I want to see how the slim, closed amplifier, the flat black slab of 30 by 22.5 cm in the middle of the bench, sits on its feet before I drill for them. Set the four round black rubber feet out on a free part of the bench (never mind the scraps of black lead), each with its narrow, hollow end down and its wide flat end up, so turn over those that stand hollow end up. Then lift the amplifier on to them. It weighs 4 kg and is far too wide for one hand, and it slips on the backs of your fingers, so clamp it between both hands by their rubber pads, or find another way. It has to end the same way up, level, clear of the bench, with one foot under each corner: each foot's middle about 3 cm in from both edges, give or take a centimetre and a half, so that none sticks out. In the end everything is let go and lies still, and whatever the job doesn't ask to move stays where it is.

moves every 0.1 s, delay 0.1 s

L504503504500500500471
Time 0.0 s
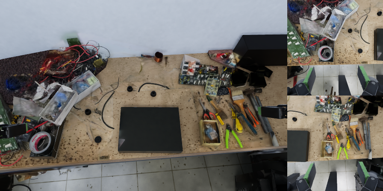C561 R590624309498588547600499507087e585581158 L394626292494588546600502510088e426581146

L507506508500500500471
L516513518499502500471
L525518528499503501485
L527518529498503500500
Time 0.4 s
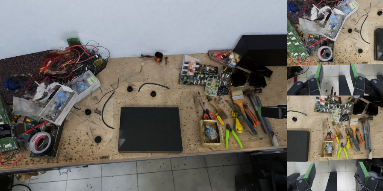C561 R590624309498588547600499507087e585581158 L395627294494588546600503509059e425579147

L531521533497504500500
L533522535496505499500
L535522538496506499500
L529515532497505499500
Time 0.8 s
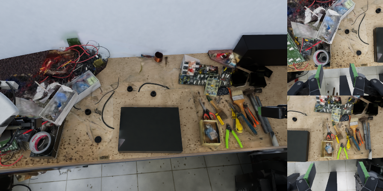C561 R590624309498588547600499507087e585581158 L402635302494590544600505503058e422572155

L529515533496505499500
L530515535496506499500
L534517537496507499500
L529513532496506499500
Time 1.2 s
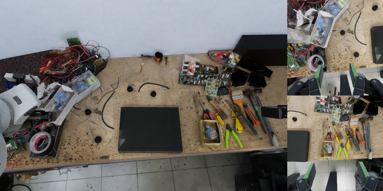C561 R590624309498588547600499507087e585581158 L408641309496591541600506497058e420565165

L530516533496507499500
L531517535495507500500
L534519538495509500500
L529515532496508500500
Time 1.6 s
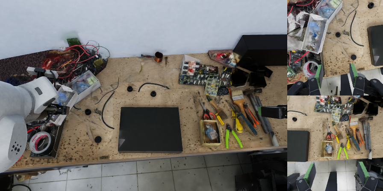C561 R590624309498588547600499507087e585581158 L415646317497593537599507490058e418559178

L530517534495509500500
L530519535495510500500
L532520538495511500500
L528516533496509500500
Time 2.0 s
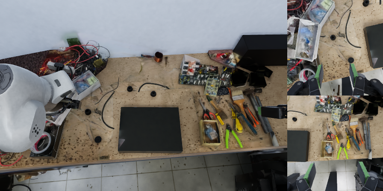C561 R590624309498588547600499507087e585581158 L422652325499595532598507482058e418555191

L529518534496510500500
L530520535495511500500
L532521537495512500500
L527517532496509500500
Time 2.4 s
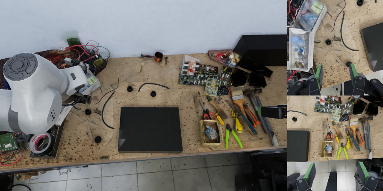C561 R590624309498588547600499507087e585581158 L428659333500596527596507473058e418554205

L528519533495510500500
L529521534495511501500
L531523536494512501500
L526518530495510501500
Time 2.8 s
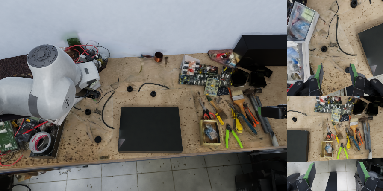C561 R590624309498588547600499507087e585581158 L435665341502597523593506465058e419555218

L526520530494510502500
L526521531494510502500
L528523533494511503500
L523518529495510503500
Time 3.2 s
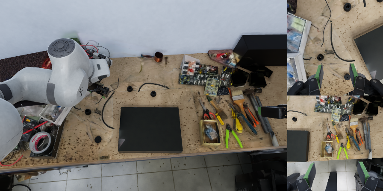C561 R590624309498588547600499507087e585581158 L442672348503598517590505457058e420558231

L523521530495510503500
L523522531495511503500
L525525533494512503500
L521520529495510503500
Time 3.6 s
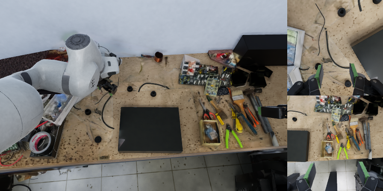C561 R590624309498588547600499507087e585581158 L449679356504599512586503449058e422563243

L522522530495509503500
L522524531496510504500
L524526533496511504500
L519519527497509503500
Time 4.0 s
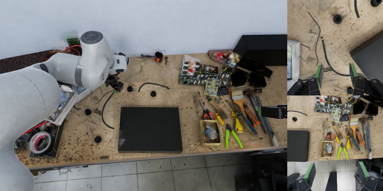C561 R590624309498588547600499507087e585581158 L454686363503600507582502443058e424570254

L520522528496508503500
L520524529496508503500
L520523528496508503500
L522527530497508503500
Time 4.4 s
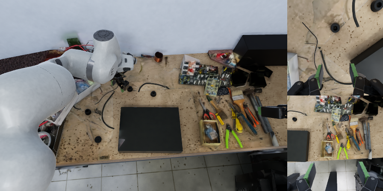C561 R590624309498588547600499507087e585581158 L460695370502600503578500437058e428580264

L523531531497508502500
L518524526498507502500
L516525525498506502500
L514523523499504502500
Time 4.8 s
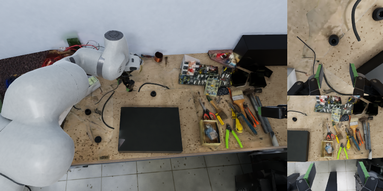C561 R590624309498588547600499507087e585581158 L465702376502600500575499434058e430589271

L511517519500503502500
L510516517500503502500
L507514514500503502500
L506512512500502502500
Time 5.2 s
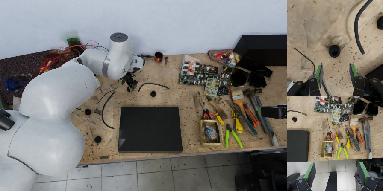C561 R590624309498588547600499507087e585581158 L468709380502600500574498433058e432597275

L504508510
L503507509500502502500
L502506508500502502500
L502506507500502502500
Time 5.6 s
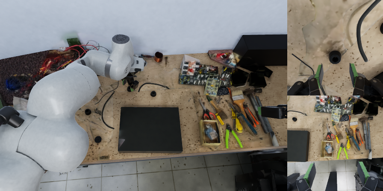C561 R590624309498588547600499507087e585581158 L470713382502600500574498433058e433600277

L502506506500502502500
L501507506501502502500
L501507506501502503500
L501504506501502502500
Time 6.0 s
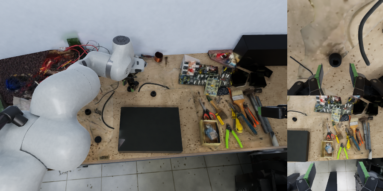C561 R590624309498588547600499507087e585581158 L470715382502600499574498433058e433602278

L501502506501502502500
L501500507501502502500
L501498506501502502500
L501498506501502502500
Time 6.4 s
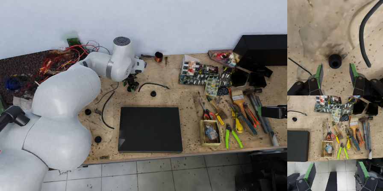C561 R590624309498588547600499507087e585581158 L470716382502600499574498433058e433603279

L501498505501502502500
L501499504
L500500502
hold
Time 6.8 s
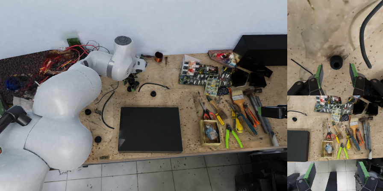C561 R590624309498588547600499507087e585581158 L470716383501600500573499431058e434604279

hold
hold
hold
hold
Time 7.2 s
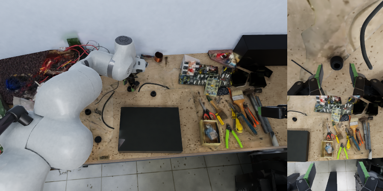C561 R590624309498588547600499507087e585581158 L470716383500600500573500431058e434605279

hold
L499503499
L499506498
L499509497
L499509497
L499510498
L499510499
L500509500
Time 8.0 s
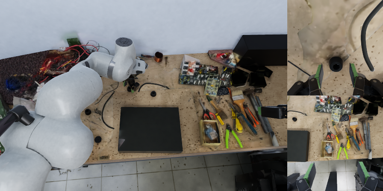C561 R590624309498588547600499507087e585581158 L470719382500600498573499431058e434606279

L500507501
L500504502
L500502502
L500501503
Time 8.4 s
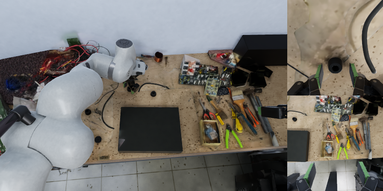C561 R590624309498588547600499507087e585581158 L470720382500600498573499431058e434606280

hold
L499502499
L499502498
L499501497
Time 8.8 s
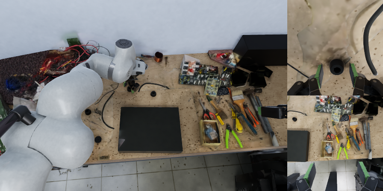C561 R590624309498588547600499507087e585581158 L470720383500600500573500431058e434606280

L500500498
L500499498
L500498499
L500498499
L500498499
L500498499
L500498499
L500498499
L500498499
L500498499
L500498499
L500498499
L500498499
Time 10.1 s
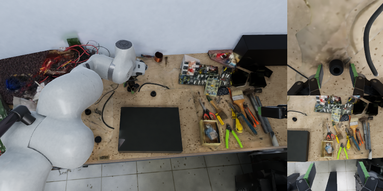C561 R590624309498588547600499507087e585581158 L470721383500600500573500431058e434606280

hold
hold
hold
L500500499500500500460
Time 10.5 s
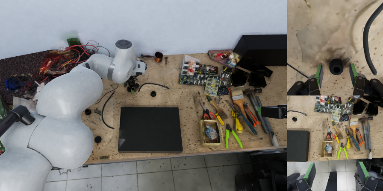C561 R590624309498588547600499507087e585581158 L470721383500600500572500431058e434606280

L500500499500500500460
L500500500500500500460
L500500500500500500460
L500500500500500500469
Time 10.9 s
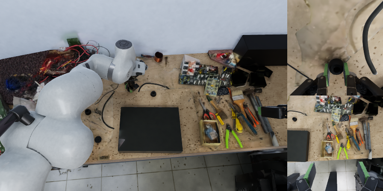C561 R590624309498588547600499507087e585581158 L470721382500600500572500431031e434606279

L500500500500500500469
L500500500500500500469
hold
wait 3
R496503502500500500471 L500493500
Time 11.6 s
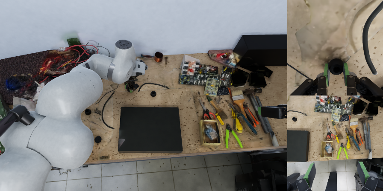C561 R590624309498588547600499507087e585581158 L470721382500600500572500431031e434606279

R491507504500500500471 L500487499
R480515509499500502472 L501474495500500497490
R469523514498500504487 L502464489500500493490
R468521514498501505500 L502467487500500492490
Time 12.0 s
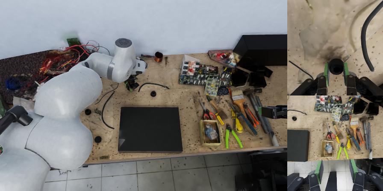C561 R588626309498588547600499507058e585580159 L470717383500600501572500431031e433603278

R464524516495501510500 L504465481499501486490
R461524517493502515500 L507466477499502480490
R466520516493502515500 L507473478499502480490
R465521517491502518500 L507473475500503477490
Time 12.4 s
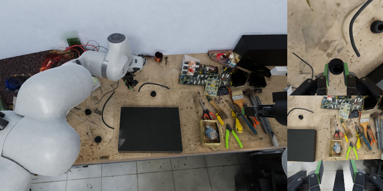C561 R578633312491590543600507507058e587576164 L471707379510600502572495431031e429594274

R463521518489503522500 L508471472501503475490
R461520520488503525500 L511470470501504472490
R460520521487503525500 L510468468502504471490
R461520521486503525500 L509469469502504471490
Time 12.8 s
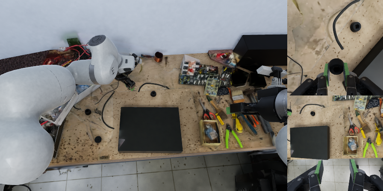C561 R568641314473591533596528503058e592569174 L474699372532595503568479429031e420585269

R462519521486502525500 L509469470503503471490
R464518521487502524500 L509470472504502471490
R466517520487502524500 L510471474504502471490
R467517519488501524500 L510471476504502471490
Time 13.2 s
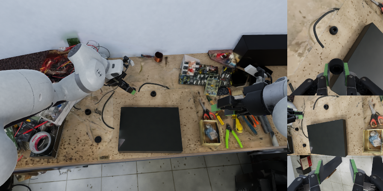C561 R557647318452585521586550494058e598562188 L477692362557582503557463427031e409579263

R466516518488501524500 L510470478505501471490
R466516517487500524500 L511469479505501470490
R466515517487500524500 L512467479505501470490
R466515517487500523500 L513466480505501469490
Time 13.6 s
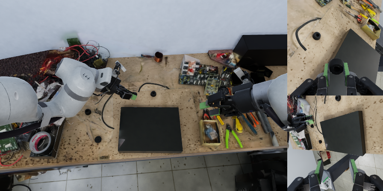C561 R547653320432573511571569484058e600558204 L480687352575566503545452425031e399577259

R467515518487501523500 L515465482505501468490
R467516518487501523500 L516465485505500468490
R466517519488501523500 L517465488505499467490
R466518519488501522500 L518465491505499468490
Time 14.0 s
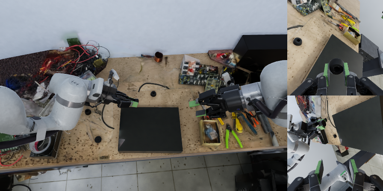C561 R536657323416554503552581472058e595556221 L483683341589546501530444423031e390577256

R465520520488500522500 L517464493505498469490
R464520520488500521500 L517464497505497471490
R464521520489500521500 L516464499505496473490
R465521519490501519500 L516465502505496476490
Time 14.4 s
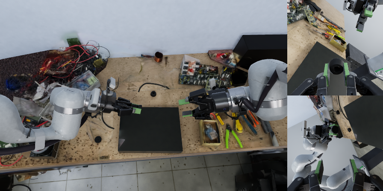C561 R525661325405533498530586459058e582557239 L488679332596526499515440422031e382582256

R465520517491501518500 L515465505505495477490
R465517515492500517500 L515467509505495480490
R467512513493500516500 L514468513505494482490
R478507511495501511500 L509471518505494485490
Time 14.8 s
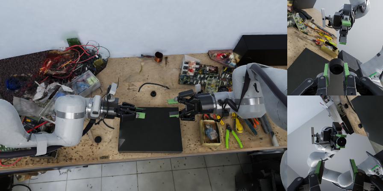C561 R514667328401515496515585449058e569564255 L493677326599513497506439421031e378586257

R483504510497501510500 L507472521505494486490
R486499509498502509500 L504473523505494488490
R486496508498502509500 L504474524504493488490
R490496506499501507500 L503474525504493489490
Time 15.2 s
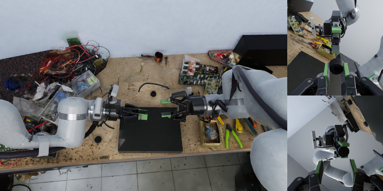C561 R508670330400507496508583444058e563569262 L495676324600509497503439420031e376588258

R491497505499501505500 L502475526504493490490
R492497506499501504500 L501475526504493490490
R492497506499502504500 L500476526504493490490
R491497505499501504500 L500476526504493491490
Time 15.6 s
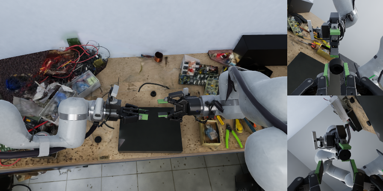C561 R505670330400504496505582443058e562570264 L496675324600508497502439421031e376589258

R493497505499501504500 L500476526504493491490
R493497505499501504500 L500479523504494492490
R493497505499501503500 L499485518503496494490
R495497505499501503500 L499492511502498496490
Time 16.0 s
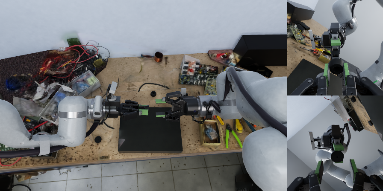C561 R503670330400502496504582443058e561571264 L496671329600503502503442419031e375590258

R497497505499501503500 L500497504
R498497505
R499497505 L501501498
R499497505 L501501498
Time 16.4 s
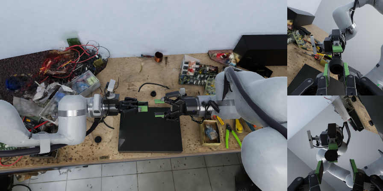C561 R502670330400502495504582443058e561571265 L495669331600499504502443418031e373592259

R499497504 L501501498
R499497504 L500501498
R500499502 L500502498
L500502498
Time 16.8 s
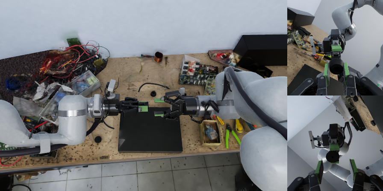C561 R501669331400500496502582443058e561572265 L495669331600498503502443418031e373592259

L500502498
L500502498
L500502498
L500502498
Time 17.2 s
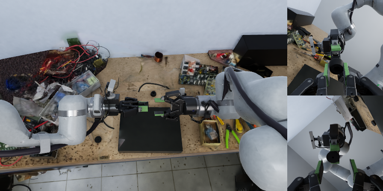C561 R502669331400500497502582442058e561572266 L495669331600498503502443418031e373592259

L500502498
L500502498
L500502498
L500502498
L499502498
L499502499
L499502499
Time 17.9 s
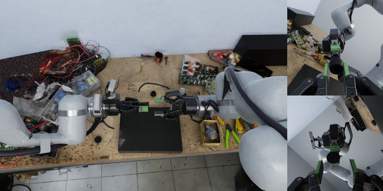C561 R501669331400500496502582442058e561572266 L496669331600499503502443418031e373592259

L499502499
L499502500
hold
hold
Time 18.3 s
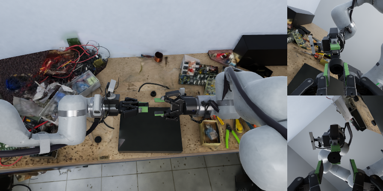C561 R501669331400500496502582442058e561572266 L495669331600500503502443418031e374591259

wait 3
R498499500
R495498500
R489498500
R484497501
R480497501
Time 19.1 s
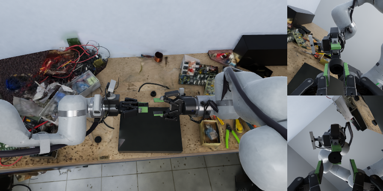C561 R500669331400499496501582442058e560572266 L495670331600500503502443418031e374591259

R479498501
R481499501
R484499501
R488498501
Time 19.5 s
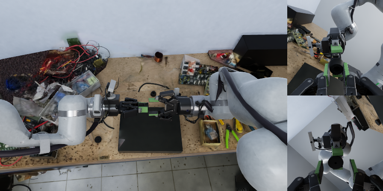C561 R495669331400498496501582442058e559572265 L495670331600500503502443418031e374591259

R492498501
R495498501501501497460
R497499501501501497460
R497498501500501498460
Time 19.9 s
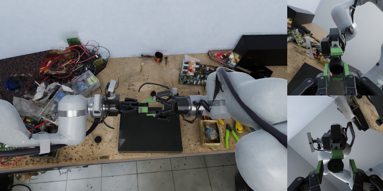C561 R493669331400498496501582442050e559572265 L495670331600500503502443418031e374591259

R497498500500501498460
R497499499500501498466
R497499499500501498466
R497499498500501499466
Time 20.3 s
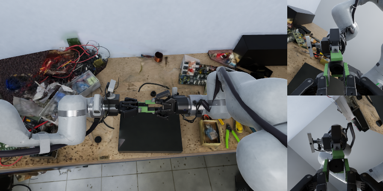C561 R493668331400499496501582442033e559572264 L495670331600500503503443418031e374591259

R498499497
R498499496 L502500498
R498499496 L502500498
R498499497 L502500498
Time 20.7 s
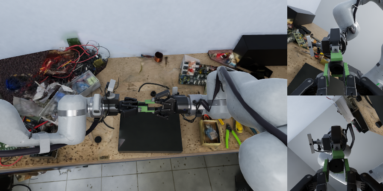C561 R493668332400500498502582442033e559571263 L495669331600500503503443418031e374591259

R498500497 L501500498500500500528
R498500497 L500500498500500500528
R504500498 L493500499500500500528
R511501500501499500490 L486501499500501500521
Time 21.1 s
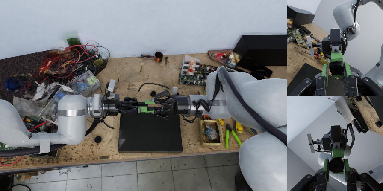C561 R492668331400500497502582442033e559571263 L495669331600500503503443418043e374591259

R525504511502498494490 L471503501503503505509
R536507519504497488490 L457505503505506511500
R541511527506494481490 L447508505509509517500
R540512533507492477490 L442509505511511522500
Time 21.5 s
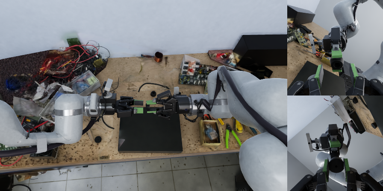C561 R496670332400506496507582444033e559571263 L490670332600503501503445417058e374589257

R535513536508491475490 L444511504512512525500
R531515536508490474490 L448512503512513527500
R528518534507490474490 L451514502512513527500
R527521532507490473490 L453515503511513527500
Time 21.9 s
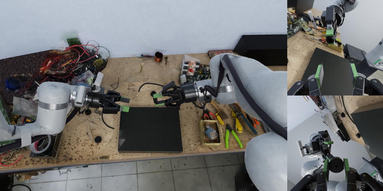C561 R504673342405529491529583452033e561570262 L475672334597524493504455411058e378581252

R526523531507490473490 L455517504511513527500
R527525531507490472490 L456518505511513526500
R527526532507490472490 L457518505512513526500
R527528533506490471490 L456518505511512526500
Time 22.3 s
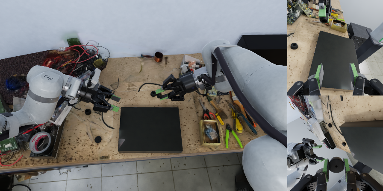C561 R508676349415552488552576462033e559570261 L464676336587547486504466406058e384575250

R527530534506490471490 L456519506511512526500
R528532535506490471490 L455520507511512526500
R528534536506490470490 L455521508512512526500
R529534536506490470490 L455522510512511526500
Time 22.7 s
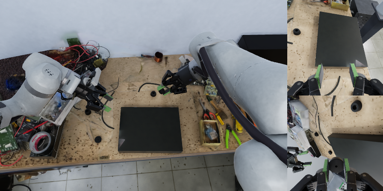C561 R511680357431571488571564472033e556571261 L454680338572567482499476403058e390571249

R530534537506490469490 L454523510512511526500
R530534538506490469490 L454523510512511526500
R531535539506490469490 L453524510512511526500
R531535540505490469490 L453524510512511525500
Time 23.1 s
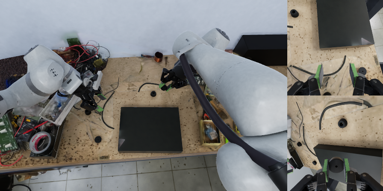C561 R515685365452587490587546483033e550575263 L444685340552584484492486401058e395569248

R532537542505490469490 L454526509512511525500
R533539543505490468490 L454529508512511525500
R534542545506491469490 L455531506511510523500
R534544546506491469490 L457532504510510522500
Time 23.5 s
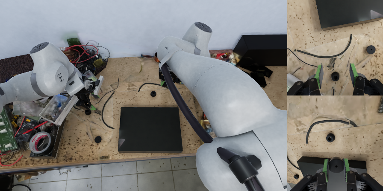C561 R518692374475597495597525493033e542582266 L433691344530595489484494401058e399569249

R534546545504493475490 L460532502509509520500
R534548545502495481490 L463531502508508519500
R532540536500496486490 L472525500506506514500
R533540533498497489490 L475527499505505512500
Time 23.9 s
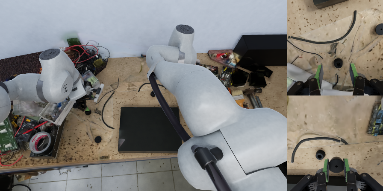C561 R521701384492600501600508499033e536592271 L424699346511599496477498403058e401569250

R531540530498498492490 L475530500505505510500
R526534523497498493490 L478527499503505508500
R523535518497498494490 L482531499502504505500
R520534514497498495490 L485533500501503503500
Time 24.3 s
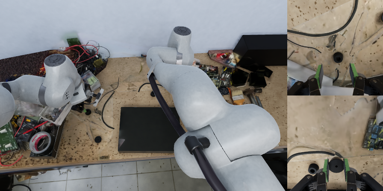C561 R524708391496600502600504500033e536600277 L419703347503600499474500404058e402570251

R519530510497499495490 L488532500
R518528509497499495490 L490533500
R519526508497499495490 L491532499
R518524507497499496490 L492528500
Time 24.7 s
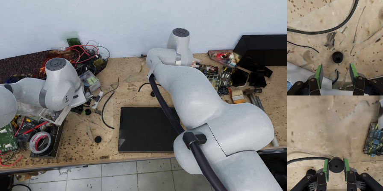C561 R524712392496600502600504500033e536604279 L417708347502600500473501404058e401571253

R519525506497499496490 L493525500
R519527506497499496490 L494523500
R519525506497498496490 L494520501
R519526506497498496490 L494518501
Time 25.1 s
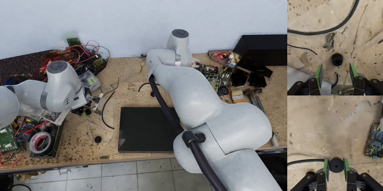C561 R524713393497600501600503499033e536605280 L417711347502600500473501404058e400573255

R519527505498498496490 L494517501
R519527505498499496490 L493516501
R519527505498499496490 L493516501
R519525504497499496490 L495515501
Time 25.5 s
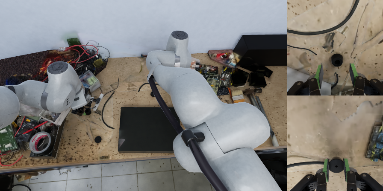C561 R524716393497600502600503500033e536606280 L416712347501600500473500404058e400573256

R519522504497499496490 L497511501
R519520504497499496490 L499506502
R518519504497499497490 L500500502
R518519504497499497490 L500497502
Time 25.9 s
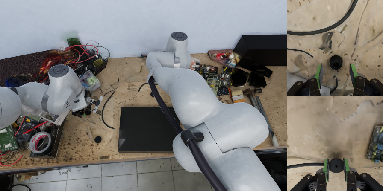C561 R524717393497600502600503500033e536608281 L415716347501600500471500404058e399575258

R519519504497499497490 L500496500
R517517504497498496490 L500496499
R512512503498498497490 L499497498
R505505502499498498490 L499497497
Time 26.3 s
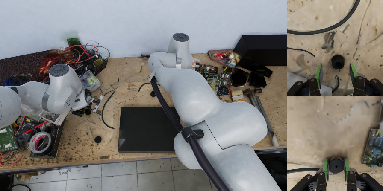C561 R528720394498600500600502499033e537609283 L416716347501600500471501404058e399576258

R500500500500500500490 L500500500
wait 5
R501498501
R501495502
R502496504
R503497505
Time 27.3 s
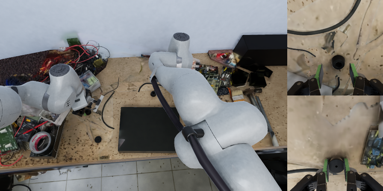C561 R528720395498600501600502499033e538610283 L416716348500600500471500404058e399576258

R502499504
R502501502
hold
hold
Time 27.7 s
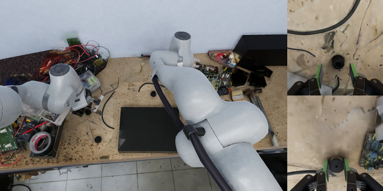C561 R529720396497600501600503498033e539610284 L416716347500600500471500404058e399576258

R499499498
R499498498
R499498498
R500499498
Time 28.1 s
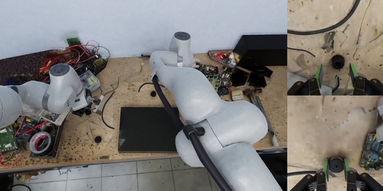C561 R529720396498600501600503499033e539611284 L416716347500600500471500404058e399576258

hold
hold
hold
hold
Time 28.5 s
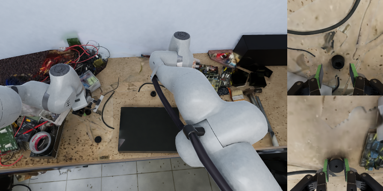C561 R529720396498600500600502499033e539611284 L416716347500600500471500404058e399576258

R501499500500500500525 L499506498
R500499500500500500525 L497511496
R500496499500500500525 L498514496
R501493499500500500518 L499516496
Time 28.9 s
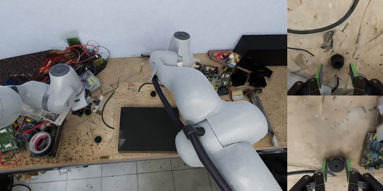C561 R529720396498600500600502499046e539610284 L415717347499600500471500404058e399576258

R501489498500500500506 L502513498
R501485497 L503510500
R501483497 L503506501502500498500
R500482496 L503504502502500498500
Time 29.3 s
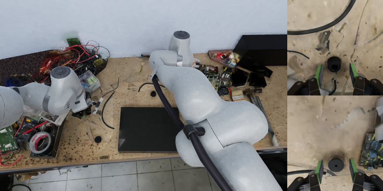C561 R529719396499600500600501499058e539610284 L414720346499600498471498404058e398577259

R500482495 L503503502502500498500
R500483494 L503503502502500498500
R500484494 L502503501
R500487493 L501503499
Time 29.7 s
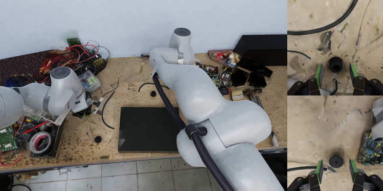C561 R529715396498600501600502499058e539608283 L415720347500600500471500404058e398577260

R500490493 L501502498
R501493493 L500501498
R501495493 L500500498
R501495493 L499499499
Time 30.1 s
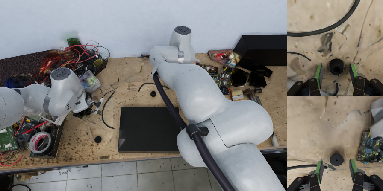C561 R529713396498600501600502499058e539608283 L415721347501600500472500404058e398578260

R501495493 L499498499
R501495493 L499498499
R500496493
R500497495
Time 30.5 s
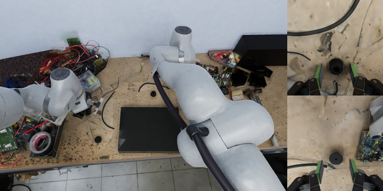C561 R529713396498600500600502499058e539607283 L415721347501600500472500404058e398578260

R500499497 L501498499
L501498499
R501501502 L501498499
R501501503 L501498499
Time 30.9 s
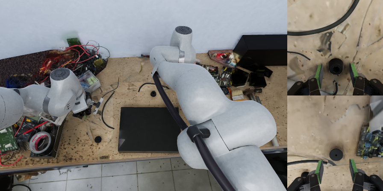C561 R529712394498600500600502498058e539605282 L415721346501600500472500404058e398578260

R500501503 L501498499
R500501503
R500501503
R500501503
R500501503 L499499499
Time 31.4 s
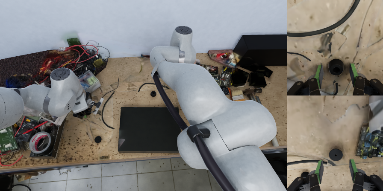C561 R529712394498600500600502498058e539605282 L415721346501600500472500404058e398578260

R500501503
R500502502
R500502502
R500502502
R500502501
R500502501
R500502501
R500502501
R500502501 L500500500500500500460
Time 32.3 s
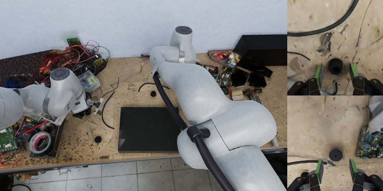C561 R529712394498600500600502499058e539605282 L415720346501600500471500404058e398578260

R499501501 L500500500500500500460
L500500500500500500460
L500500501500500500460
L500500500500500500469
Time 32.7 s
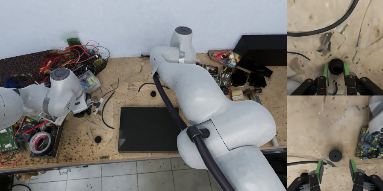C561 R529712394498600500600502499058e539605282 L415720346501600500471500404031e398578260

L500500500500500500469
L500500500500500500469
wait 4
R501494500 L500493500
R500487499 L501486500
R500473492499501503500 L509470498499498497490
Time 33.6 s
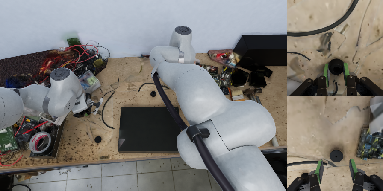C561 R529712395498600501600502499058e539605282 L415720346501600501471501404031e398577259

R500461484498502506500 L516456494497497494490
R499452471495504513500 L526450489492494488490
R499448459492506519500 L531448485490492484490
R497451450491507525500 L535454485488490481490
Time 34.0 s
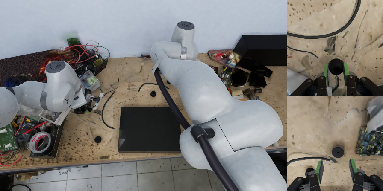C561 R528704394494600500600506498058e541601280 L420709346508600498475500403031e398573255

R492457446491508529500 L537461487488489479490
R489464445491507530500 L538468490487489477490
R486468445491507530500 L540471493487489476490
R484471447492507529500 L540472496488489475490
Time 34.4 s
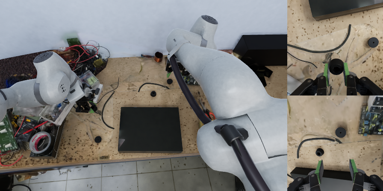C561 R529693384472596493596527489058e549588276 L431698341528595489484494401031e398569249

R484473449492507529500 L541473498488488475490
R484473450492507529500 L542474500488488474490
R484473451492507529500 L542475501488488474490
R484473453493508529500 L543477502488489473490
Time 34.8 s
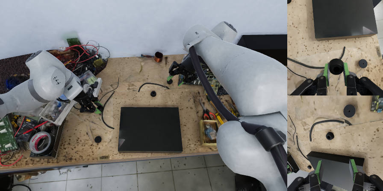C561 R527688373449585487585548479058e556580273 L441691337549586484494485401031e396569247

R484473454493508529500 L544477504488489472490
R483473454494508529500 L544478504488488471490
R482473454494508529500 L544478505488488471490
R482473455494509528500 L544478504488488471490
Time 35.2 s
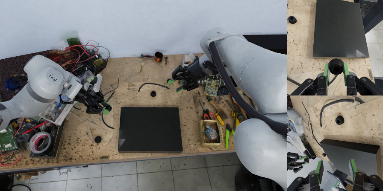C561 R525684363429569485569565469058e562576271 L452685334568571483501476403031e392570248

R482473455494509528500 L544478502488488471490
R481473456494509528500 L545477501488488471490
R480472456494509528500 L545477500488488471490
R479473458494509527500 L545476500488488472490
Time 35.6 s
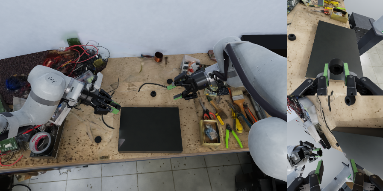C561 R521680352413548486549577459058e567573269 L464681333585551485505465407031e386574250

R478474459494509526500 L544476500488488472490
R477475462495509524500 L542477501489488474490
R476476464495509523500 L541478503490489476490
R475477468496508520500 L538480505491489478490
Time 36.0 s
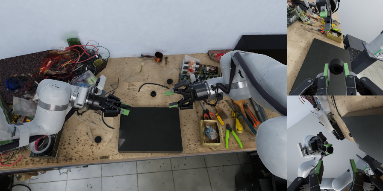C561 R516676342404526488528582450058e569572268 L476676330595529490505454412031e382578252

R476478473497508518500 L535482507492490480490
R483480480498507513500 L526485509495492484490
R485481484498506512500 L522486510496492486490
R486481487499506510500 L520487512496492488490
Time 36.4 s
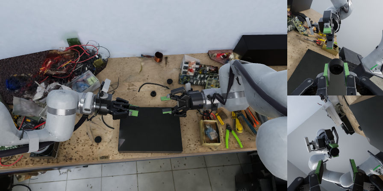C561 R509674335401511491514582445058e569572268 L486673328599515494503447415031e378582254

R486482489499506510500 L519487512496493489490
R490484491500505508500 L515488511497494491490
R491485492500505507500 L513489512498495491490
R492486494500505506500 L513490512498495492490
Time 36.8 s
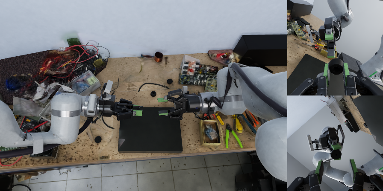C561 R505673333400505493509582443058e568572268 L490672328600509497503445417031e377585256

R492487494500505505500 L514490512498495492490
R492487494500504505500 L514490512497495492490
R491488494500504504500 L515491512498495492490
R491488495500504504500 L515492512498495492490
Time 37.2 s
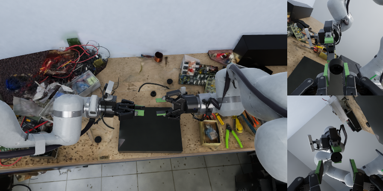C561 R503672332400503493506582443058e568572268 L492671327600505499502444417031e376586256

R493489495500504504500 L513493513498495493490
R496490495500504503500 L511494513498496494490
R498490496500504503500 L509493513499496495490
R499490496500504503500 L507493513499496495490
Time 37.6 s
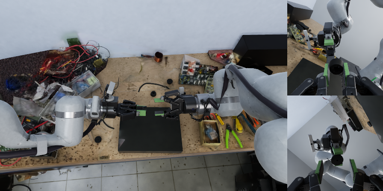C561 R502672332400502493506582443058e568572268 L493671327600504499502443418031e375588257

R499490496500504503500 L507493514499496496490
R499490496500504503500 L507493513499496496490
R499491495500503502500 L506494512499497496490
R499492495 L504495510500498497490
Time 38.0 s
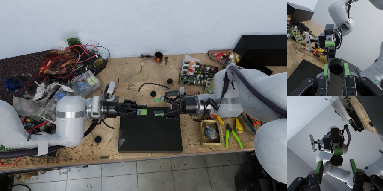C561 R502671332400501495503581442058e568572268 L494670328600502501502443418031e375588258

R499493497 L502497509
R499496499 L501499506
L501500503
R499503501
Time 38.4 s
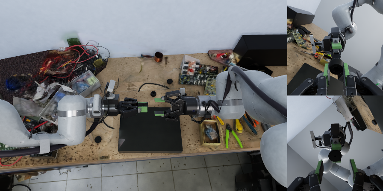C561 R502669331400499497501582442058e569570266 L495669331600499503502442418031e374591259

R499504502
R499505502
R499505502 L499501498
R499504502 L498500498
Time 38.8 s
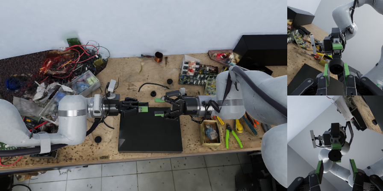C561 R502668331400500497501582442058e569570265 L495669331600499503502443418031e374591259

R499503502 L498500499
R499503501 L498500499
R499502501 L498500499
R500502501 L498500499
R500502502 L498500499
R500502502 L498500499
R500502502 L498500498
R500502502 L498500498
R500501502 L499501498
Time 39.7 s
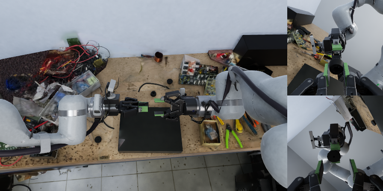C561 R501669330400500497502582442058e569570266 L495669331600499503502443418031e374591259

L499501498
L499501498
R499499500500502500500 L500501497
R498499500500503499500 L500501497
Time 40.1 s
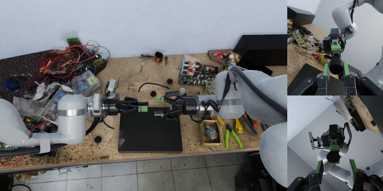C561 R501670331400500497502582442058e568570266 L495669331600500503503443418031e374590259

R496499500500506496500 L500501497
R494499498500509493500 L500501498
R492496496500514490500
R492490493500517488500
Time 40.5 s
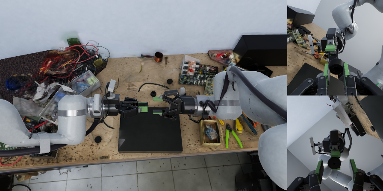C561 R500672334400505503502582442058e568569264 L495669331600500503503443418031e374590259

R493485489500517488500
R495482486500516489500
R498482486500515491500
R499485487500513492500
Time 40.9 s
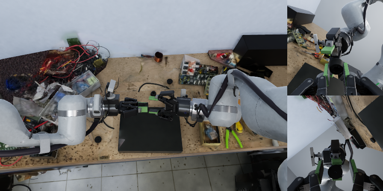C561 R496672336403517520503582442058e568563254 L495670331600500503503443418031e374590259

R499488488500510494500
R498490489501506496500
R498491490501503498500
R499492492
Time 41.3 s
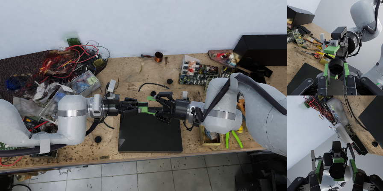C561 R494671334407523529502581442058e570560246 L495669331600500503502443418031e374590259

R501493493501501499460
R502493493501501499460
R503492493502501499460
R503492493502501499460
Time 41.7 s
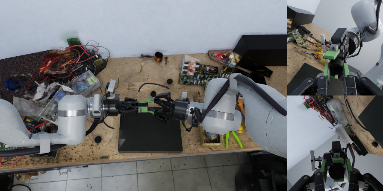C561 R493671334407524530502581441037e570559246 L495669331600500503502443418031e374590259

R503492493502501499468
R503492493502501500468
R502493493502500500468
R501494495 L499502502
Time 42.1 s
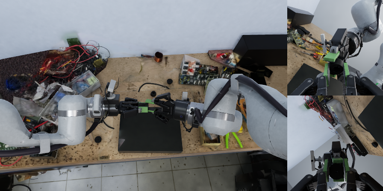C561 R494670334408524531502581441032e570559244 L495669330600499502501443418031e374590259

R500495496 L498503503
R499495497 L497503504
R499496498 L496504505
R499496498 L495504505499498501528
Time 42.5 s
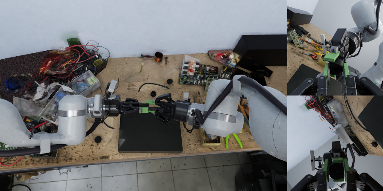C561 R495670333408524531502581442032e571558243 L496668329600499501500443418031e375590259

R499497498 L494505506499498501528
R504498499 L488505506499498502528
R511500501499499499490 L482505505499498502521
R521507506498496494490 L473504502497496507510
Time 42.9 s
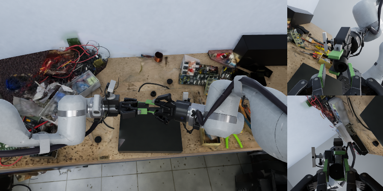C561 R494668332408523531502583444032e572558242 L495669330600500502501442418054e375589258

R529513511497492488490 L466504498495494511500
R534518517496490483490 L459507494492492517500
R535520525495489480490 L458509488491490521500
R531522529495488478490 L462510484490489524500
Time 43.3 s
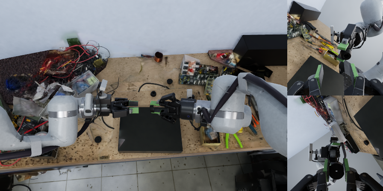C561 R500669331408531522515583447032e574557241 L485671332599508508511438422058e376583252

R528525531494488476490 L465512481489489526500
R525529532494488475490 L468514480489490526500
R524533533494488475490 L469516481489490526500
R523537534495488475490 L470516483489490526500
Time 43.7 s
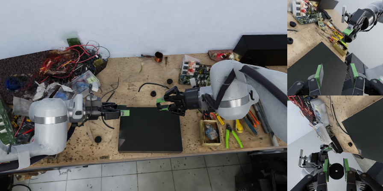C561 R507670335414550508540578452032e575558242 L474673328594530517533434433058e386568239

R523540536495489475490 L470517484489489526500
R522542536495489474490 L470518485489489526500
R521542537495489474490 L471519485489490527500
R520542537495488473490 L470521484489491528500
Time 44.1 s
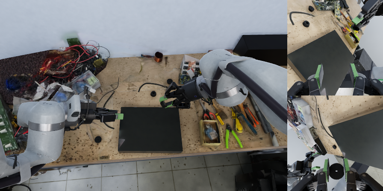C561 R512675339426567496563567460032e572559246 L465677324583551522554435447058e410558228

R519541536495488473490 L471520486489491528500
R518541535495488473490 L475517488490491527500
R518541534495488474490 L477514489490490524500
R518542533496488474490 L478514488490491523500
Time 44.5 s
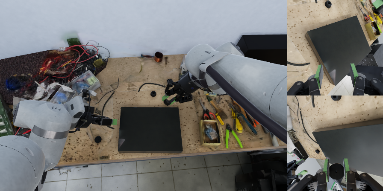C561 R517681344445583486582550472032e568563253 L456684320564574522575446463058e441559219

R519543533496488474490 L476517487490491523500
R519544533496488473490 L474520486489492523500
R520545533496488473490 L475522486488492524500
R520547533497489473490 L476525486488492524500
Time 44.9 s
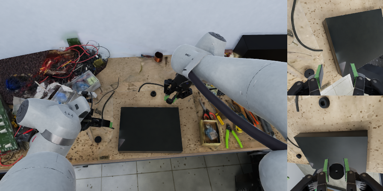C561 R521687348467592479594531486032e562568259 L449688317545587520589459478058e455564212

R520548533497489473490 L477526487488493524500
R519552532498492476490 L477527488489493523500
R519554531498493479490 L477527489489494522500
R518557527499497484490 L479526492490495520500
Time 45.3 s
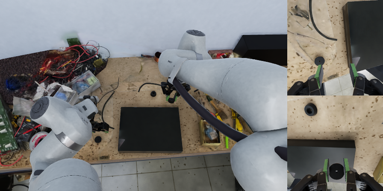C561 R524696353488596476599512499032e555574266 L443696312524596512597476493058e465570211

R518558523499500488490 L481525495491496519500
R516553519499501490490 L486524498492497517500
R514549517500501492490 L489524500492498515500
R511541515501501493490 L494524502495500511500
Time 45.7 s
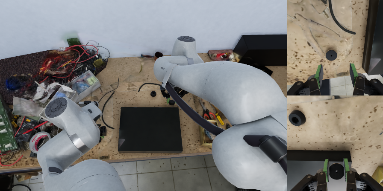C561 R527707355495596474600505502032e551581271 L436704308508600504600492503058e473577213

R510534515501501494490 L497522504496502507500
R508528514501501495490 L500516505498503504500
R507527514501501495490 L505513507499503501500
R507527514501501495490 L509510509500504500500
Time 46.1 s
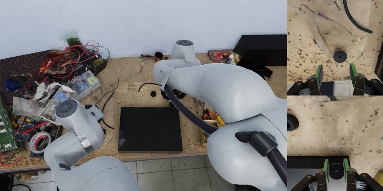C561 R528711356497597474600504502032e550583273 L432711306499600500600501506058e477582217

R507528514501501495490 L512509510501504499500
R506530513501501495490 L514508510501504498500
R506531513501501496490 L515507511501504498500
R506532513501501496490 L515505511501505498500
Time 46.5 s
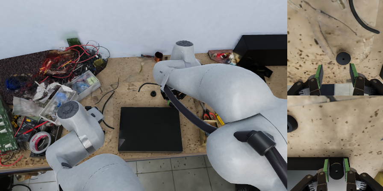C561 R528712356497597474600503502032e550584273 L431714305498600498600502507058e477583219

R505532513501501496490 L515502512502505498500
R505531513501501496490 L514500512502505498500
R505531512501501496490 L514499512502505498500
R505531512500501496490 L515499511502505498500
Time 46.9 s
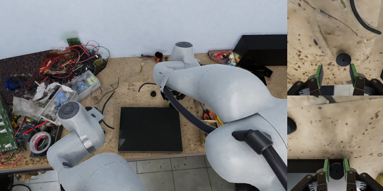C561 R528713356498597475600503502032e550584274 L431715305498600498600502507058e478584220

R505531511500501496490 L515499511502506498500
R505531511500501496490 L513499510501505498500
R505531511500501496490 L508499507501504498500
R505531511500501496490 L504499504
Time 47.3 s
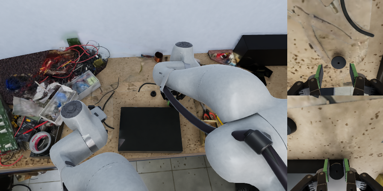C561 R528713356498597475600503502032e549585274 L434715308499600500600501504058e478584220

R505531511500501496490
R505529510500501496490
R505525506499501497490
R505518502499502497490 L502500498
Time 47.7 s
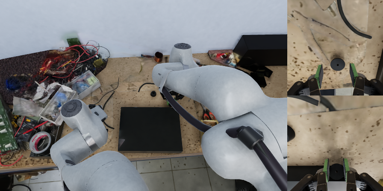C561 R528718359499597476600502502032e549587276 L434715309500600500600500502058e478584221

R504509500 L502500498
R502503498 L502500498
R502503498 L501500498
R502503498
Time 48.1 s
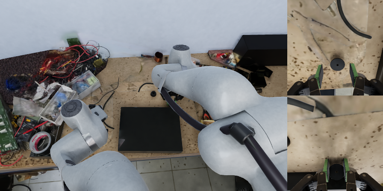C561 R529720360500597475600501501032e548590278 L434715309500600500600500502058e478584221

R502503498
R502503498
R502503498
R502503498
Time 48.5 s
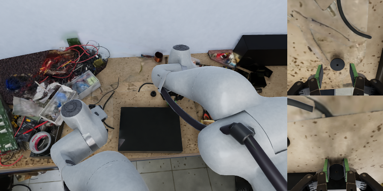C561 R529720360500597475600500500032e548590278 L434715309500600500600500502058e478584221

R502503498
R502503498
R502503498
R502503498
R502503498
R502503498
R502503498
R502503498
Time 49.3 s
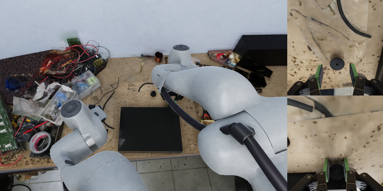C561 R529720360500597475600500500032e548590278 L434715308501600500600499503058e477583221

R502503498
R502503498
R502503498
R501500497
R500497496
R500496493
R500495490
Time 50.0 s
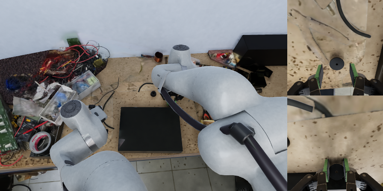C561 R529720360500597475600500500032e548590277 L435715308501600500600499503058e477583221

R500495489
R500496486
R500496483
R500496483
R500497482
R500499481
R500500481
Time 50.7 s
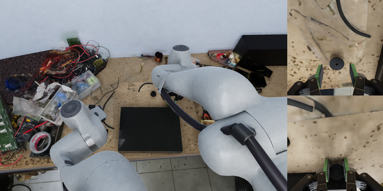C561 R529720360500597476600500500032e548589277 L435715308501600500600499503058e477583221

R500501481
R500501481
R500501481
R500501481
R500501481
R500501481
R500501481
R500501481
R500501481
R500497487
R500493493
R500492490
R500491486
R499491484
R499491481
R499493481
R499495481
R499496481
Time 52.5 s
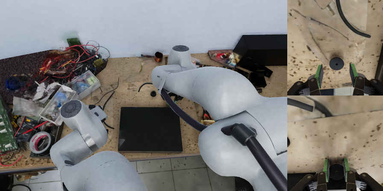C561 R529720360501597477600499500032e548589277 L435715308501600500600499502058e477583221

R499498481
R499499481
R499500481
R499500481
R499500481
R499500481
R499500481
R499500481
R499500481
R499500481
R499500481
R500495486
R500490492
R500487491
R500484490
R500484488
R500484486
R500486485
R499488485
R499488485
R499488485
R499488485
R500488485
R500488486
R500489489
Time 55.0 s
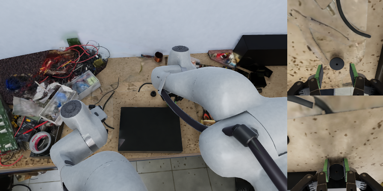C561 R529720358501597476600499500032e548588276 L434715308501600500600499502058e477583221

R500491493
R500495495
R501498495
R501500495
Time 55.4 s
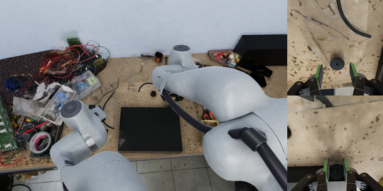C561 R529717357500597477600500500032e549586275 L434715308500600500600500502058e477583220

R500501495
R500501495
R500504495
R500507495
R501509495
R501511495
R500513495
R500515495
R501515495
R501514496
R500515496
R501514496
R501514496
R501515496
R500515496
R501514496
R501507501
R501500507
R501501506
R501503505
R501505504
R501506502
R501506502
R501506502
R501506502
R501506502
R501506502
R501506502
R501506502
R501506502
R501499508
R501492513
R501490516
R501491519
R501497518
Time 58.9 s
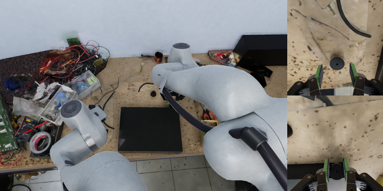C561 R528715357501597474600500500032e549586275 L434715308500600500600500502058e477583220

R502503515
R502508511
R502511509
R502512508
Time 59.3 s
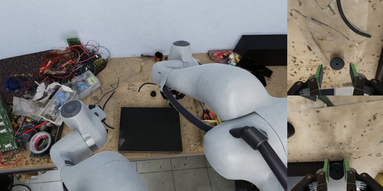C561 R528714357500596473600500500032e549586275 L434715308500600500600500502058e477583220

R501513508
R500514507
R500514507
R500516505
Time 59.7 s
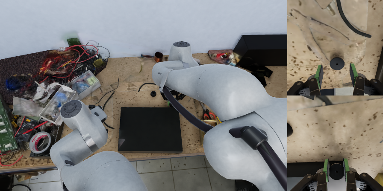C561 R529714357501596473600499500032e549586275 L434715308500600500600500502058e477583220

R500518503
R500517503
R499516503
R499514503
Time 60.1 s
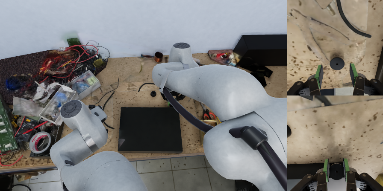C561 R529716357501597474600499500032e549586275 L434715308500600500600500502058e477583220

R499514503
R499512503
R499510503
R499508503
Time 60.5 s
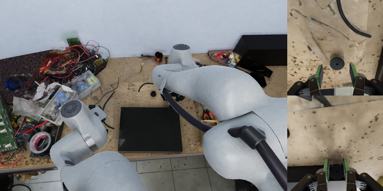C561 R529718357501597475600499500032e549587276 L434715308500600500600500502058e477583220

R499505503
R499501503
R499498503
R499497503
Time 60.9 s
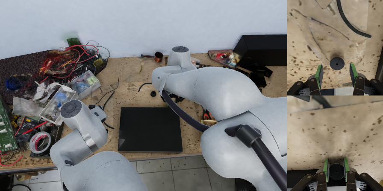C561 R529720357501597475600499500032e549588276 L434715308500600500600500502058e477583220

R499497503
R499497503500500501526 L501506500
R499497503500500501526 L502512499
R499494504500500501526 L502515499
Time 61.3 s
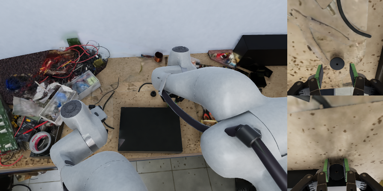C561 R529720357501597475600499500036e549588276 L434715308500600500600500502058e477583221

R499490506500500501519 L501519500
R499486507500500501507 L500516502
R500484507 L499512506
R501484506 L499508508503499500500
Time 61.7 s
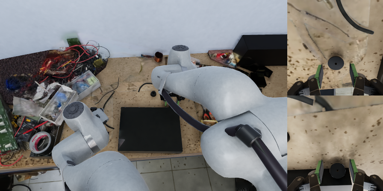C561 R529719358501597476600499500058e549588276 L435718306500600497600500502058e477584221

R501484505 L500506509503499500500
R502484504 L500506509503499500500
R502484503 L500506509503499500500
R503483503 L500506508503499500500
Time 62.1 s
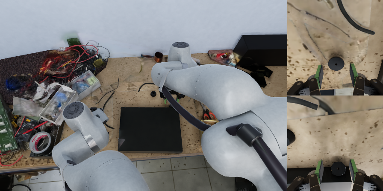C561 R528716360500597476600500500058e549588277 L435719306500600498600500502058e478584222

R503485501 L499505506
R504487500 L499503504
R504490499 L499501502
R504491498
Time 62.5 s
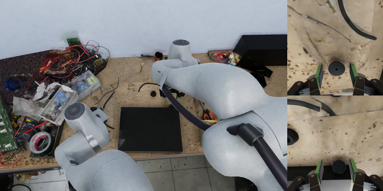C561 R528714361500597476600500500058e549587277 L435720308500600499600500504058e479586223

R504491498
R504492499 L502498499
R504494499 L502498499
R504496499 L502498499
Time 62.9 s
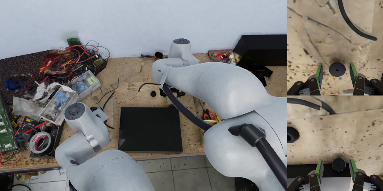C561 R528713361499597475600501500058e550587276 L434720308499600500600501503058e479586223

R503499499 L502498499
R502502499 L502498499
R501502498 L502498499
R500502498 L502498499
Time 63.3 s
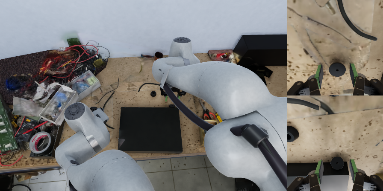C561 R529712361500597475600500501058e550586276 L434720308499600500600501503058e479586223

R500502499 L502498499
L502498499
L501498499
L502498499
L502499499
L502499498
L502499498
L502499498
L502499498
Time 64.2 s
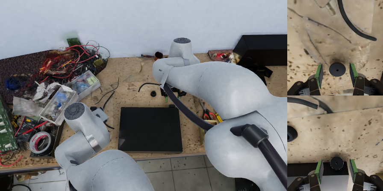C561 R529712360500597475600500500058e550586276 L434720308500600500600500503058e479586223

L501500498
L500500498
L499500498
L498501498
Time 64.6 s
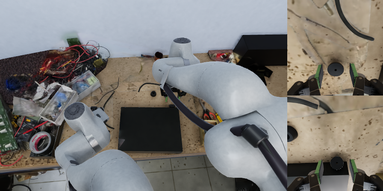C561 R529712360500597475600500500058e550586276 L435720308500600500600500503058e479586223

L498501498500500500460
L498501498500500500460
L498501499500500500460
L499500499500500500460
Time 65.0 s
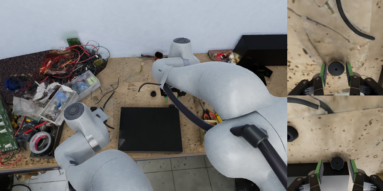C561 R529712361501597475600500500058e550586276 L435720308500600500600500503039e479586223

L500500500500500500466
L500500500500500500466
L500500500500500500466
hold
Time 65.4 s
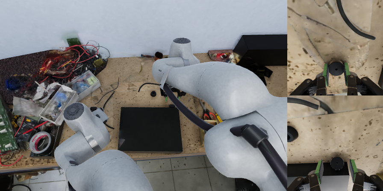C561 R529712361501597475600499501058e550586276 L435720308500600500600500503034e478585223

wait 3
R501494500500498500500 L500493502
R501488500501497500500 L501487503
R505477502503491501500 L507475516
R508466504504486503500 L514466526
R511463505505483504500 L519467535
R514465503504482504500 L522471542
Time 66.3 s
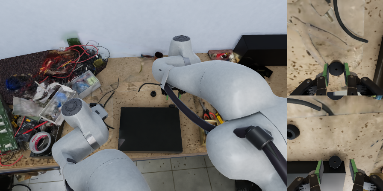C561 R530708363503598478600499508058e551584275 L436714312501600502600499502034e478584222

R517470502504482504500 L522477544498499502490
R514479500503486503500 L514486534497499503490
R515484501503486503500 L511490536497499504490
R516485502503485503500 L511493538496499504490
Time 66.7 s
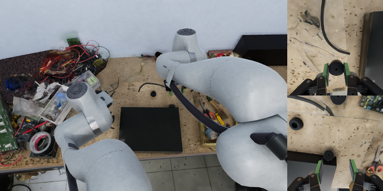C561 R534700365504598483597500523058e554580271 L443706324504600503600496500034e476584224

R517485504503483504500 L513494543496498505490
R514486503503486504500 L509498536496498506490
R515486503503486504500 L508501539496498507490
R516486503503486504500 L508505541496499508490
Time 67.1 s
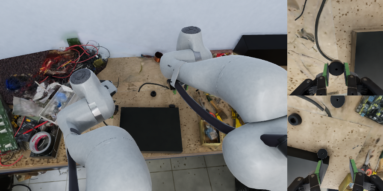C561 R538697367505599487593500536058e556578270 L448702334507600503600493500034e475584230

R516485503503484504500 L510506545496499509490
R513487502503487503500 L505509538496499509490
R513487502503488503500 L505511539496499510490
R512488502503487503500 L506513541496498510490
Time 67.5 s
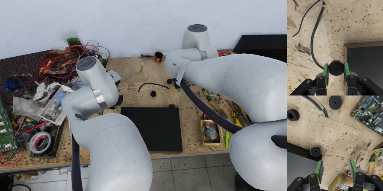C561 R542694369505599491588500547058e558576269 L453699345508600504600492499034e475588236

R514488503503486504500 L509513545496498510490
R511490502502489503500 L506514537496498509490
R512490502502489503500 L506517539496499509490
R512490502502489503500 L507519540496499509490
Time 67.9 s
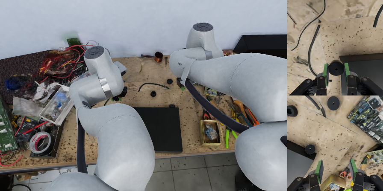C561 R546693371504600494583500556058e560574268 L457698356508600504600492499034e475593243

R512489503502488503500 L510519545496498509490
R510490502502490503500 L506519537496498509490
R511490502502490503500 L506523538495498509490
R512490503502490503500 L506526539495498508490
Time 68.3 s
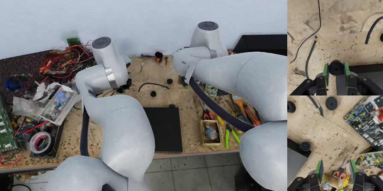C561 R549691373504600497578499563058e562574268 L461698367507600504600493499034e473599251

R513490503502490503500 L509527543495498508490
R515490504502491503500 L510531546496499508490
R517490505501491503500 L510536546496499508490
R514491504501493503500 L507536537495498508490
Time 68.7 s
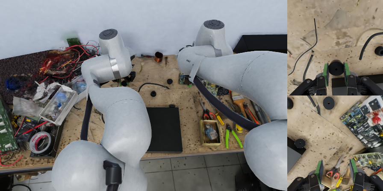C561 R553690375503600499573499569058e563573268 L466700379507600504600493499034e470607260

R512491504501495503500 L505540532495498508490
R510492504501496502500 L504542527495498507490
R507492504500497502500 L502538521496498507490
R505492503500497502500 L501539516496498506490
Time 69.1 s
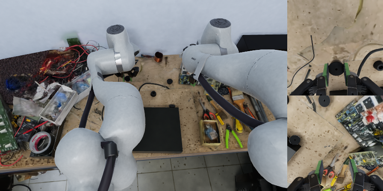C561 R558689376502600500571499571058e565573268 L469705389505600503600495499034e464617269

R504492503500497502500 L499538511496498506490
R503492503500497502500 L499535507496498505490
R502493503500497502500 L498533504496497504490
R501493503500497502500 L497532501496497504490
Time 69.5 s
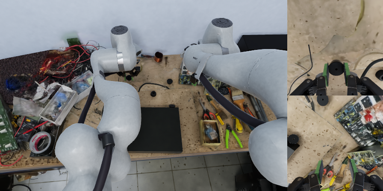C561 R559689377502600500570498571058e566573268 L470710394503600503600497498034e460624273

R500493503500498502500 L496530499496497504490
R500493503500498502500 L496530497496497503490
R500493503500498502500 L496529497496497503490
R500494502 L496529496497497503490
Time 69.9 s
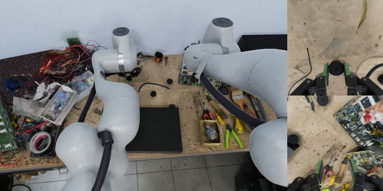C561 R559688377502600500570498572058e566573268 L470713394503600503600498498034e459627275

R500496500 L496528497497497503490
R500498498 L496528497497497503490
R499499497 L496526498497497502490
R499500498 L496524498497497502490
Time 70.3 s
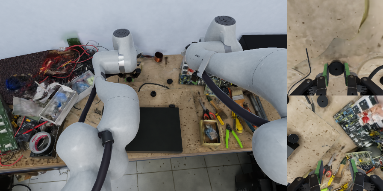C561 R559687378501600501569499572058e567572268 L470715394502600502600498497034e458628275

L496523499498496502490
L497522499498496502490
L497522498498497502490
L497522498498497502490
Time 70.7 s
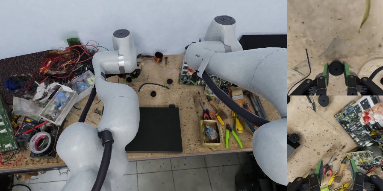C561 R559687377501600500569500573058e567572268 L469715394502600502600498498034e458628275

L498519499498498502490
L499513501
L501505502
L501501501
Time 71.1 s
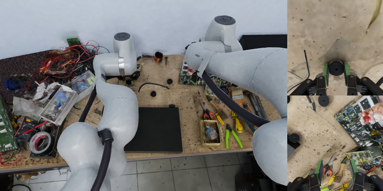C561 R559687377501600500569500573058e567572268 L468720393501600500600499501034e457631276

hold
hold
hold
L501501499500500501525
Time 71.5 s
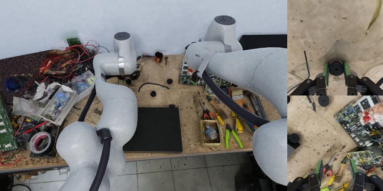C561 R559687377501600500569500573058e567572268 L468720394501600500600499501034e456632277

L501501499500500501525
L501501499500500501525
L500501499500500501519
L499498500500500500507
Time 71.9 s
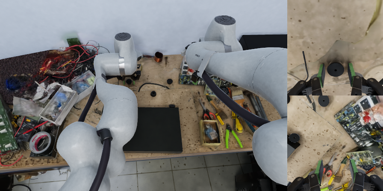C561 R559687377501600500569500573058e567572268 L469721393500600499600500501055e456632277

L498496501
L498494501
L498495501
L499495500
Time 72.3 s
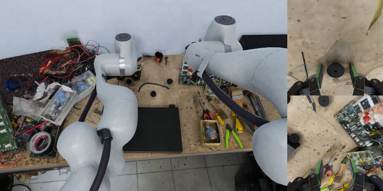C561 R559687377501600500569500573058e567572268 L469722393500600499600500501058e456633277

L500495500
L500495499
L500496499
L499495498
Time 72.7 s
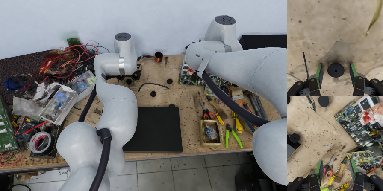C561 R559687377500600500569500572058e567572268 L469721394501600500600499501058e456632277

L499493497
R493501500 L498483495
R487501500 L498473494
R473503501 L496470491
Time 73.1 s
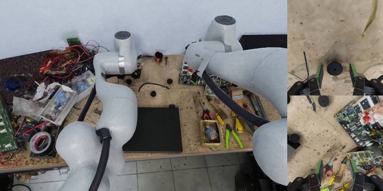C561 R559687377500600500569500573058e567572268 L469718395501600501600499501058e456631277

R460504501 L496472488
R461505501 L496480487
R457508502 L493483482496500497500
R457510502 L490483479495499493500
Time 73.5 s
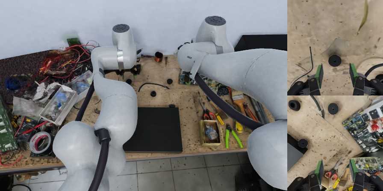C561 R549687377500600500568500573058e564573268 L469709395502600502600498502058e457626276

R455512503 L487480476494498490500
R465510503 L491483478494499490500
R464512504 L495482474494498486500
R463513504 L498483472494497483500
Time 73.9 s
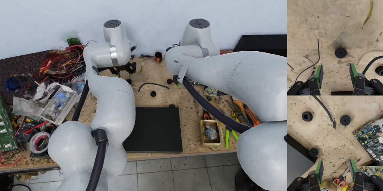C561 R536689376500600500568500573058e560575269 L464704392506600499600494505058e457620274

R458515504 L498484469493497480500
R468512504 L501489473494498483500
R467515504 L500488472494498481500
R466517504 L500487471494497479500
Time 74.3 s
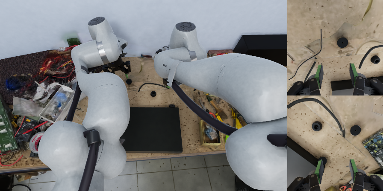C561 R525693376500600499568501573058e556578271 L460699387518598495598482510058e456613273

R466518504 L500488472495497479500
R463523504 L497485470494495476500
R462527505 L496482468493494474500
R471523506 L499485474495496477500
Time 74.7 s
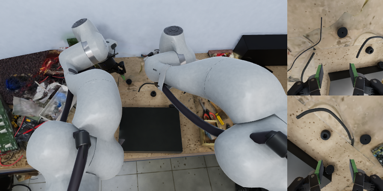C561 R516697375500600499568501573058e552582273 L457695380534594491593468516058e454606271

R475526507 L498483473495495476500
R477529508 L498482472494495474500
R480531507 L496481469493493471500
R482532507 L493480469494493469500
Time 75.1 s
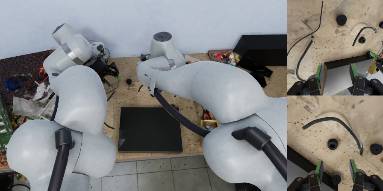C561 R508705374501600498568501573058e548587275 L454691373551585488584453525058e449600271

R487529506 L491479469494492468500
R490526506 L492478469494491468500
R493519506 L492478470494491468500
R494514505 L493477470495491469500
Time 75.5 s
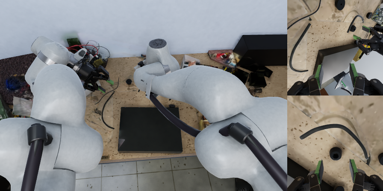C561 R505713375501600498568501574058e546592278 L448687364573567486567435536058e442596272

R495508505 L492477471495491469500
R495504504 L491477471495490469500
R495502504 L489477471496490470500
R495502504 L488477472496489471500
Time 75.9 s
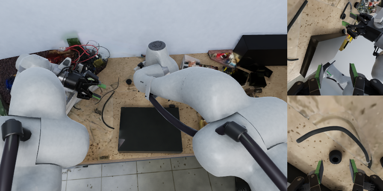C561 R505715375502600498568500574058e545593279 L443682354589545488545424547058e434593273

R496502503 L488477473497489472500e488502504
R496503503 L488477474497490474500e492505505
R497503502 L487480474498491476500
R499503502 L484485476498491479500
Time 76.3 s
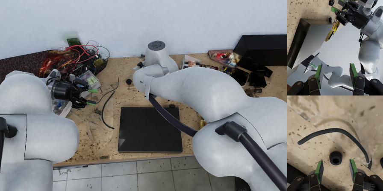C561 R504715375501600499569500573058e545594279 L438676344598520494520419555058e428593274

R501502501 L482488477499492483500
R502501501 L483490480500493485500e505515508
R502499501 L488492486501494489500e511517508
R502499500 L490496489503495493500
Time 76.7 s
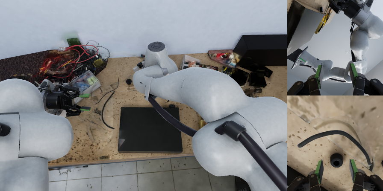C561 R504716376500600500569500572058e545594279 L433671336600504499504420560058e425593275

R502499500 L494501490504497497500
L496502491504498498500
L497501493504498499500e520517505
L497501493504499499500e521518506
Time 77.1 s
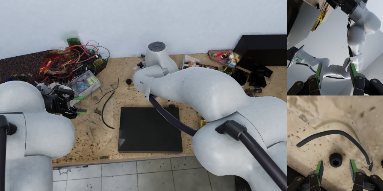C561 R504716376500600500569500572058e545594279 L430669332600500501499420560058e426595275

L497503493504499500500
L498506493504499500500
L499506495504498499500
L498505495504498499500
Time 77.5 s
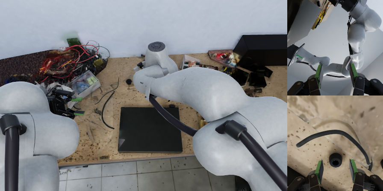C561 R504716376501600500569500572058e545594279 L428668330600501501500420560058e428596276

L498504495503498499500e517519506
L499504496503498499500e517518506
L500506498504498500500
L502508500504498500500
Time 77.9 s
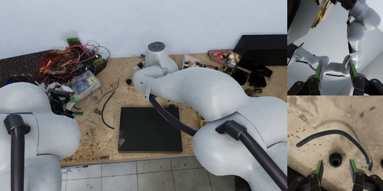C561 R504716376501600500569500572058e545594279 L427667328600500501499420560058e429597276

L503507501504498500500
L502506501504498500500
L501506500503499500500
L501505500
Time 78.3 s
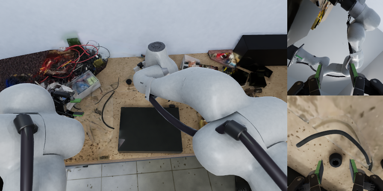C561 R504716376501600500569500572058e545594279 L428668329600500502498419559058e431599277

L500503500
hold
hold
L499497501
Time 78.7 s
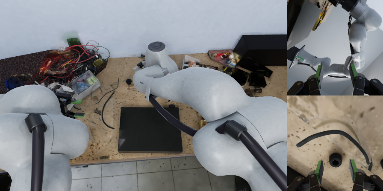C561 R504716376501600500569500572058e545594279 L428670328600500502499418558058e433601278

L499497501
L500498501
L500498501
L500498501
L500498501
L500498501
L500498501
L500498501
L500498501
L500498501
L500498501
L500498501
L500498501
L500498501
R501503498
R502506497
R503508496
R502509497
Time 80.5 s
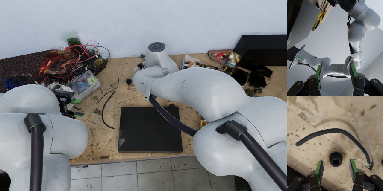C561 R505717375501600499569500572058e545594279 L428669329600500503498418557058e432601278

R501510499
R501510500
R500510501
R499508502
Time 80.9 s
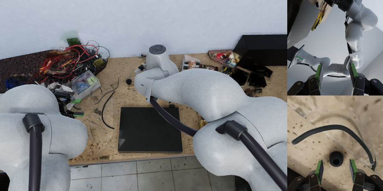C561 R506719374501600499569500572058e545594279 L428669329600499503498418558058e432601278

R498506503
R497505504
R497504504
R498504504
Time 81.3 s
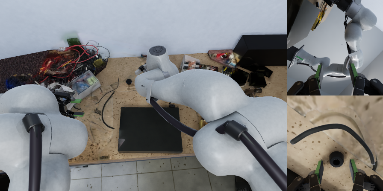C561 R506720373501600499569500572058e545594279 L428669329600499503498418558058e432601278

R499504503
R500504503
R500504502
R499503502
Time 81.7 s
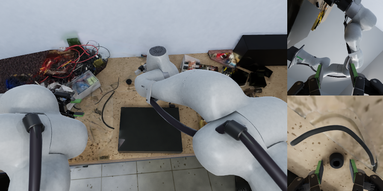C561 R506720374501600500569500572058e545594279 L428669329600499503498418558058e432601278

R499501502
R499500502
R499499502
R499499502
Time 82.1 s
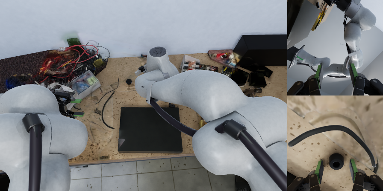C561 R506721374501600500569500572058e545595280 L428669329600500503498418558058e432601278

R499499502
hold
hold
hold
R500501499499499500460
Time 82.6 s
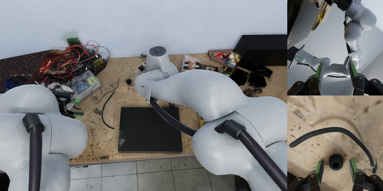C561 R505721374501600500569499572058e545595280 L428669329600500503498418558058e432601278

R500500499499499500460
R500500499499500500460
R500499499499500500460
R500499499499500500467
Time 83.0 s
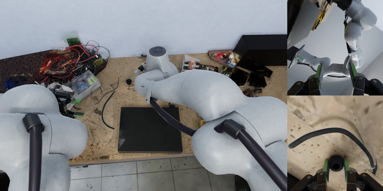C561 R505721375501600500569500573033e545595280 L428669329600500503498418558058e432601278

R500499499499500500467
R500499499500500500467
hold
hold
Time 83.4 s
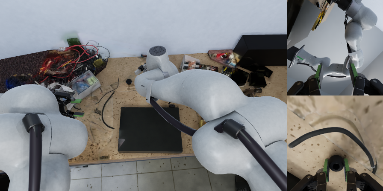C561 R505721375501600500569500573033e546595280 L428669329600500502498418558058e432601278

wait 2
R500493499 L502500499
R500487498 L504500499
R499473495500500505490 L509500499
R499460491501499509490 L514500499
R498451484501499516490 L521500499e518499494
R500448476501499522490 L526500499e521497492
R501451470502499525490 L532500499
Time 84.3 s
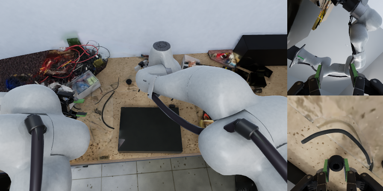C561 R503713375491600500567506574033e549590278 L431669329600500500500418558058e434600277

R503456466503499526490 L536499501500496500500
R503461464503499526490 L539497503500495499500
R502466463504499525490 L541497503500494499500
R502469464504499524490 L541497503500494498500
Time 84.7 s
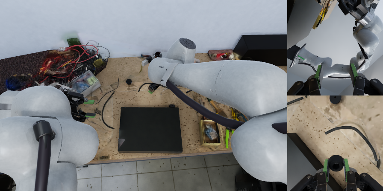C561 R502700369463593500561524575033e561579274 L442670328600501497503418558058e441598274

R502471466504499523490 L540496504500493498500
R502473466503500523490 L538496504500493498500
R502474467503500523490 L537496505500493498500
R501475466503499524490 L535495505500494497500
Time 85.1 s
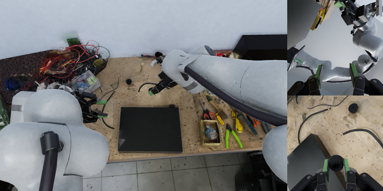C561 R500692362440580501551538577033e570573270 L455670328600502497503418557058e448595269

R501475465502499524490 L533495505500494497500
R501475465502499524490 L530496505500494497500
R500475465502499524490 L528496506500493498500
R499475465502499523490 L526496506499493498500
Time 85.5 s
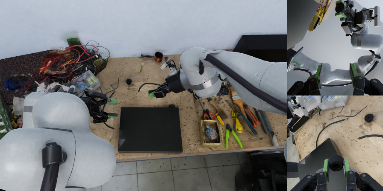C561 R499685355420560500537549579033e577570267 L465670328600502497503418557058e452592265

R498476465502500523490 L525496506499494497500
R497477465502500523490 L524496505500494497500
R496478465502500522490 L522496506500494497500
R496480466501500520490 L519497506500494498500
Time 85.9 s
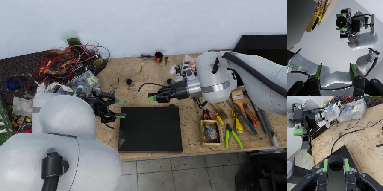C561 R497679346407537498521555581033e581570267 L473670328600502497503418557058e455590261

R495482468501501519490 L518496506499494498500
R494484471501501517490 L516496506499494497500
R493487474501501515490 L514496506500494497500
R495492480500501510490 L509496507500494497500
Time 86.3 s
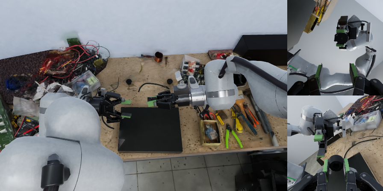C561 R495673338402518497508557582033e584570266 L479670328600502497503418557058e457589259

R495495484499502509490 L507497507500494497500
R494496487499502508490 L506497507500494498500
R494497488499502507490 L505497507499494498500
R497500491499502505490 L504497507499494498500
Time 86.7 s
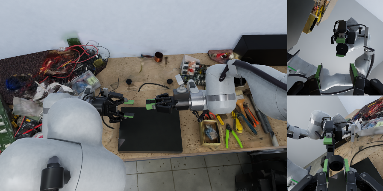C561 R493670334400509496502556582033e585570267 L482670328600502497503418557058e457589258

R497501492498502505490 L504496507499494497500
R496501493498502505490 L504496507500494497500
R495501493498502505490 L504497507500494497500
R494502494498502505490 L504497507500494497500
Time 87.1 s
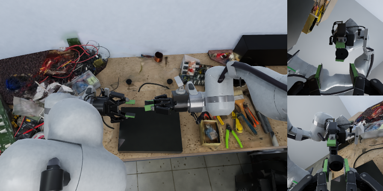C561 R492669332400505495499556583033e585570267 L483670328600502497503418557058e458588257

R494502495499502505490 L504497506500494498500
R497503496499503503490 L502497506500494498500
R499503497498503502490 L501497506500494498500
R500503498498503501490 L500496507500494497500
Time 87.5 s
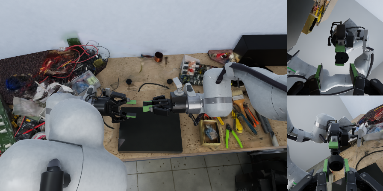C561 R490668331400501495497556583033e585571269 L484670328600502497503418557058e458588257

R501503497498502501490 L500496507500494497500
R501503497498502501490 L499497507500494497500
R501503497498502501490 L500498505499495498500
R501503497 L500499503499497499500
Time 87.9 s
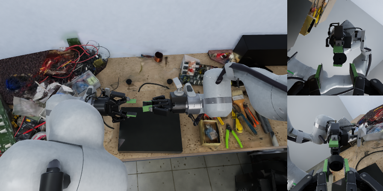C561 R490668331400501496497556582033e585571269 L484669330600501501500418557058e458588257

R501502497 L500499502
R501501498 L500499502
L499499502
hold
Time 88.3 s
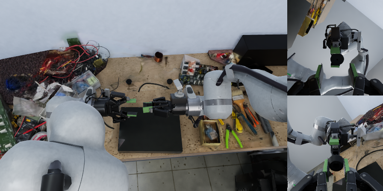C561 R490669330400500497498558582033e585571269 L484669330600500503498418558058e459588256

hold
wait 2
L502500500501499501500
L503500500500498502500
L506500500500494505500
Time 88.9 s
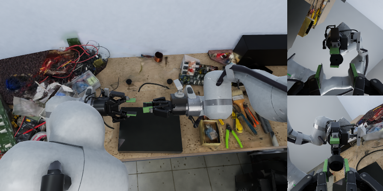C561 R490669330400500497498558582033e585571269 L484669330600500503498418558058e459587255

L508499500500490506500
L510498498500486509500
L511497496500483510500
L511496495500483510500
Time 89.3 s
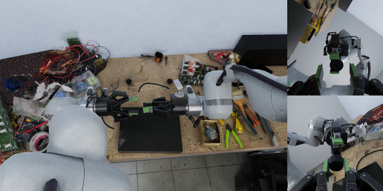C561 R490669330400500497498558582033e585571269 L486670333599510513500418557058e461583249

L510495494500483509500
L508495494500485507500
L507496495501487506500
L507497497501491504500
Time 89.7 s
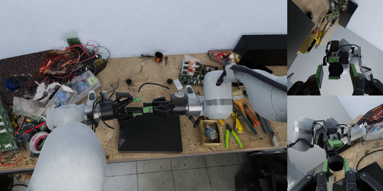C561 R490669330400500497498558582033e585571269 L490670332593521530499419558058e461574234

L508497498501495503500
L506498500
L504497502
L503498503
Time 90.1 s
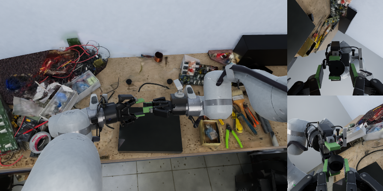C561 R490669330400500497498558582033e585571269 L492670331590524535498419559058e460570227

L503497503
L503498503
L503498502
L503498502
L503498502
L503498502
L503498502
L503498502
L502498502
L501499502
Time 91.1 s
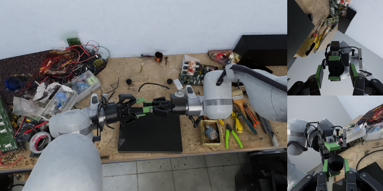C561 R490669331400500497498558582033e585571269 L492669331590523536498419559058e460570227

hold
hold
hold
hold
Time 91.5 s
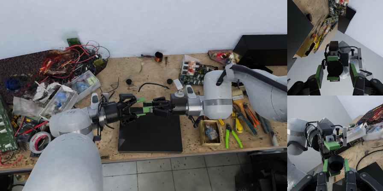C561 R490669331400500497498558582033e585571269 L493669332590523536498418558058e460570227

hold
L499501500500500500460
L499501500500500500460
L499501500500500500460
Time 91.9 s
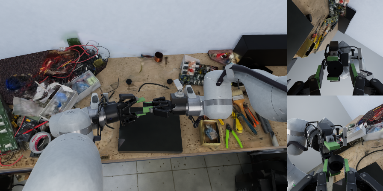C561 R490669331400500497498558582033e585571269 L493669332590523536498418557051e460570227

L499501500500500500460
R500502498 L500500500500500500467
R500502498 L500500500500500500467
R500502498 L500500500500500500467
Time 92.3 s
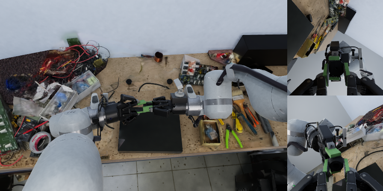C561 R490669331400500498498557582033e585571269 L492669332590523536499418557033e460570227

R499502498
R500502498
R500502498
R500502498
R500502498500500500526
R502502498500500500526
R508502498499500499540 L495501501
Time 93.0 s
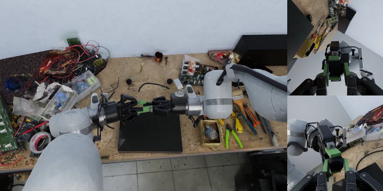C561 R490669331400500498498557582036e585571269 L492669332590523536499418557033e460570227

R514502499498501498540 L490501502500501501490
R525502502495503494536 L483504505500505506490
R534501504491506489524 L477507507500509511490
R540500506487508485511 L476512510499514517490
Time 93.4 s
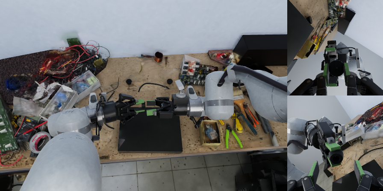C561 R493671331400502499500560580081e586571268 L490669333590525536500418557033e460570228

R543498506484510481500 L476517513499517521490
R541496505483510479500 L480522515498519524490
R539496504483511479500 L483527515497519526490
R537497503483511479500 L486530514496519527490
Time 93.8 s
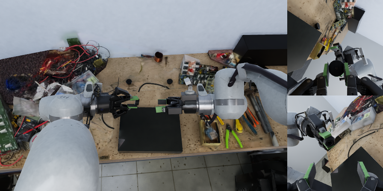C561 R503673335402519507518570569087e584565260 L483670337589538525520418553033e460572232

R536499503482511479500 L487532513495519527490
R535501504482511480500 L487533512494518528490
R534501506482512480500 L486533513494518528490
R532502508483512480500 L486533513494517528490
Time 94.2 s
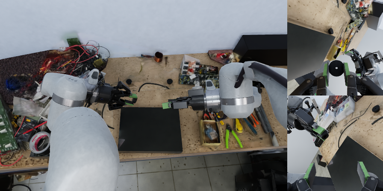C561 R513674337409540511540574554087e581560249 L480674342581557511547425547033e467580237

R531502508483512480500 L485532513494517527490
R530502509483512481500 L484531513494517528490
R530500511483512481500 L483531514494517528490
R530500514484512481500 L483530515495516528490
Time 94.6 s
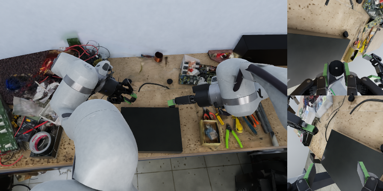C561 R522677339421560511560572536087e579558244 L479680346567574498569439538033e472588242

R530499517484512482500 L482530515495516528490
R528499517486512483500 L481530515495516528490
R527500518487511485500 L481530515495515528490
R526501518488510486500 L480529515496515528490
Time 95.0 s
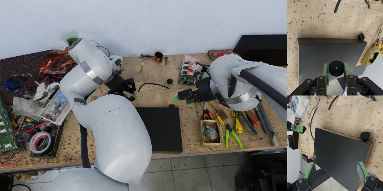C561 R530678342436576507576562518087e579558242 L477687350547587487587457525033e475597247

R526502518489510487500 L480529515496514528490
R524503519490509489500 L480528514496513526490
R522505520491508490500 L480527514496512525490
R521507521492506493500 L479527514497511524490
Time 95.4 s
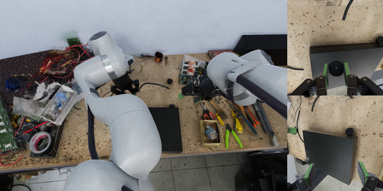C561 R538679345448585504586552505087e579558243 L475694354525595481596476512033e477606251

R521508522494505496500 L479526513497510523490
R519508521496503498500 L479528512497507518490
R517507519497502500500 L480529511498504515490
R512504515 L480522509498501511490
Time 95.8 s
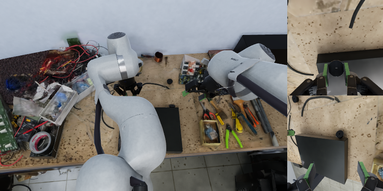C561 R544680349453588502588547499087e580559246 L474702356509597478600491501033e478615255

R508502512 L481520508498500509490
R506501510 L483516507499499507490
R505500509 L485514506500498506490
R505500508 L486511505500498506490
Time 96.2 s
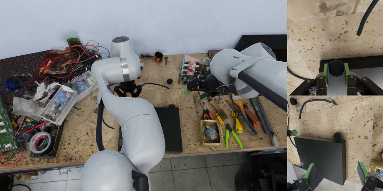C561 R546681350453588502588547498087e581560249 L472708357505597476600495499033e478620257

R505500508 L487510505500498506490
R504500507 L488510504501498505490
R504500507 L488510504501498505490
R504500507 L488509504501498505490
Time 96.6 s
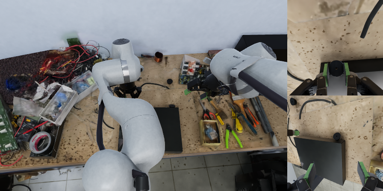C561 R546681351453588502588547498087e582560249 L472711357504597475600496499033e478621257

R503500507 L488509503501498505490
R502501506 L488509503501498504490
R501501503 L489507503501498504490
L489505503501498504490
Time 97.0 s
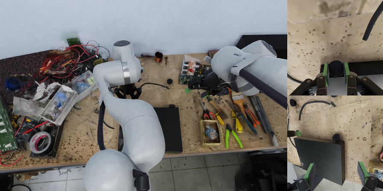C561 R547681352453588501588547498087e582560250 L472713357503597475600496498033e478622257

L489503504501498504490
R500499498 L489502504501498504490
R500498498 L489502504501498504490
R500498498 L489502504501498504490
R500498498 L489502504501498504490
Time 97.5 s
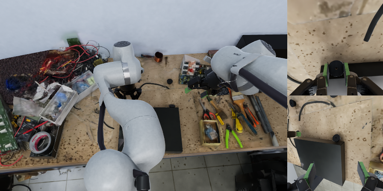C561 R547682353453588501588547497087e582561251 L471714357503597475600497499033e478622258

R500498498 L491501503501498503490
R500498498 L493499501
R500498498 L496498500
R500498498 L497497499
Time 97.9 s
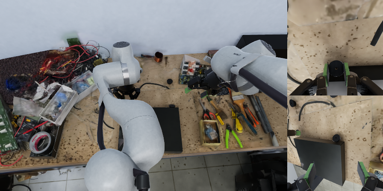C561 R547682353453588501588547497087e582561251 L469715358501597476600499501033e478623258

R500498498 L499498499
R500498498 L499499498
R500498498 L500499498
L501500498
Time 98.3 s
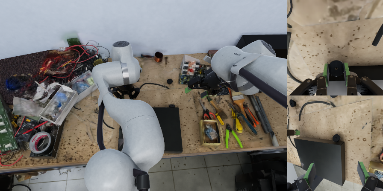C561 R547682353453588501588547497087e582561251 L469714358501597476600500501033e478623258

L501500498
L501500498
R500502498
R500502499
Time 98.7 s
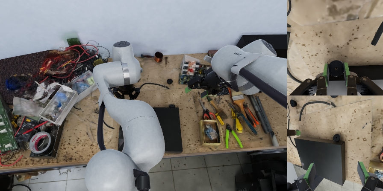C561 R547681353453588501588547497087e582561251 L469714358500597476600500500033e478623258

hold
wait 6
L501501497
L500503494
L500504493
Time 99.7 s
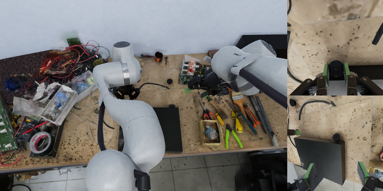C561 R547681352453588501588547497087e582561251 L469714357500597476600500501033e478623257

L500505492
L500506493
L500506495
L500506497
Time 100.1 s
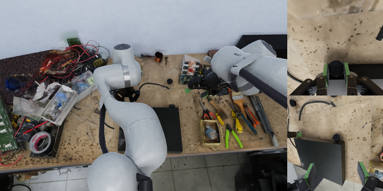C561 R547681352453588501588547497087e582561251 L469716354500597475600501502033e480623256

L500506498
L501506498
L501506498
L501505498
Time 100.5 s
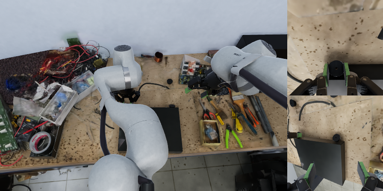C561 R547681352453588501588547497087e582561251 L469716354499597476600501502033e480623255

L501505498
L501505498
L501505498
L501505498
L501505498
L501504498
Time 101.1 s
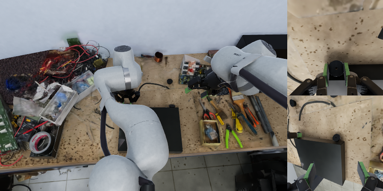C561 R547681352453588501588547497087e582561251 L469716354499597477600501501033e481623254

L502504498
L502504498
L502503498
L502503498
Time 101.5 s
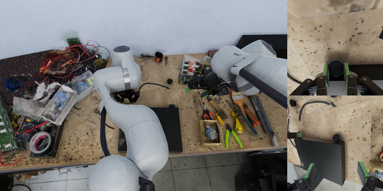C561 R547681352453588501588547497087e582561251 L468716354500597477600501501033e481623254

L503503498
L503503498
L502501500
L501499501
L501499501499500499525
L501499501499500499525
L501499501499500499525
L501498501499500499519
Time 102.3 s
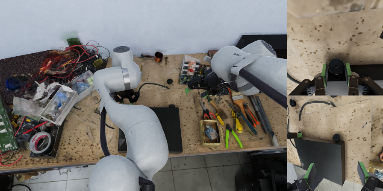C561 R547681352453588501588547497087e582561251 L468717353500597476600500501045e481623254

L502496504499500500508
L502495505
L502495505
L502495506
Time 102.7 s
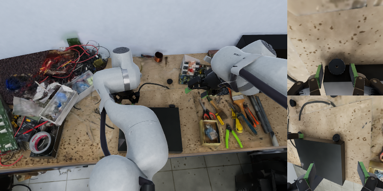C561 R547681352453588501588547497087e582561251 L468718353500597476600500501058e481623254

L502495505
L501496504
L500498502
hold
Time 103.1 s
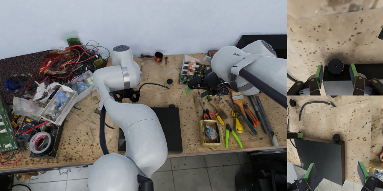C561 R547681352453588501588547497087e582561251 L469716354501597475600499500058e480623255

L500497501
L500494502
L500484507
L499474511
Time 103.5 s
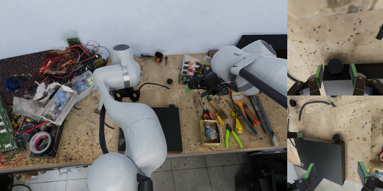C561 R547681352453588501588547497087e582561251 L469715355501597475600499500058e479623256

L498472509501499499529
L498473506502498498529
L496468501503497493529
L496461497505497488517
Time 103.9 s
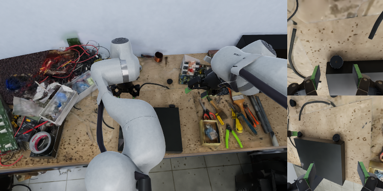C561 R547681352453588501588547497087e582561251 L468709358501597477600499500076e478621257

L490455493507496481505
L486451488509496476500
L480454483510495473500
L477459479511495473500
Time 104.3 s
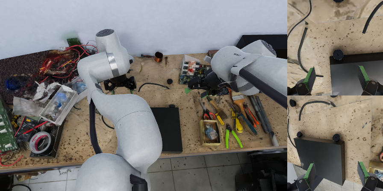C561 R547681352453588501588547497087e582561251 L464696360513598484599487503087e477613255

L476468477510495474500
L476475476510496476500
L482485479508497481500
L488491482507497486500
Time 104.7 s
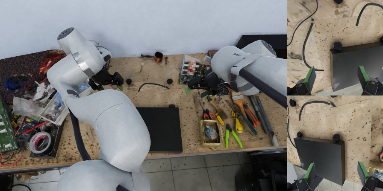C561 R547682352453588501588547497087e582561251 L454685357534594494594466504087e474602252

L495496485505498490500
L499499487505499492500
L500500488504499494500
L501502490504499495500
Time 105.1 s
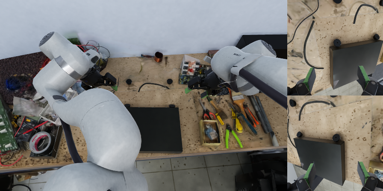C561 R547682352453588501588547497087e582561251 L450682354542591498591458505087e472597251

L499501490504499495500
L498501490504499495500
L499501490503499495500
L501502490503499495500
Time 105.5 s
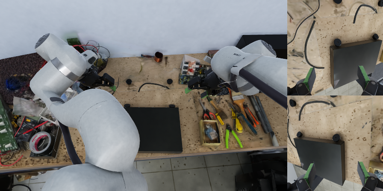C561 R547682352453588501588547497087e582561251 L449681354544590499590457504087e472596250

L504502491503500496500
L505503492503500496500
L505503492502500496500
L505504492502500496500
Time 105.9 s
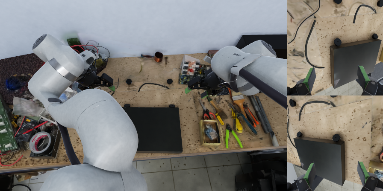C561 R547682352453588501588547497087e582561251 L448681353545590500589455504087e472595250

L504504492502499497500
L503503494
L503502496
L502501499
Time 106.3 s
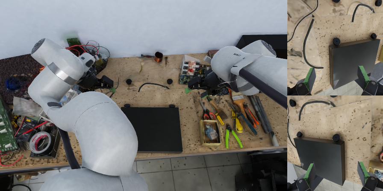C561 R547682352453588501588547497087e582561251 L449681351546589502588454504087e472594248

hold
L499501503
L498501503
L498501503
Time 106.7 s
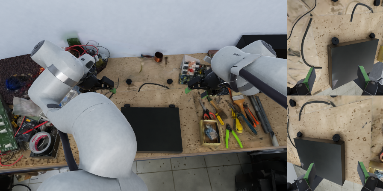C561 R547682352453588501588547497087e582561251 L450681351547588502588452504087e472592247

L498501503
L498501503
L498501503
L499500503
L500500503
L501500502
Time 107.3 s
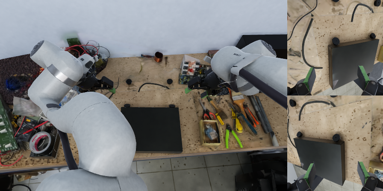C561 R547682352453588501588547497087e582561251 L449681351548588502588452504087e472592247

hold
hold
hold
hold
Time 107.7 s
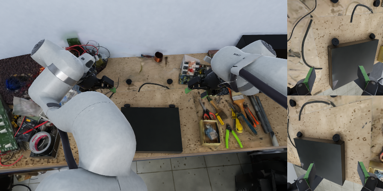C561 R547682352453588501588547497087e582561251 L450681352548588502588452503087e472592247

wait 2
L500497499e501500498
L504485500502500502500e500492492
L510467501504501502500e497480481
L516445500507501503500e491466467
L520424497509500503500e482449453
L521409491510499502500e468434442
L518403486510498499500e451424438
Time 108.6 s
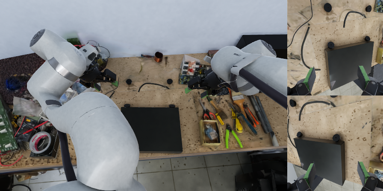C561 R547682352453588501588547497087e582561251 L453668355543590509590457498087e471587241

L510407482509498496500e431421440
L500422481507497492500e413423448
L492446483504496489500e398431461
L487476487500496488500e387442479
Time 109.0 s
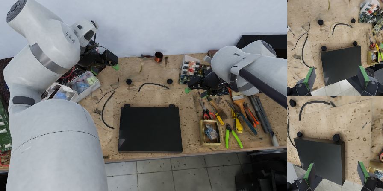C561 R547682352453588501588547497087e582561251 L456637355540589524592461494087e460570225

L488509493495497488500e381456500
L495541498491498488500e381472523
L505569503488500489500e387488544
L516593503486502492500e398504560
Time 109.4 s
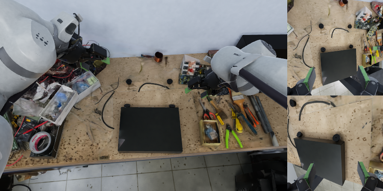C561 R547682352453588501588547497087e582561251 L450632355544585528589454498087e434558220

L526613500484503495500e415518574
L536625495484504497500e434529580
L541626489485505500500e453536579
L541619482487506502500e470539573
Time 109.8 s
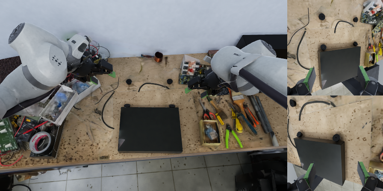C561 R547682352453588501588547497087e582561251 L454660355549586517586450503087e411560234

L539606478489506503500e483538563
L533586477491506504500e492532549
L524562480494505504500e497524534
L516539485496503504500e500515520
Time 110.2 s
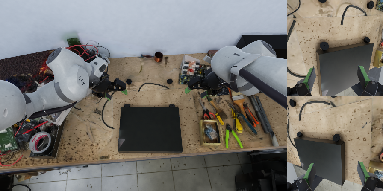C561 R547682352453588501588547497087e582561251 L463687351549587506587450505087e404569250

L510523490498502503500
L507515491498502503500
L507514492499502503500
L508514491499502503500
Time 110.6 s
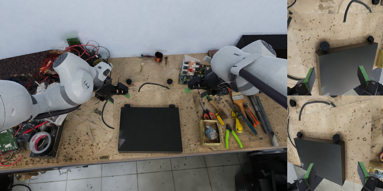C561 R547682352453588501588547497087e582561251 L465692351549587504587451505087e403571254

L508514491498502503500
L508513491499502502500
L506512493
L503509496
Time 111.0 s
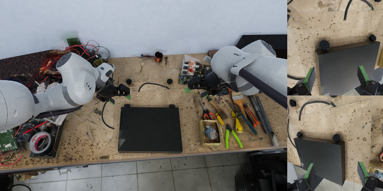C561 R547682352453588501588547497087e582561251 L466693349547588503588453504087e403571254

L500505498
hold
hold
L499498501
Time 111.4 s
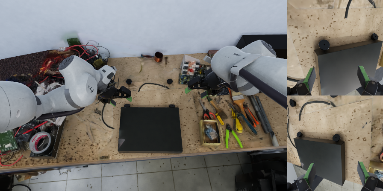C561 R547682352453588501588547497087e582561251 L467696348547588502588453504087e403572255

L499498500
L499498500
L499498500
L499498500
L499498500
L499498500
L499498500
L499498500
L500498500
L500498500
L500498500
L500498500
L500498500
R497505499499500499500e501501502 L500498499
R490517497498500498500e504504509
R478531494498500497500e509508517
R467541492e516512523
R460540490499500499500e522514524
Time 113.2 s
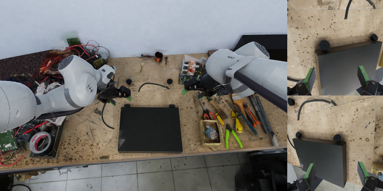C561 R543686352454589500589546497087e583562253 L467695349547588503588453504087e403572255

R460531491501500502500e524513521
R471518494e521510514
R486508496e515505506
R499503497
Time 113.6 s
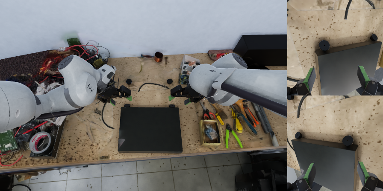C561 R529695350452588500588547498087e588566260 L467695349547588503588453504087e403572255

R505500497
R506499497
R505499497
R504500496
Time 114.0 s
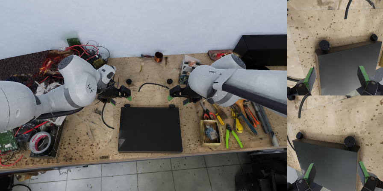C561 R529695350452588500588548497087e590566261 L467695349547588503588453504087e403572255

R504500496
R504501496
R503501497
R502500498
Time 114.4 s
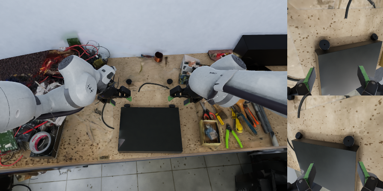C561 R529695349452588501588548497087e590566261 L467695348547588502588453504087e403572255

R501499498
R501498499
R501498499
R501498499
R501498499
R501498499
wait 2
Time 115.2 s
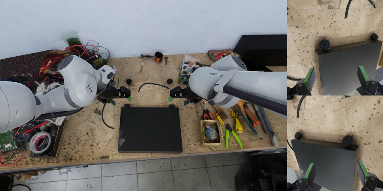C561 R530695349453588501588547497087e590566260 L467695348547588502588453504087e403572255

hold
hold
hold
hold
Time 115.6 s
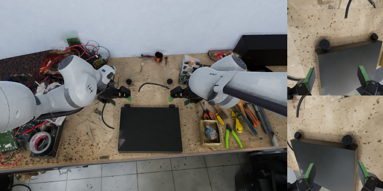C561 R530695349453589501588547498087e590566260 L467695348547588502588453504087e403572255

hold
R499504501 L501504501
R499507501 L501507501
R499518501 L502518501
R499528502 L503528503
R498539504 L504539505
R495547506 L506549509
R492549507 L509552510
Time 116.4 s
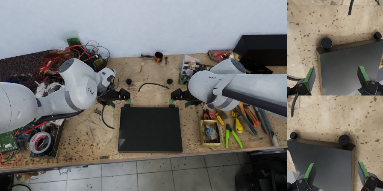C561 R531699348455589501589545497087e591567262 L466699346546589502588454504087e403573256

R491548507 L511551511
R490541508 L512544511
R490535510 L511537513
R491526511 L510528514
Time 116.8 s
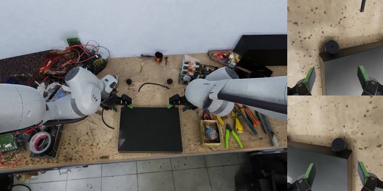C561 R530710347454589501589546496087e593572269 L467710346547588501588453504087e402579262

R491521510 L509523515
R491515509 L510517513
R490512508 L512514512
R488510507 L513513511
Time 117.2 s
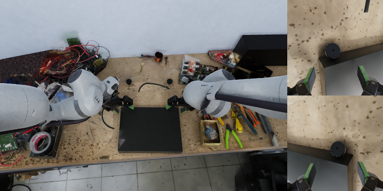C561 R529713347454589501589546496087e593575272 L469713346547588501588453504087e402581264

R487510506 L514513510
R485509506 L516512509
R484509505 L517512509
R480508505 L521511508
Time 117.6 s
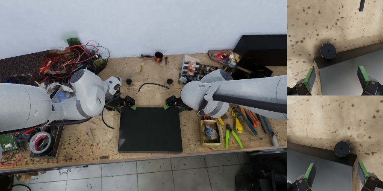C561 R526713347454589501589546497087e592575272 L471713346547588501588453502087e403581265

R478507504 L523510507
R474506504 L528509506
R469505503 L533508505
R465504502 L537507504
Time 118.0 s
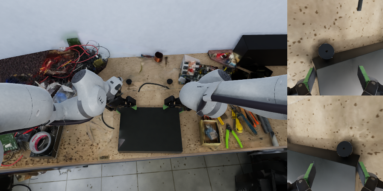C561 R525713347454589501589546496087e592575272 L472713346547588501588453502088e404581265

R465504502 L537507504
R462504501 L540506503
R459503501 L543505502
R456502500 L546505501
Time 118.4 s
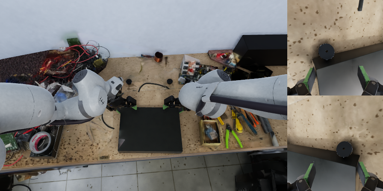C561 R525713347455589501589545496088e591575272 L472713346545589502589455503088e405581265

R453502500 L548504501
R450501499500499503500 L551503500
R449501499500499503500 L552503500500499497500
R449501499500498504500 L552503500500499497500
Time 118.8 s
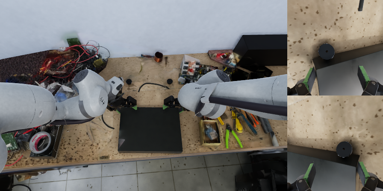C561 R525713347456590502590544495088e590575272 L472713346544590502590456503088e405580265

R449501499500498504500 L552503500500499496500
R449501499499498504500 L552503500499499496500
R449501499499497504500 L552503500499499496500
R449501499499497504500 L552503500499499496500
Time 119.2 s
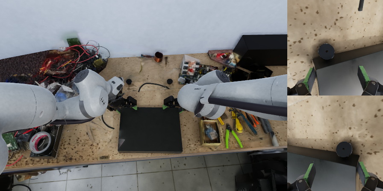C561 R525714347457590503590543495088e590574272 L472713346544590502590456503088e406580264

R449500499499497505500 L552503500499499496500
R449500499499497505500 L552503500499499496500
R450500499499497505500 L552503500499499496500
R449497499499497505500 L552499500499499496500
R450493499499497505500 L552496500499499496500
R450490498499497505500 L552492499499499496500
R451486498499497505500 L552489499499499496500
R451483498499497505500 L552486499499499496500
R451480498499497505500 L552483499499499496500
R452478498499497505500 L552480499499499496500
R452475498499497505500 L552478499499499496500
R452474497499497505500 L552476499499499496500
R452472497499497505500 L552474498499499496500
R452470497499498505500 L553473498499499496500
R452470497499498505500 L553472498499499496500
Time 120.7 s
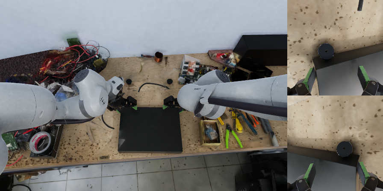C561 R525713347457590503590543495088e589574271 L472713346544590502590456502088e406580264

R452470498499498505500 L553472498500499496500
R451470498499498505500 L554472498500499495500
R451470498499498505500 L554472499500499495500
R451470498499498505500 L555471499500498495500
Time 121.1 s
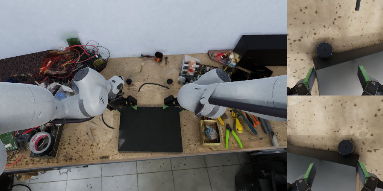C561 R525711347457590503590543496088e589573270 L472711345543590501590457502088e406579263

R451470498499498506500 L554471499499498495500
R451469498499498506500 L553471499499498495500
R451469498499498506500 L553471499499499495500
R451469499499499506500 L553471499500499494500
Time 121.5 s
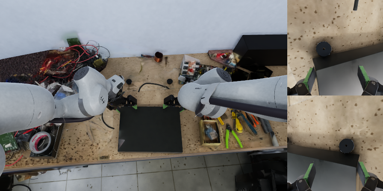C561 R525709347458591503590542496088e589572269 L472710345542591501590457502088e407578262

R450469499499499506500 L553470499500498494500
R449469499499499506500 L554470500500498494500
R449469499499499506500 L553470500500498494500
R448469499499499506500 L554470500499498494500
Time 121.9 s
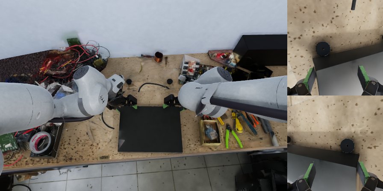C561 R525708346458591503591542496088e588571267 L472708345542591501591458502088e407577261

R448468500499499506500 L553469500500498494500
R448468500499499506500 L553469500500498494500
R448468500499499506500 L554469501500498494500
R447468501499499507500 L554469501500498493500
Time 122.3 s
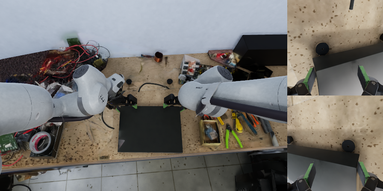C561 R525706346458591503591542496088e588570266 L472707345542591501591458502088e407576260

R447469501499499507500 L554470501500498493500
R447471501499498507500 L554472502500497493500
R447472502500498507500 L554473502500497493500
R447473502500499507500 L555474502500497493500
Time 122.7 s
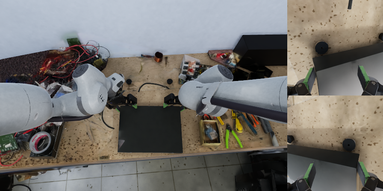C561 R525705346458591502591542496088e588569265 L472705344542591501591458501088e407575260

R447473502500499507500 L555474502500498493500
R447474502500499507500 L555474502500498493500
R447474502500499507500 L555474502500498493500
R447474502500499507500 L555474502500498493500
R447474502500499507500 L555474502500498493500
R447474502500498507500 L555474502500498493500
R447474502500498507500 L555474502500498493500
R447474502500498507500 L555474502500498493500
R447475503500498507500 L555476504500498493500
R447477505500498507500 L555477505500498493500
R447479506500498507500 L555480507500498493500
R447482508500498507500 L555483508500498493500
R447485509500498507500 L555485510500498493500
R447487511500498507500 L556488511500498493500
R447490511500498507500 L556491511500498493500
R446493511500498507500 L557493511500498493500
R446495511500498507500 L557496511500498493500
R445498511500498507500 L558498511500498493500
R445499510500498507500 L558500510500498493500
R444500510500498507500 L559501510500498493500
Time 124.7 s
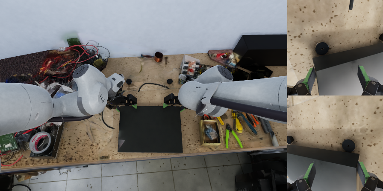C561 R525706346458591503591542495088e588570266 L472707345542591501591458502088e407576260

R444500509499498507500 L560501509500498493500
R444501508499497507500 L560501508500499493500
R443499507499497506500 L560500507499499494500
R443498507499497506500 L560499507499499494500
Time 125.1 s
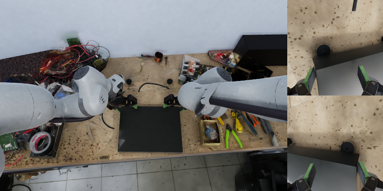C561 R525709347458591503591542494088e588571268 L472709345542591502591458503088e407577262

R443496506500497506500 L560497506499499494500
R443496506500497506500 L560497506499499494500
R444496506500497506500 L560497506499499494500
R444496506500497506500 L560497506499499494500
R444496506500497506500 L560497506499499494500
R444496506500497506500 L560497506499499494500
R444496506500497506500 L560497506499499494500
R444496506500497506500 L560497506499499494500
R444496506500497506500 L560497506499499494500
R444496506500497506500 L560497506499499494500
R444496506500497506500 L560497506499499494500
R444496506500497506500 L560497506499499494500
R448496506500497506500 L556497506499499494500
R451496506500497506500 L552497506499499494500
R459497505500497506500 L544497505499499494500
R467497504500497506500 L536498504499499494500
R475497503500497506500 L528498504499499494500
R483497502500497506500 L521498503499499494500
R490498502500497506500 L513498502499499494500
R498499501499497506500 L505499502500499494500
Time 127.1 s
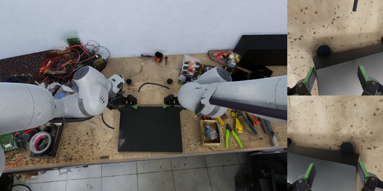C561 R525709347458590503590543495087e589571268 L472709346543590502590457503087e406577262

R506500500499497506500 L497500501500500494500
R513502499499498505500 L490503500499499495500
R513505496500497507500 L490507497500500493500
R508508492501497509500 L494509495500500491500
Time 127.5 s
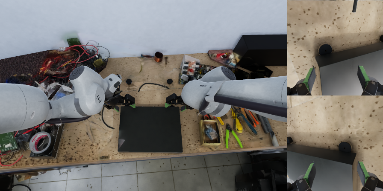C561 R528708347456590503590544496087e591571267 L470708346545589502589455502087e403577261

R501510489503496513500 L500512493501501487500
R497513489504496515500 L505514494502501485500
R495514493505497516500 L507516497503500484500
R494515496505498515500 L509517500503499484500
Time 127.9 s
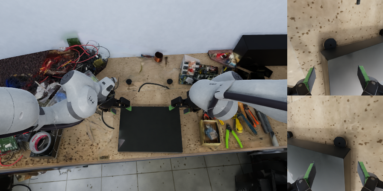C561 R532709343449586503586551499087e598572267 L466709342551586502586449498087e397578260

R492512500504499512500 L511514503502498487500
R490511502503499511500 L512512505502498488500
R489509502503499511500 L512510505502498489500
R490508502504499510500 L512509505502498490500
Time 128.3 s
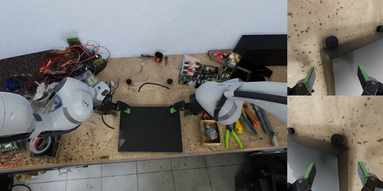C561 R532712341441581503581559501087e606576268 L466712340559580502580441496087e389583261

R491508502504499510500 L510509504502498490500
R492508502503500509500 L510509505502498492500
R492507503503500508500 L510508505501497493500
R492505504503500506500 L510507506501497494500
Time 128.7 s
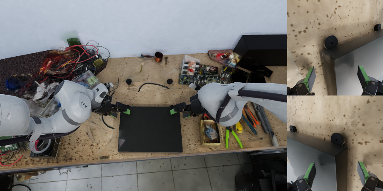C561 R532713340437578504578563503087e611579269 L466713340563577503577437493087e385586262

R492503504502500505500 L510505506501497495500
R492502504502500505500 L510504507501497495500
R493501505502500504500 L509504507501496495500
R493501505502500504500 L509504507500496496500
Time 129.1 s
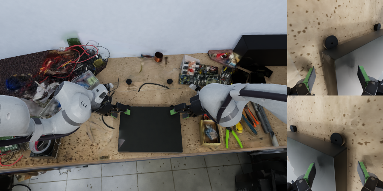C561 R532714340436577504577564504087e613581270 L467714340564576503576436493087e383587262

R494502505502500504500 L508505505500497496500
R495502504501501503500 L506504504500498497500
R497501504 L503502504
R499500504 L501500504
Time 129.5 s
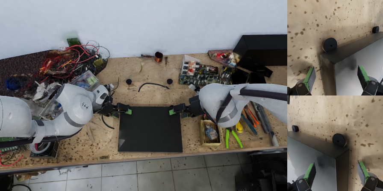C561 R530714340434575505575566504087e614582271 L469715340567574505575434495087e382589263

R500499503 L500498504
R500499502 L499498502
hold
hold
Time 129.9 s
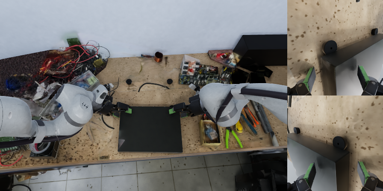C561 R530714342433574506574567504087e615584272 L469715342567574506574433495087e381591264

R500500498
R501500498
R501500498
R501500498
R501500498
R501500498
R501500498
R501500498
R501500498
R501500498
R501500498
R501500498
R501500498
R502500498
R502500499
hold
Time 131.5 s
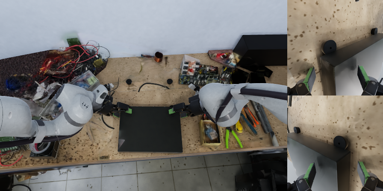C561 R530714341433574506574567504087e615583271 L469715341568574506574433495087e381591264

hold
hold
hold
hold
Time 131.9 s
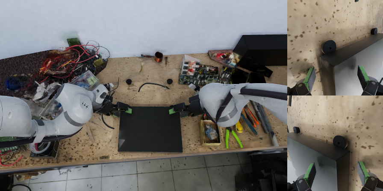C561 R530714341434574506575566505087e615583271 L469714342567574506574433495087e382590264

hold
L499502499
L499502499
hold
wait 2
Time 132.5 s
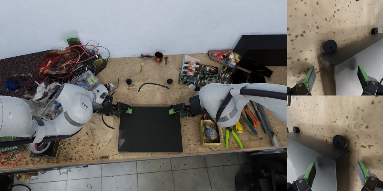C561 R530714341433574505575566504087e614583271 L469715341567574505574433495087e382590264

hold
R498500501 L502500500
R494500501 L505500500
R491501500 L508500500
R488501501 L510501500
R486501502 L512501501
R486502503 L512501502
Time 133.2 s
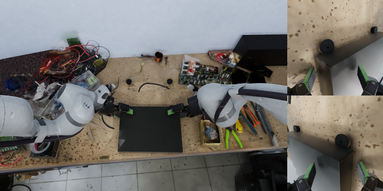C561 R528714340433574504575566504087e613583272 L471715340567574504574433494087e383590264

R484502505 L514501504
R483501506 L516501505
R481500507 L518500505
R478499507 L522498505
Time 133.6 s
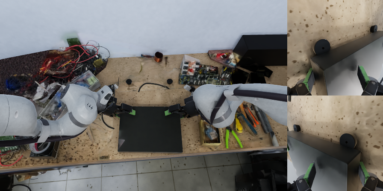C561 R525715340434575504575566504087e611583273 L473715340567574504575434493088e385590265

R475497506 L525496504
R470495506 L529495504
R471491506502500503500 L529491504
R471487505503499503500 L529487503502499497500
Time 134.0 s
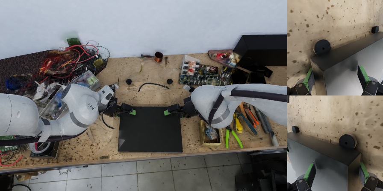C561 R524715340435576505576564503087e610583274 L473716340565576504576435494088e386589265

R472483505504499503500 L528483503503499497500
R472479505505499504500 L528479503503499496500
R472476505506499504500 L529475503504499496500
R471472504506498504500 L529472503504499496500
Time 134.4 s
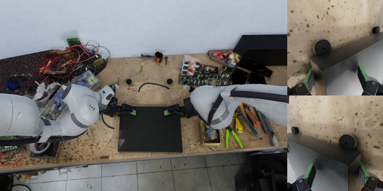C561 R524715340437577507577563503087e610583273 L473716340564576506577436494088e387589265

R471468504506498505500 L530468502504500495500
R471464504506497505500 L530464502505500495500
R471462508507497505500 L531462506505501495500
R471460512507497505500 L531460510505501494500
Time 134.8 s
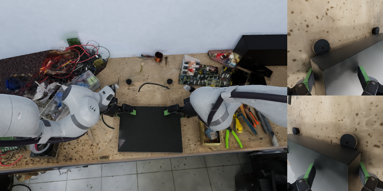C561 R524714340437577508577563504087e611582273 L473715340563577508577437493088e387588265

R471460517507497505500 L532459515505501494500
R471459521507497505500 L533458520506501494500
R470461525508497505500 L534460524506501494500
R470463529508497505500 L535462527506501493500
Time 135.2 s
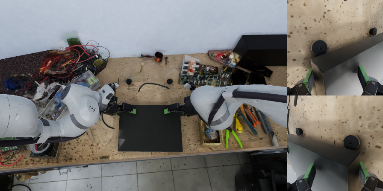C561 R524711341437577510578563506087e611581271 L473712341563577510578438491088e387586263

R470465531508497505500 L535464530506501493500
R470466531508497505500 L535465531506501493500
R469467532508497505500 L536465531506501493500
R469467532508496505500 L536466531506501493500
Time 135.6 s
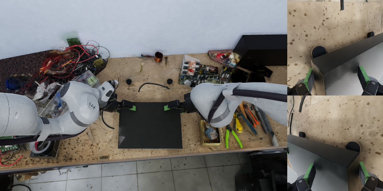C561 R524709345437577513578563507087e610580271 L473710345562577512578438490088e388585263

R468468532507496505500 L537467531506501493500
R468469532506496505500 L538468532505502493500
R468471533505496505500 L538470532504502493500
R468472532504496505500 L538471533503502493500
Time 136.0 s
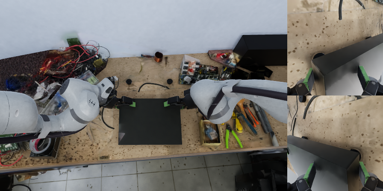C561 R524707350437576515578563509087e609580272 L473708349562577514578439489088e389585264

R469473532504496505500 L539472532503502493500
R469474531504496505500 L539473532502502493500
R468475530503496505500 L539474531502502493500
R469476530503497505500 L540475531502502492500
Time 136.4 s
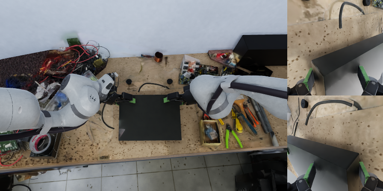C561 R523706355437576515577563510087e607581273 L472707354562577515579439488088e391586265

R468477529503497505500 L540475530502502492500
R469478529503497505500 L540476530501502492500
R469481528501497505500 L540480530500501492500
R468484528500497505500 L540483530499501492500
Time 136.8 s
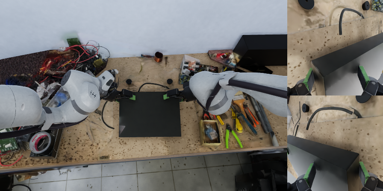C561 R523705359437576515578562511087e606581274 L472706358562577515579440488088e392587266

R467488528499498506500 L540487529498501492500
R467491527499498506500 L540490528498501492500
R466494524499498506500 L540494525498501492500
R466497522499498507500 L540497522497500493500
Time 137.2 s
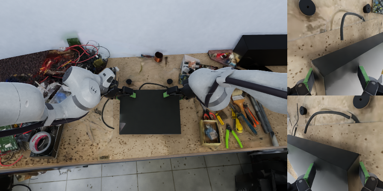C561 R524707362438577513578562509087e603582276 L473707362562577513578439488088e394589268

R465498520499498507500 L539498520497500493500
R465497519500498507500 L539498518497500493500
R464496518500498507500 L538496517498500493500
R465495516500498507500 L538495515498501493500
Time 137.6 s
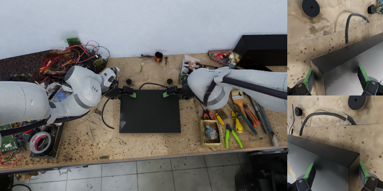C561 R524711364438577512578562507087e603585279 L473711363562578511578439490088e395592271

R464494515500498507500 L538494515498501493500
R464494515500497506500 L538494514498501493500
R464494514500497506500 L538493514498501493500
R464493514500497506500 L538492513499501493500
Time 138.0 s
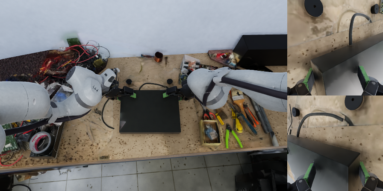C561 R524713364437577510578562506088e603587280 L473713364563577510578438492088e395594272

R464493514501498506500 L538492513500500493500
R465493514501498506500 L537492513500500494500
R465493514502498506500 L537492513500500494500
R465492514502498506500 L537492513500500494500
R465492514502498506500 L537492513500500494500
R465492514502498506500 L537492513500500494500
R465492514502498506500 L537492513500500494500
R465492514502498506500 L537492513500500494500
R465492514502498506500 L537492513500500494500
R465492514502498506500 L537492513500500494500
R465492514502498506500 L537492513500500494500
R469493513502498506500 L534492512500500494500
R472493512502498506500 L530493512500500494500
R480494509502498506500 L523494510500500494500
R487495507502498506500 L515495508500500494500
R495496505502498506500 L507495506500500494500
R502497503502498506500 L500496504500500494500
R509498500502498506500 L492497502500500494500
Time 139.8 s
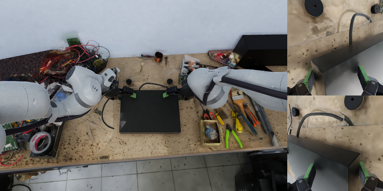C561 R524713364437577510578563506087e603587280 L473713364563577510578438492087e394594272

R516499498502498505500 L485499499500501494500
R515500492502498505500 L486500492500501495500
R512501485502497504500 L488502485500501496500
R507502474501497503500 L492504475500501497500
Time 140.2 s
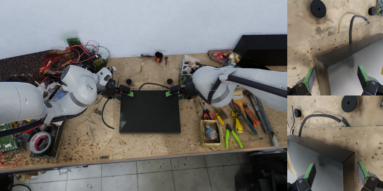C561 R527711365435576510576565506087e606587279 L469711364565575510576435492087e391594270

R504503467501497502500 L495504469
R504503464501497501500 L495504467
R505503465502498501500 L495503468501499499500
R506502475503499500500 L495501477
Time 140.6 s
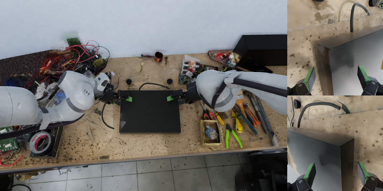C561 R528711357433574507575566507087e610586277 L468712356566574508575434492087e387592268

R506502478503499500500 L495501480
R506502481503499500500 L496500483
R505501484503500500500 L497499487
R504501485503500500500 L498499488
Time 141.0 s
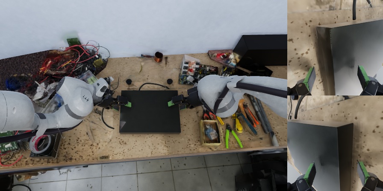C561 R529712351434575506575566507087e612584274 L468713349566575508575434492087e384591266

R504501487503500500500 L499499490
R504501487504499500500 L499499491502498499500
R504500491504499500500 L499498494502498499500
R504500491504500501500 L499499494
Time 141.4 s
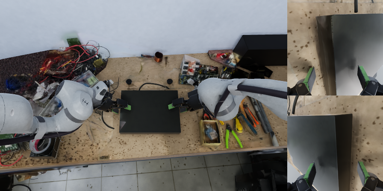C561 R529713348434575506575566508087e613584273 L467714346566575508575435492087e383590265

R503501492503500501500 L499499494
R503502493503500501500 L499499496
R502502495503500501500 L500499498502498498500
R502501497503500501500 L500498500502498498500
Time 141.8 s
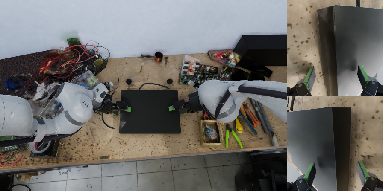C561 R530714346434575506575566508087e613584273 L467715344565575508576435493087e383590264

R502500498504500501500 L501497501502499498500
R502500499504500501500 L502496502502499498500
R502499499504500501500 L502496502502499498500
R501499499503500501500 L502496502502499498500
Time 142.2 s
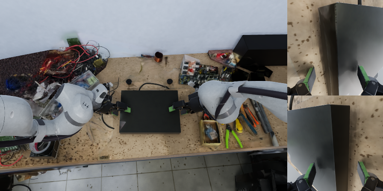C561 R530714345434575506575565508087e613584273 L467716344565576508576435493087e383590264

L502496502502499498500
L501496501
L501498501
R498501502
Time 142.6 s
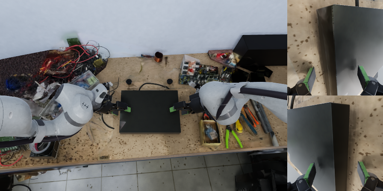C561 R531714345434575508575565510087e615584272 L467714344565575510576435492087e382590264

R497501502 L502501501
R497501502 L503502501
R497501502 L503502502
R498501502 L503502502
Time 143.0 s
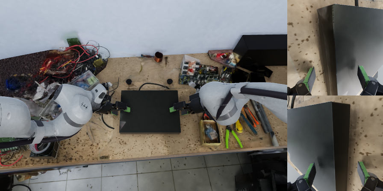C561 R531714345434575508575565510087e615584272 L467714344565575510576435492087e381590263

R499501503 L503502502
R500500503 L502501502
R500499503 L502501502
R500499503 L501500503
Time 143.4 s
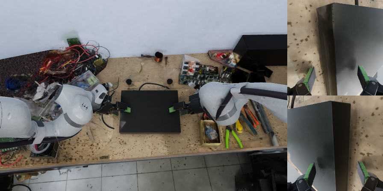C561 R530714345433574508575566509087e615585272 L467715343566575510575435492087e381590263

R500500501 L500499503
L500499503
L500499503
hold
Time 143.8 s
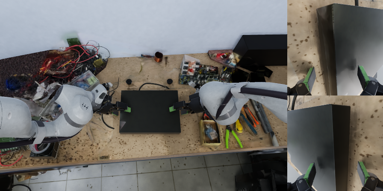C561 R530714345433574508575566509087e615585272 L467715344566574511575434492087e381591264

hold
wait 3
R497501500 L503501499
R493502500 L507502499
R488503501 L511503499
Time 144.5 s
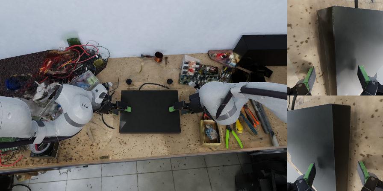C561 R530714345433574508574566509087e615585272 L467715344566574511575434492087e381591264

R485504501 L514504499
R483504503 L516505500
R484505504 L516505501
R485504504 L515505502
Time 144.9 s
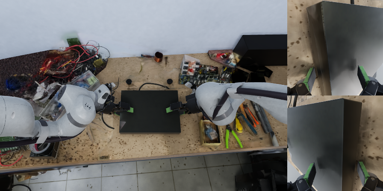C561 R526715344433574507574566511087e614586274 L471715344567574509574433491087e382592265

R486503504 L515504502
R487502504e492503507 L515502502
R482501504 L518501502
R479500504 L521500502
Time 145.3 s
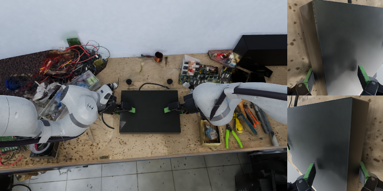C561 R524715345433574507574566511087e613586275 L473715344567574510574434491088e383592266

R476499503 L524499501
R476496503 L523497501
R477494503501500500500 L522494501
R478490503502500500500 L521490501502499501500
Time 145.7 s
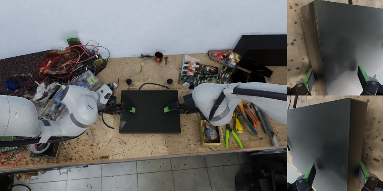C561 R524715345433574508575566510087e613586275 L473715344567574510574434492088e383592266

R478486503 L520487501
R478482503503500500500 L520482502503499501500
R478478503504500500500 L519478502504499501500
R477474503504499500500 L518474502504499501500
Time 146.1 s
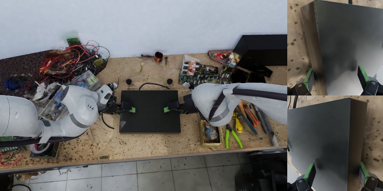C561 R524715345434575509575565510087e613586275 L473715344567574511575434492088e383592266

R477469503505499501500 L518470502504500500500
R476465503504499502500 L518466502504500500500
R475461503503498502500 L518462502503500500500
R475458504501498502500 L518459502502500500500
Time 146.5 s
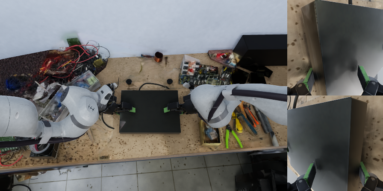C561 R524715345435575511576564510087e613586275 L473715344566574512575434492088e383592266

R475456504500498502500 L519456501500501500500
R474454504498498502500e479472484 L520455501498501500500
R472451505497498502500 L521453501497501500500
R472451505496498501500 L522452501496501500500
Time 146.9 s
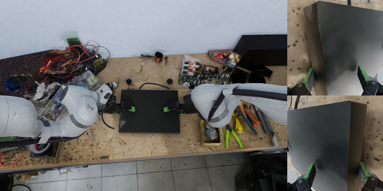C561 R524714345434575510575565509087e613586275 L472714345566574512575434492088e383592265

R472452504495498501500 L524452501495500500500
R472454504495498501500 L524453500495500501500
R472456504496498500500 L525454500495500501500
R472458504496498500500 L525455500496501501500
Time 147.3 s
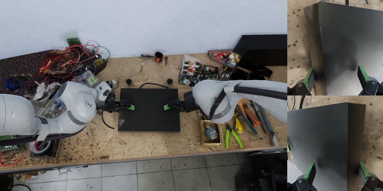C561 R523710346434574507575566507087e611583273 L472711345567574510575434494088e383590264

R472459504497498500500 L525456500496501501500
R472460504497498500500 L525457500497501501500
R472461504 L526458500
R472463504 L526459499
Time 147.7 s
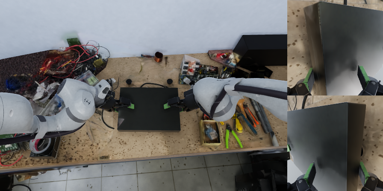C561 R523708346433574506575566505087e610581272 L472709345567574508574433495088e384588263

R472464504 L526461499
R473465503 L527462499
R473465503 L527462499
R473466503 L527462499
R473466503 L527462499
R473466503 L527462499
R473466503 L527462499
R473466503 L527462499
R473466503 L527462499
R473466503 L527462499
R473466503 L527462499
R473466506 L527462502
R473466508 L527462504497500501500
R474466513497498500500 L528463509496500501500
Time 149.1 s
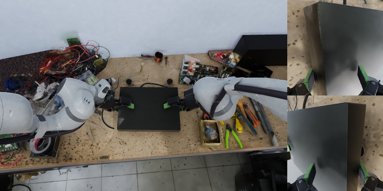C561 R523707346434575505575566505087e609580272 L472709346567574507575434496088e385588263

R474467517496498500500 L529463513496500501500
R475468524495498500500 L529463519495500501500
R475468528495498500500 L530463524495501501500
R475468531495498500500 L530464527495501501500
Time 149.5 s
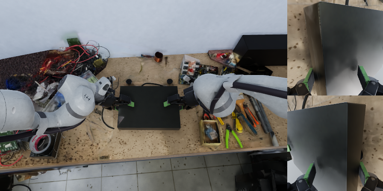C561 R523708349433575503575566503087e607581273 L472709348567575505575433499088e387588265

R475469532495498500500 L530465530495501500500
R475470533495499501500 L530466530495501500500
R475471533494499502500 L530468531494501500500
R475472534496499502500 L530469531495500499500
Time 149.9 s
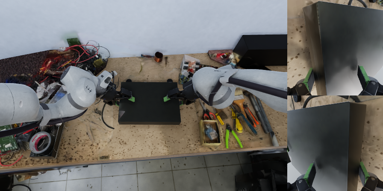C561 R523708355435576499576565500087e604582276 L472708354566575501575434501088e391590268

R475472534497499502500 L530469532497500499500
R475471534 L530469532
R475470534 L530467531
R474468526 L529465524
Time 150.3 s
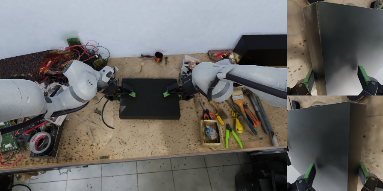C561 R524709363435576497576565499087e603587280 L473710362566576499576435503088e393594272

R474467525 L529464523
R474466522 L529463521
R474465521 L529462520
R474464518 L529462516
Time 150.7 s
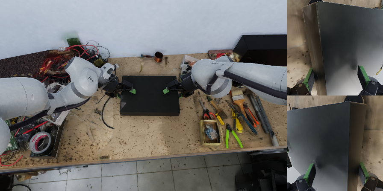C561 R524711368435576497576565499087e602590283 L473711367566575499575434503088e394598274

R474464517 L529462515
R474464516 L529461514
R474464516 L529461515
R474464515 L529461513
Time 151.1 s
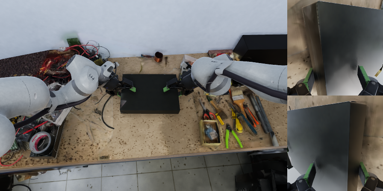C561 R524711371435576497576565499087e602592284 L473711370566575499575434503088e395600276

R474463515 L529461513
R474463515 L529461513
R474463512 L529460511
R474463510 L529460509
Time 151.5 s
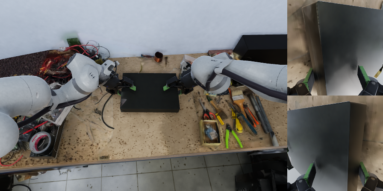C561 R524711373435576497576565499087e602593285 L473711372566575499575434503088e396601277

R474462509 L529459507
R474462507 L529459506
R473462507 L528459505
R473461507 L528459505
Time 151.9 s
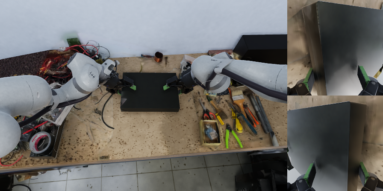C561 R524712373435576497576565499087e602594286 L473712372566575499575434503088e396602277

R473462507 L528459505
R473461507 L528459505
R473462508 L528460507
R474463510 L529461508
R474464511 L529462510
R474465512 L529463511
R474466512 L529464510
R474467511 L529465510
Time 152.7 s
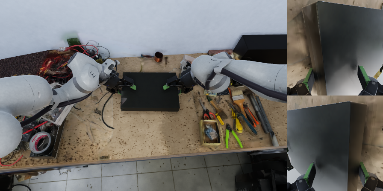C561 R524712374435576497576565499087e601595286 L473712373566575499575434503088e396603278

R474467510 L529466508
R473467508 L528466507
R473467508 L528466507
R473467508 L528466507
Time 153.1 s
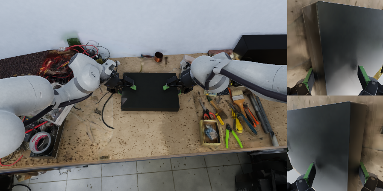C561 R524714375435576496576565499087e601596287 L473714374566575499575434503088e397605278

R473468508 L528467507
R473470508 L528468506
R473473508 L528471506
R473476508 L528474506
R473479508 L528477506
R473481508 L528480506
R473482508 L528481506
R473485508 L528484506
R473488508 L528487506
R473489508 L528488506
R473489508 L528488506
R473489508 L528488506
R473489508 L528488506
R473489508 L528488506
R473489508 L528488506
R473489508 L528488506
R473489508 L528488506
R473489508 L528488506
R476489507 L525489506
R480490507 L521490505
R487491505 L514491505
R495493504 L506493504
R502494503 L498495503
R509496501 L491496502
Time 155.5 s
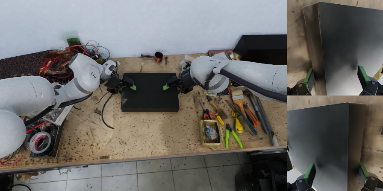C561 R524714375435576496576565499087e601596287 L473715374566575498575434503088e396605279

R517497500 L483498501
R524499498 L476500499
R523493497 L478494498
R518486496 L483487496
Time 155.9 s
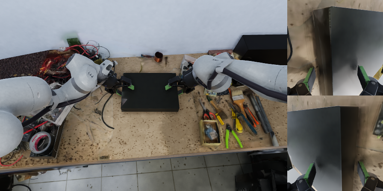C561 R528714375434575496575566499087e603596287 L469715375566575499575434504087e395605278

R514470495 L487471494
R512456494 L488457492
R514447492 L486449490
R516443489 L484445488499501503500
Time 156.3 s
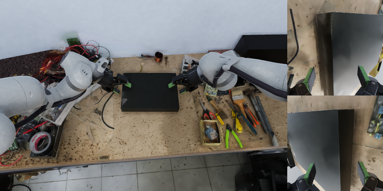C561 R531709376432573496574568500087e606595285 L467709376569573500573431503087e392604276

R516447487 L484448485498501504500
R514452484498501497500 L485453482497500504500
R512461483497502497500 L487461481497499504500
R511466483497502498500 L488467482497498504500
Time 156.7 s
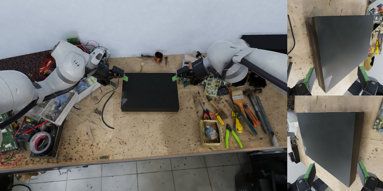C561 R534694377432573496573568502087e606587279 L464695376569572499572431500087e390597272

R510473483497502498500 L490473482496498504500
R509477485497502498500 L491478483496498504500
R508483486497503498500 L492483485496498504500
R507487487497503497500 L493486486496498504500
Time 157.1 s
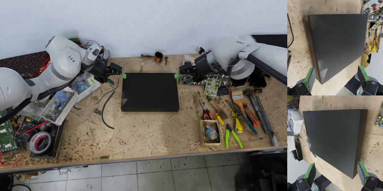C561 R535687376432573496573568503087e606583276 L462688375568573499573432500087e390592269

R506490487496502497500 L493490486496498503500
R506492488496502497500 L494492487497497503500
R506493489497502498500 L494493487497497503500
R506494490497502498500 L494494488497497503500
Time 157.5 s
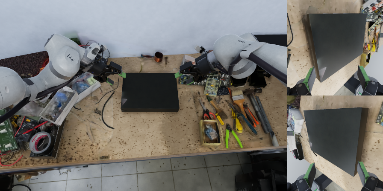C561 R535685375432573496573568502087e605582275 L462686374569573499573431500087e390591269

R506494490497502498500 L494494488497498504500
R506494490497502498500 L494494489497498504500
R506494491498502498500 L494493490498498504500
R505495493499502498500 L495494493499499503500
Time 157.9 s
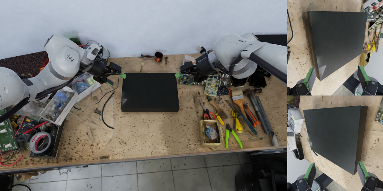C561 R536685374432573495573568500087e605581274 L462686373568573498573432502087e390590268

R502497495 L496496495
R500499498 L497499498
hold
R499502502 L500503503
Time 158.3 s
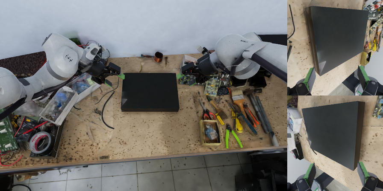C561 R537683372434575495575566499087e605578272 L461684371566575498575434503087e391587266

R499502504 L501503504
R499502504 L501502504
R499502504 L502501504
R499502504 L503501504
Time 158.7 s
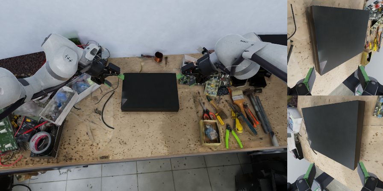C561 R537683372434575495575566499087e605578272 L460684370566575498575434503087e391587266

R499502504 L503501504
R499502503 L503501504
R499502503 L503501504
R499502502 L502501504
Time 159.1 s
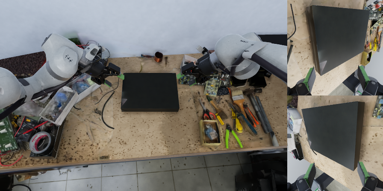C561 R537683372434575496575566499087e605578272 L460684370566575498575434503087e391587266

R499502502 L502501504
R499501502 L501501503
R499500502 L500501502
R499499502
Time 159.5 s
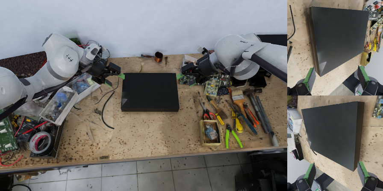C561 R537684372434575496575566498087e605579272 L461685371566575498575434503087e391587266

R499498502
R499498502
hold
hold
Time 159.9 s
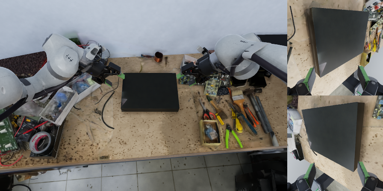C561 R537684373433574496575567498087e605579272 L461685372567575498575434503087e391588267

hold
hold
hold
hold
hold
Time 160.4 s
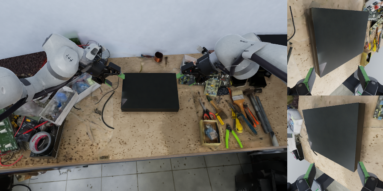C561 R537684373433574496574567499087e605579272 L461685372567575498575434503087e391588267

hold
hold
hold
hold
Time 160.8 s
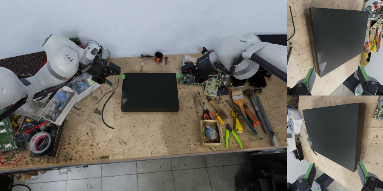C561 R537684373433574496574567499087e605579272 L461685372567575498575434503087e391588267

hold
hold
hold
hold
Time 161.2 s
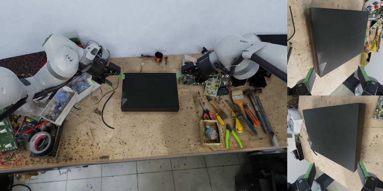C561 R537684373433574496574567499087e605579272 L461685372567575498575433503087e391588267

hold
hold
hold
hold
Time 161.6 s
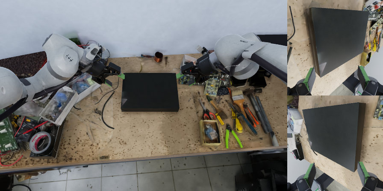C561 R537684373433574496574567499087e605579272 L461685372567575498575433503087e391588267

done
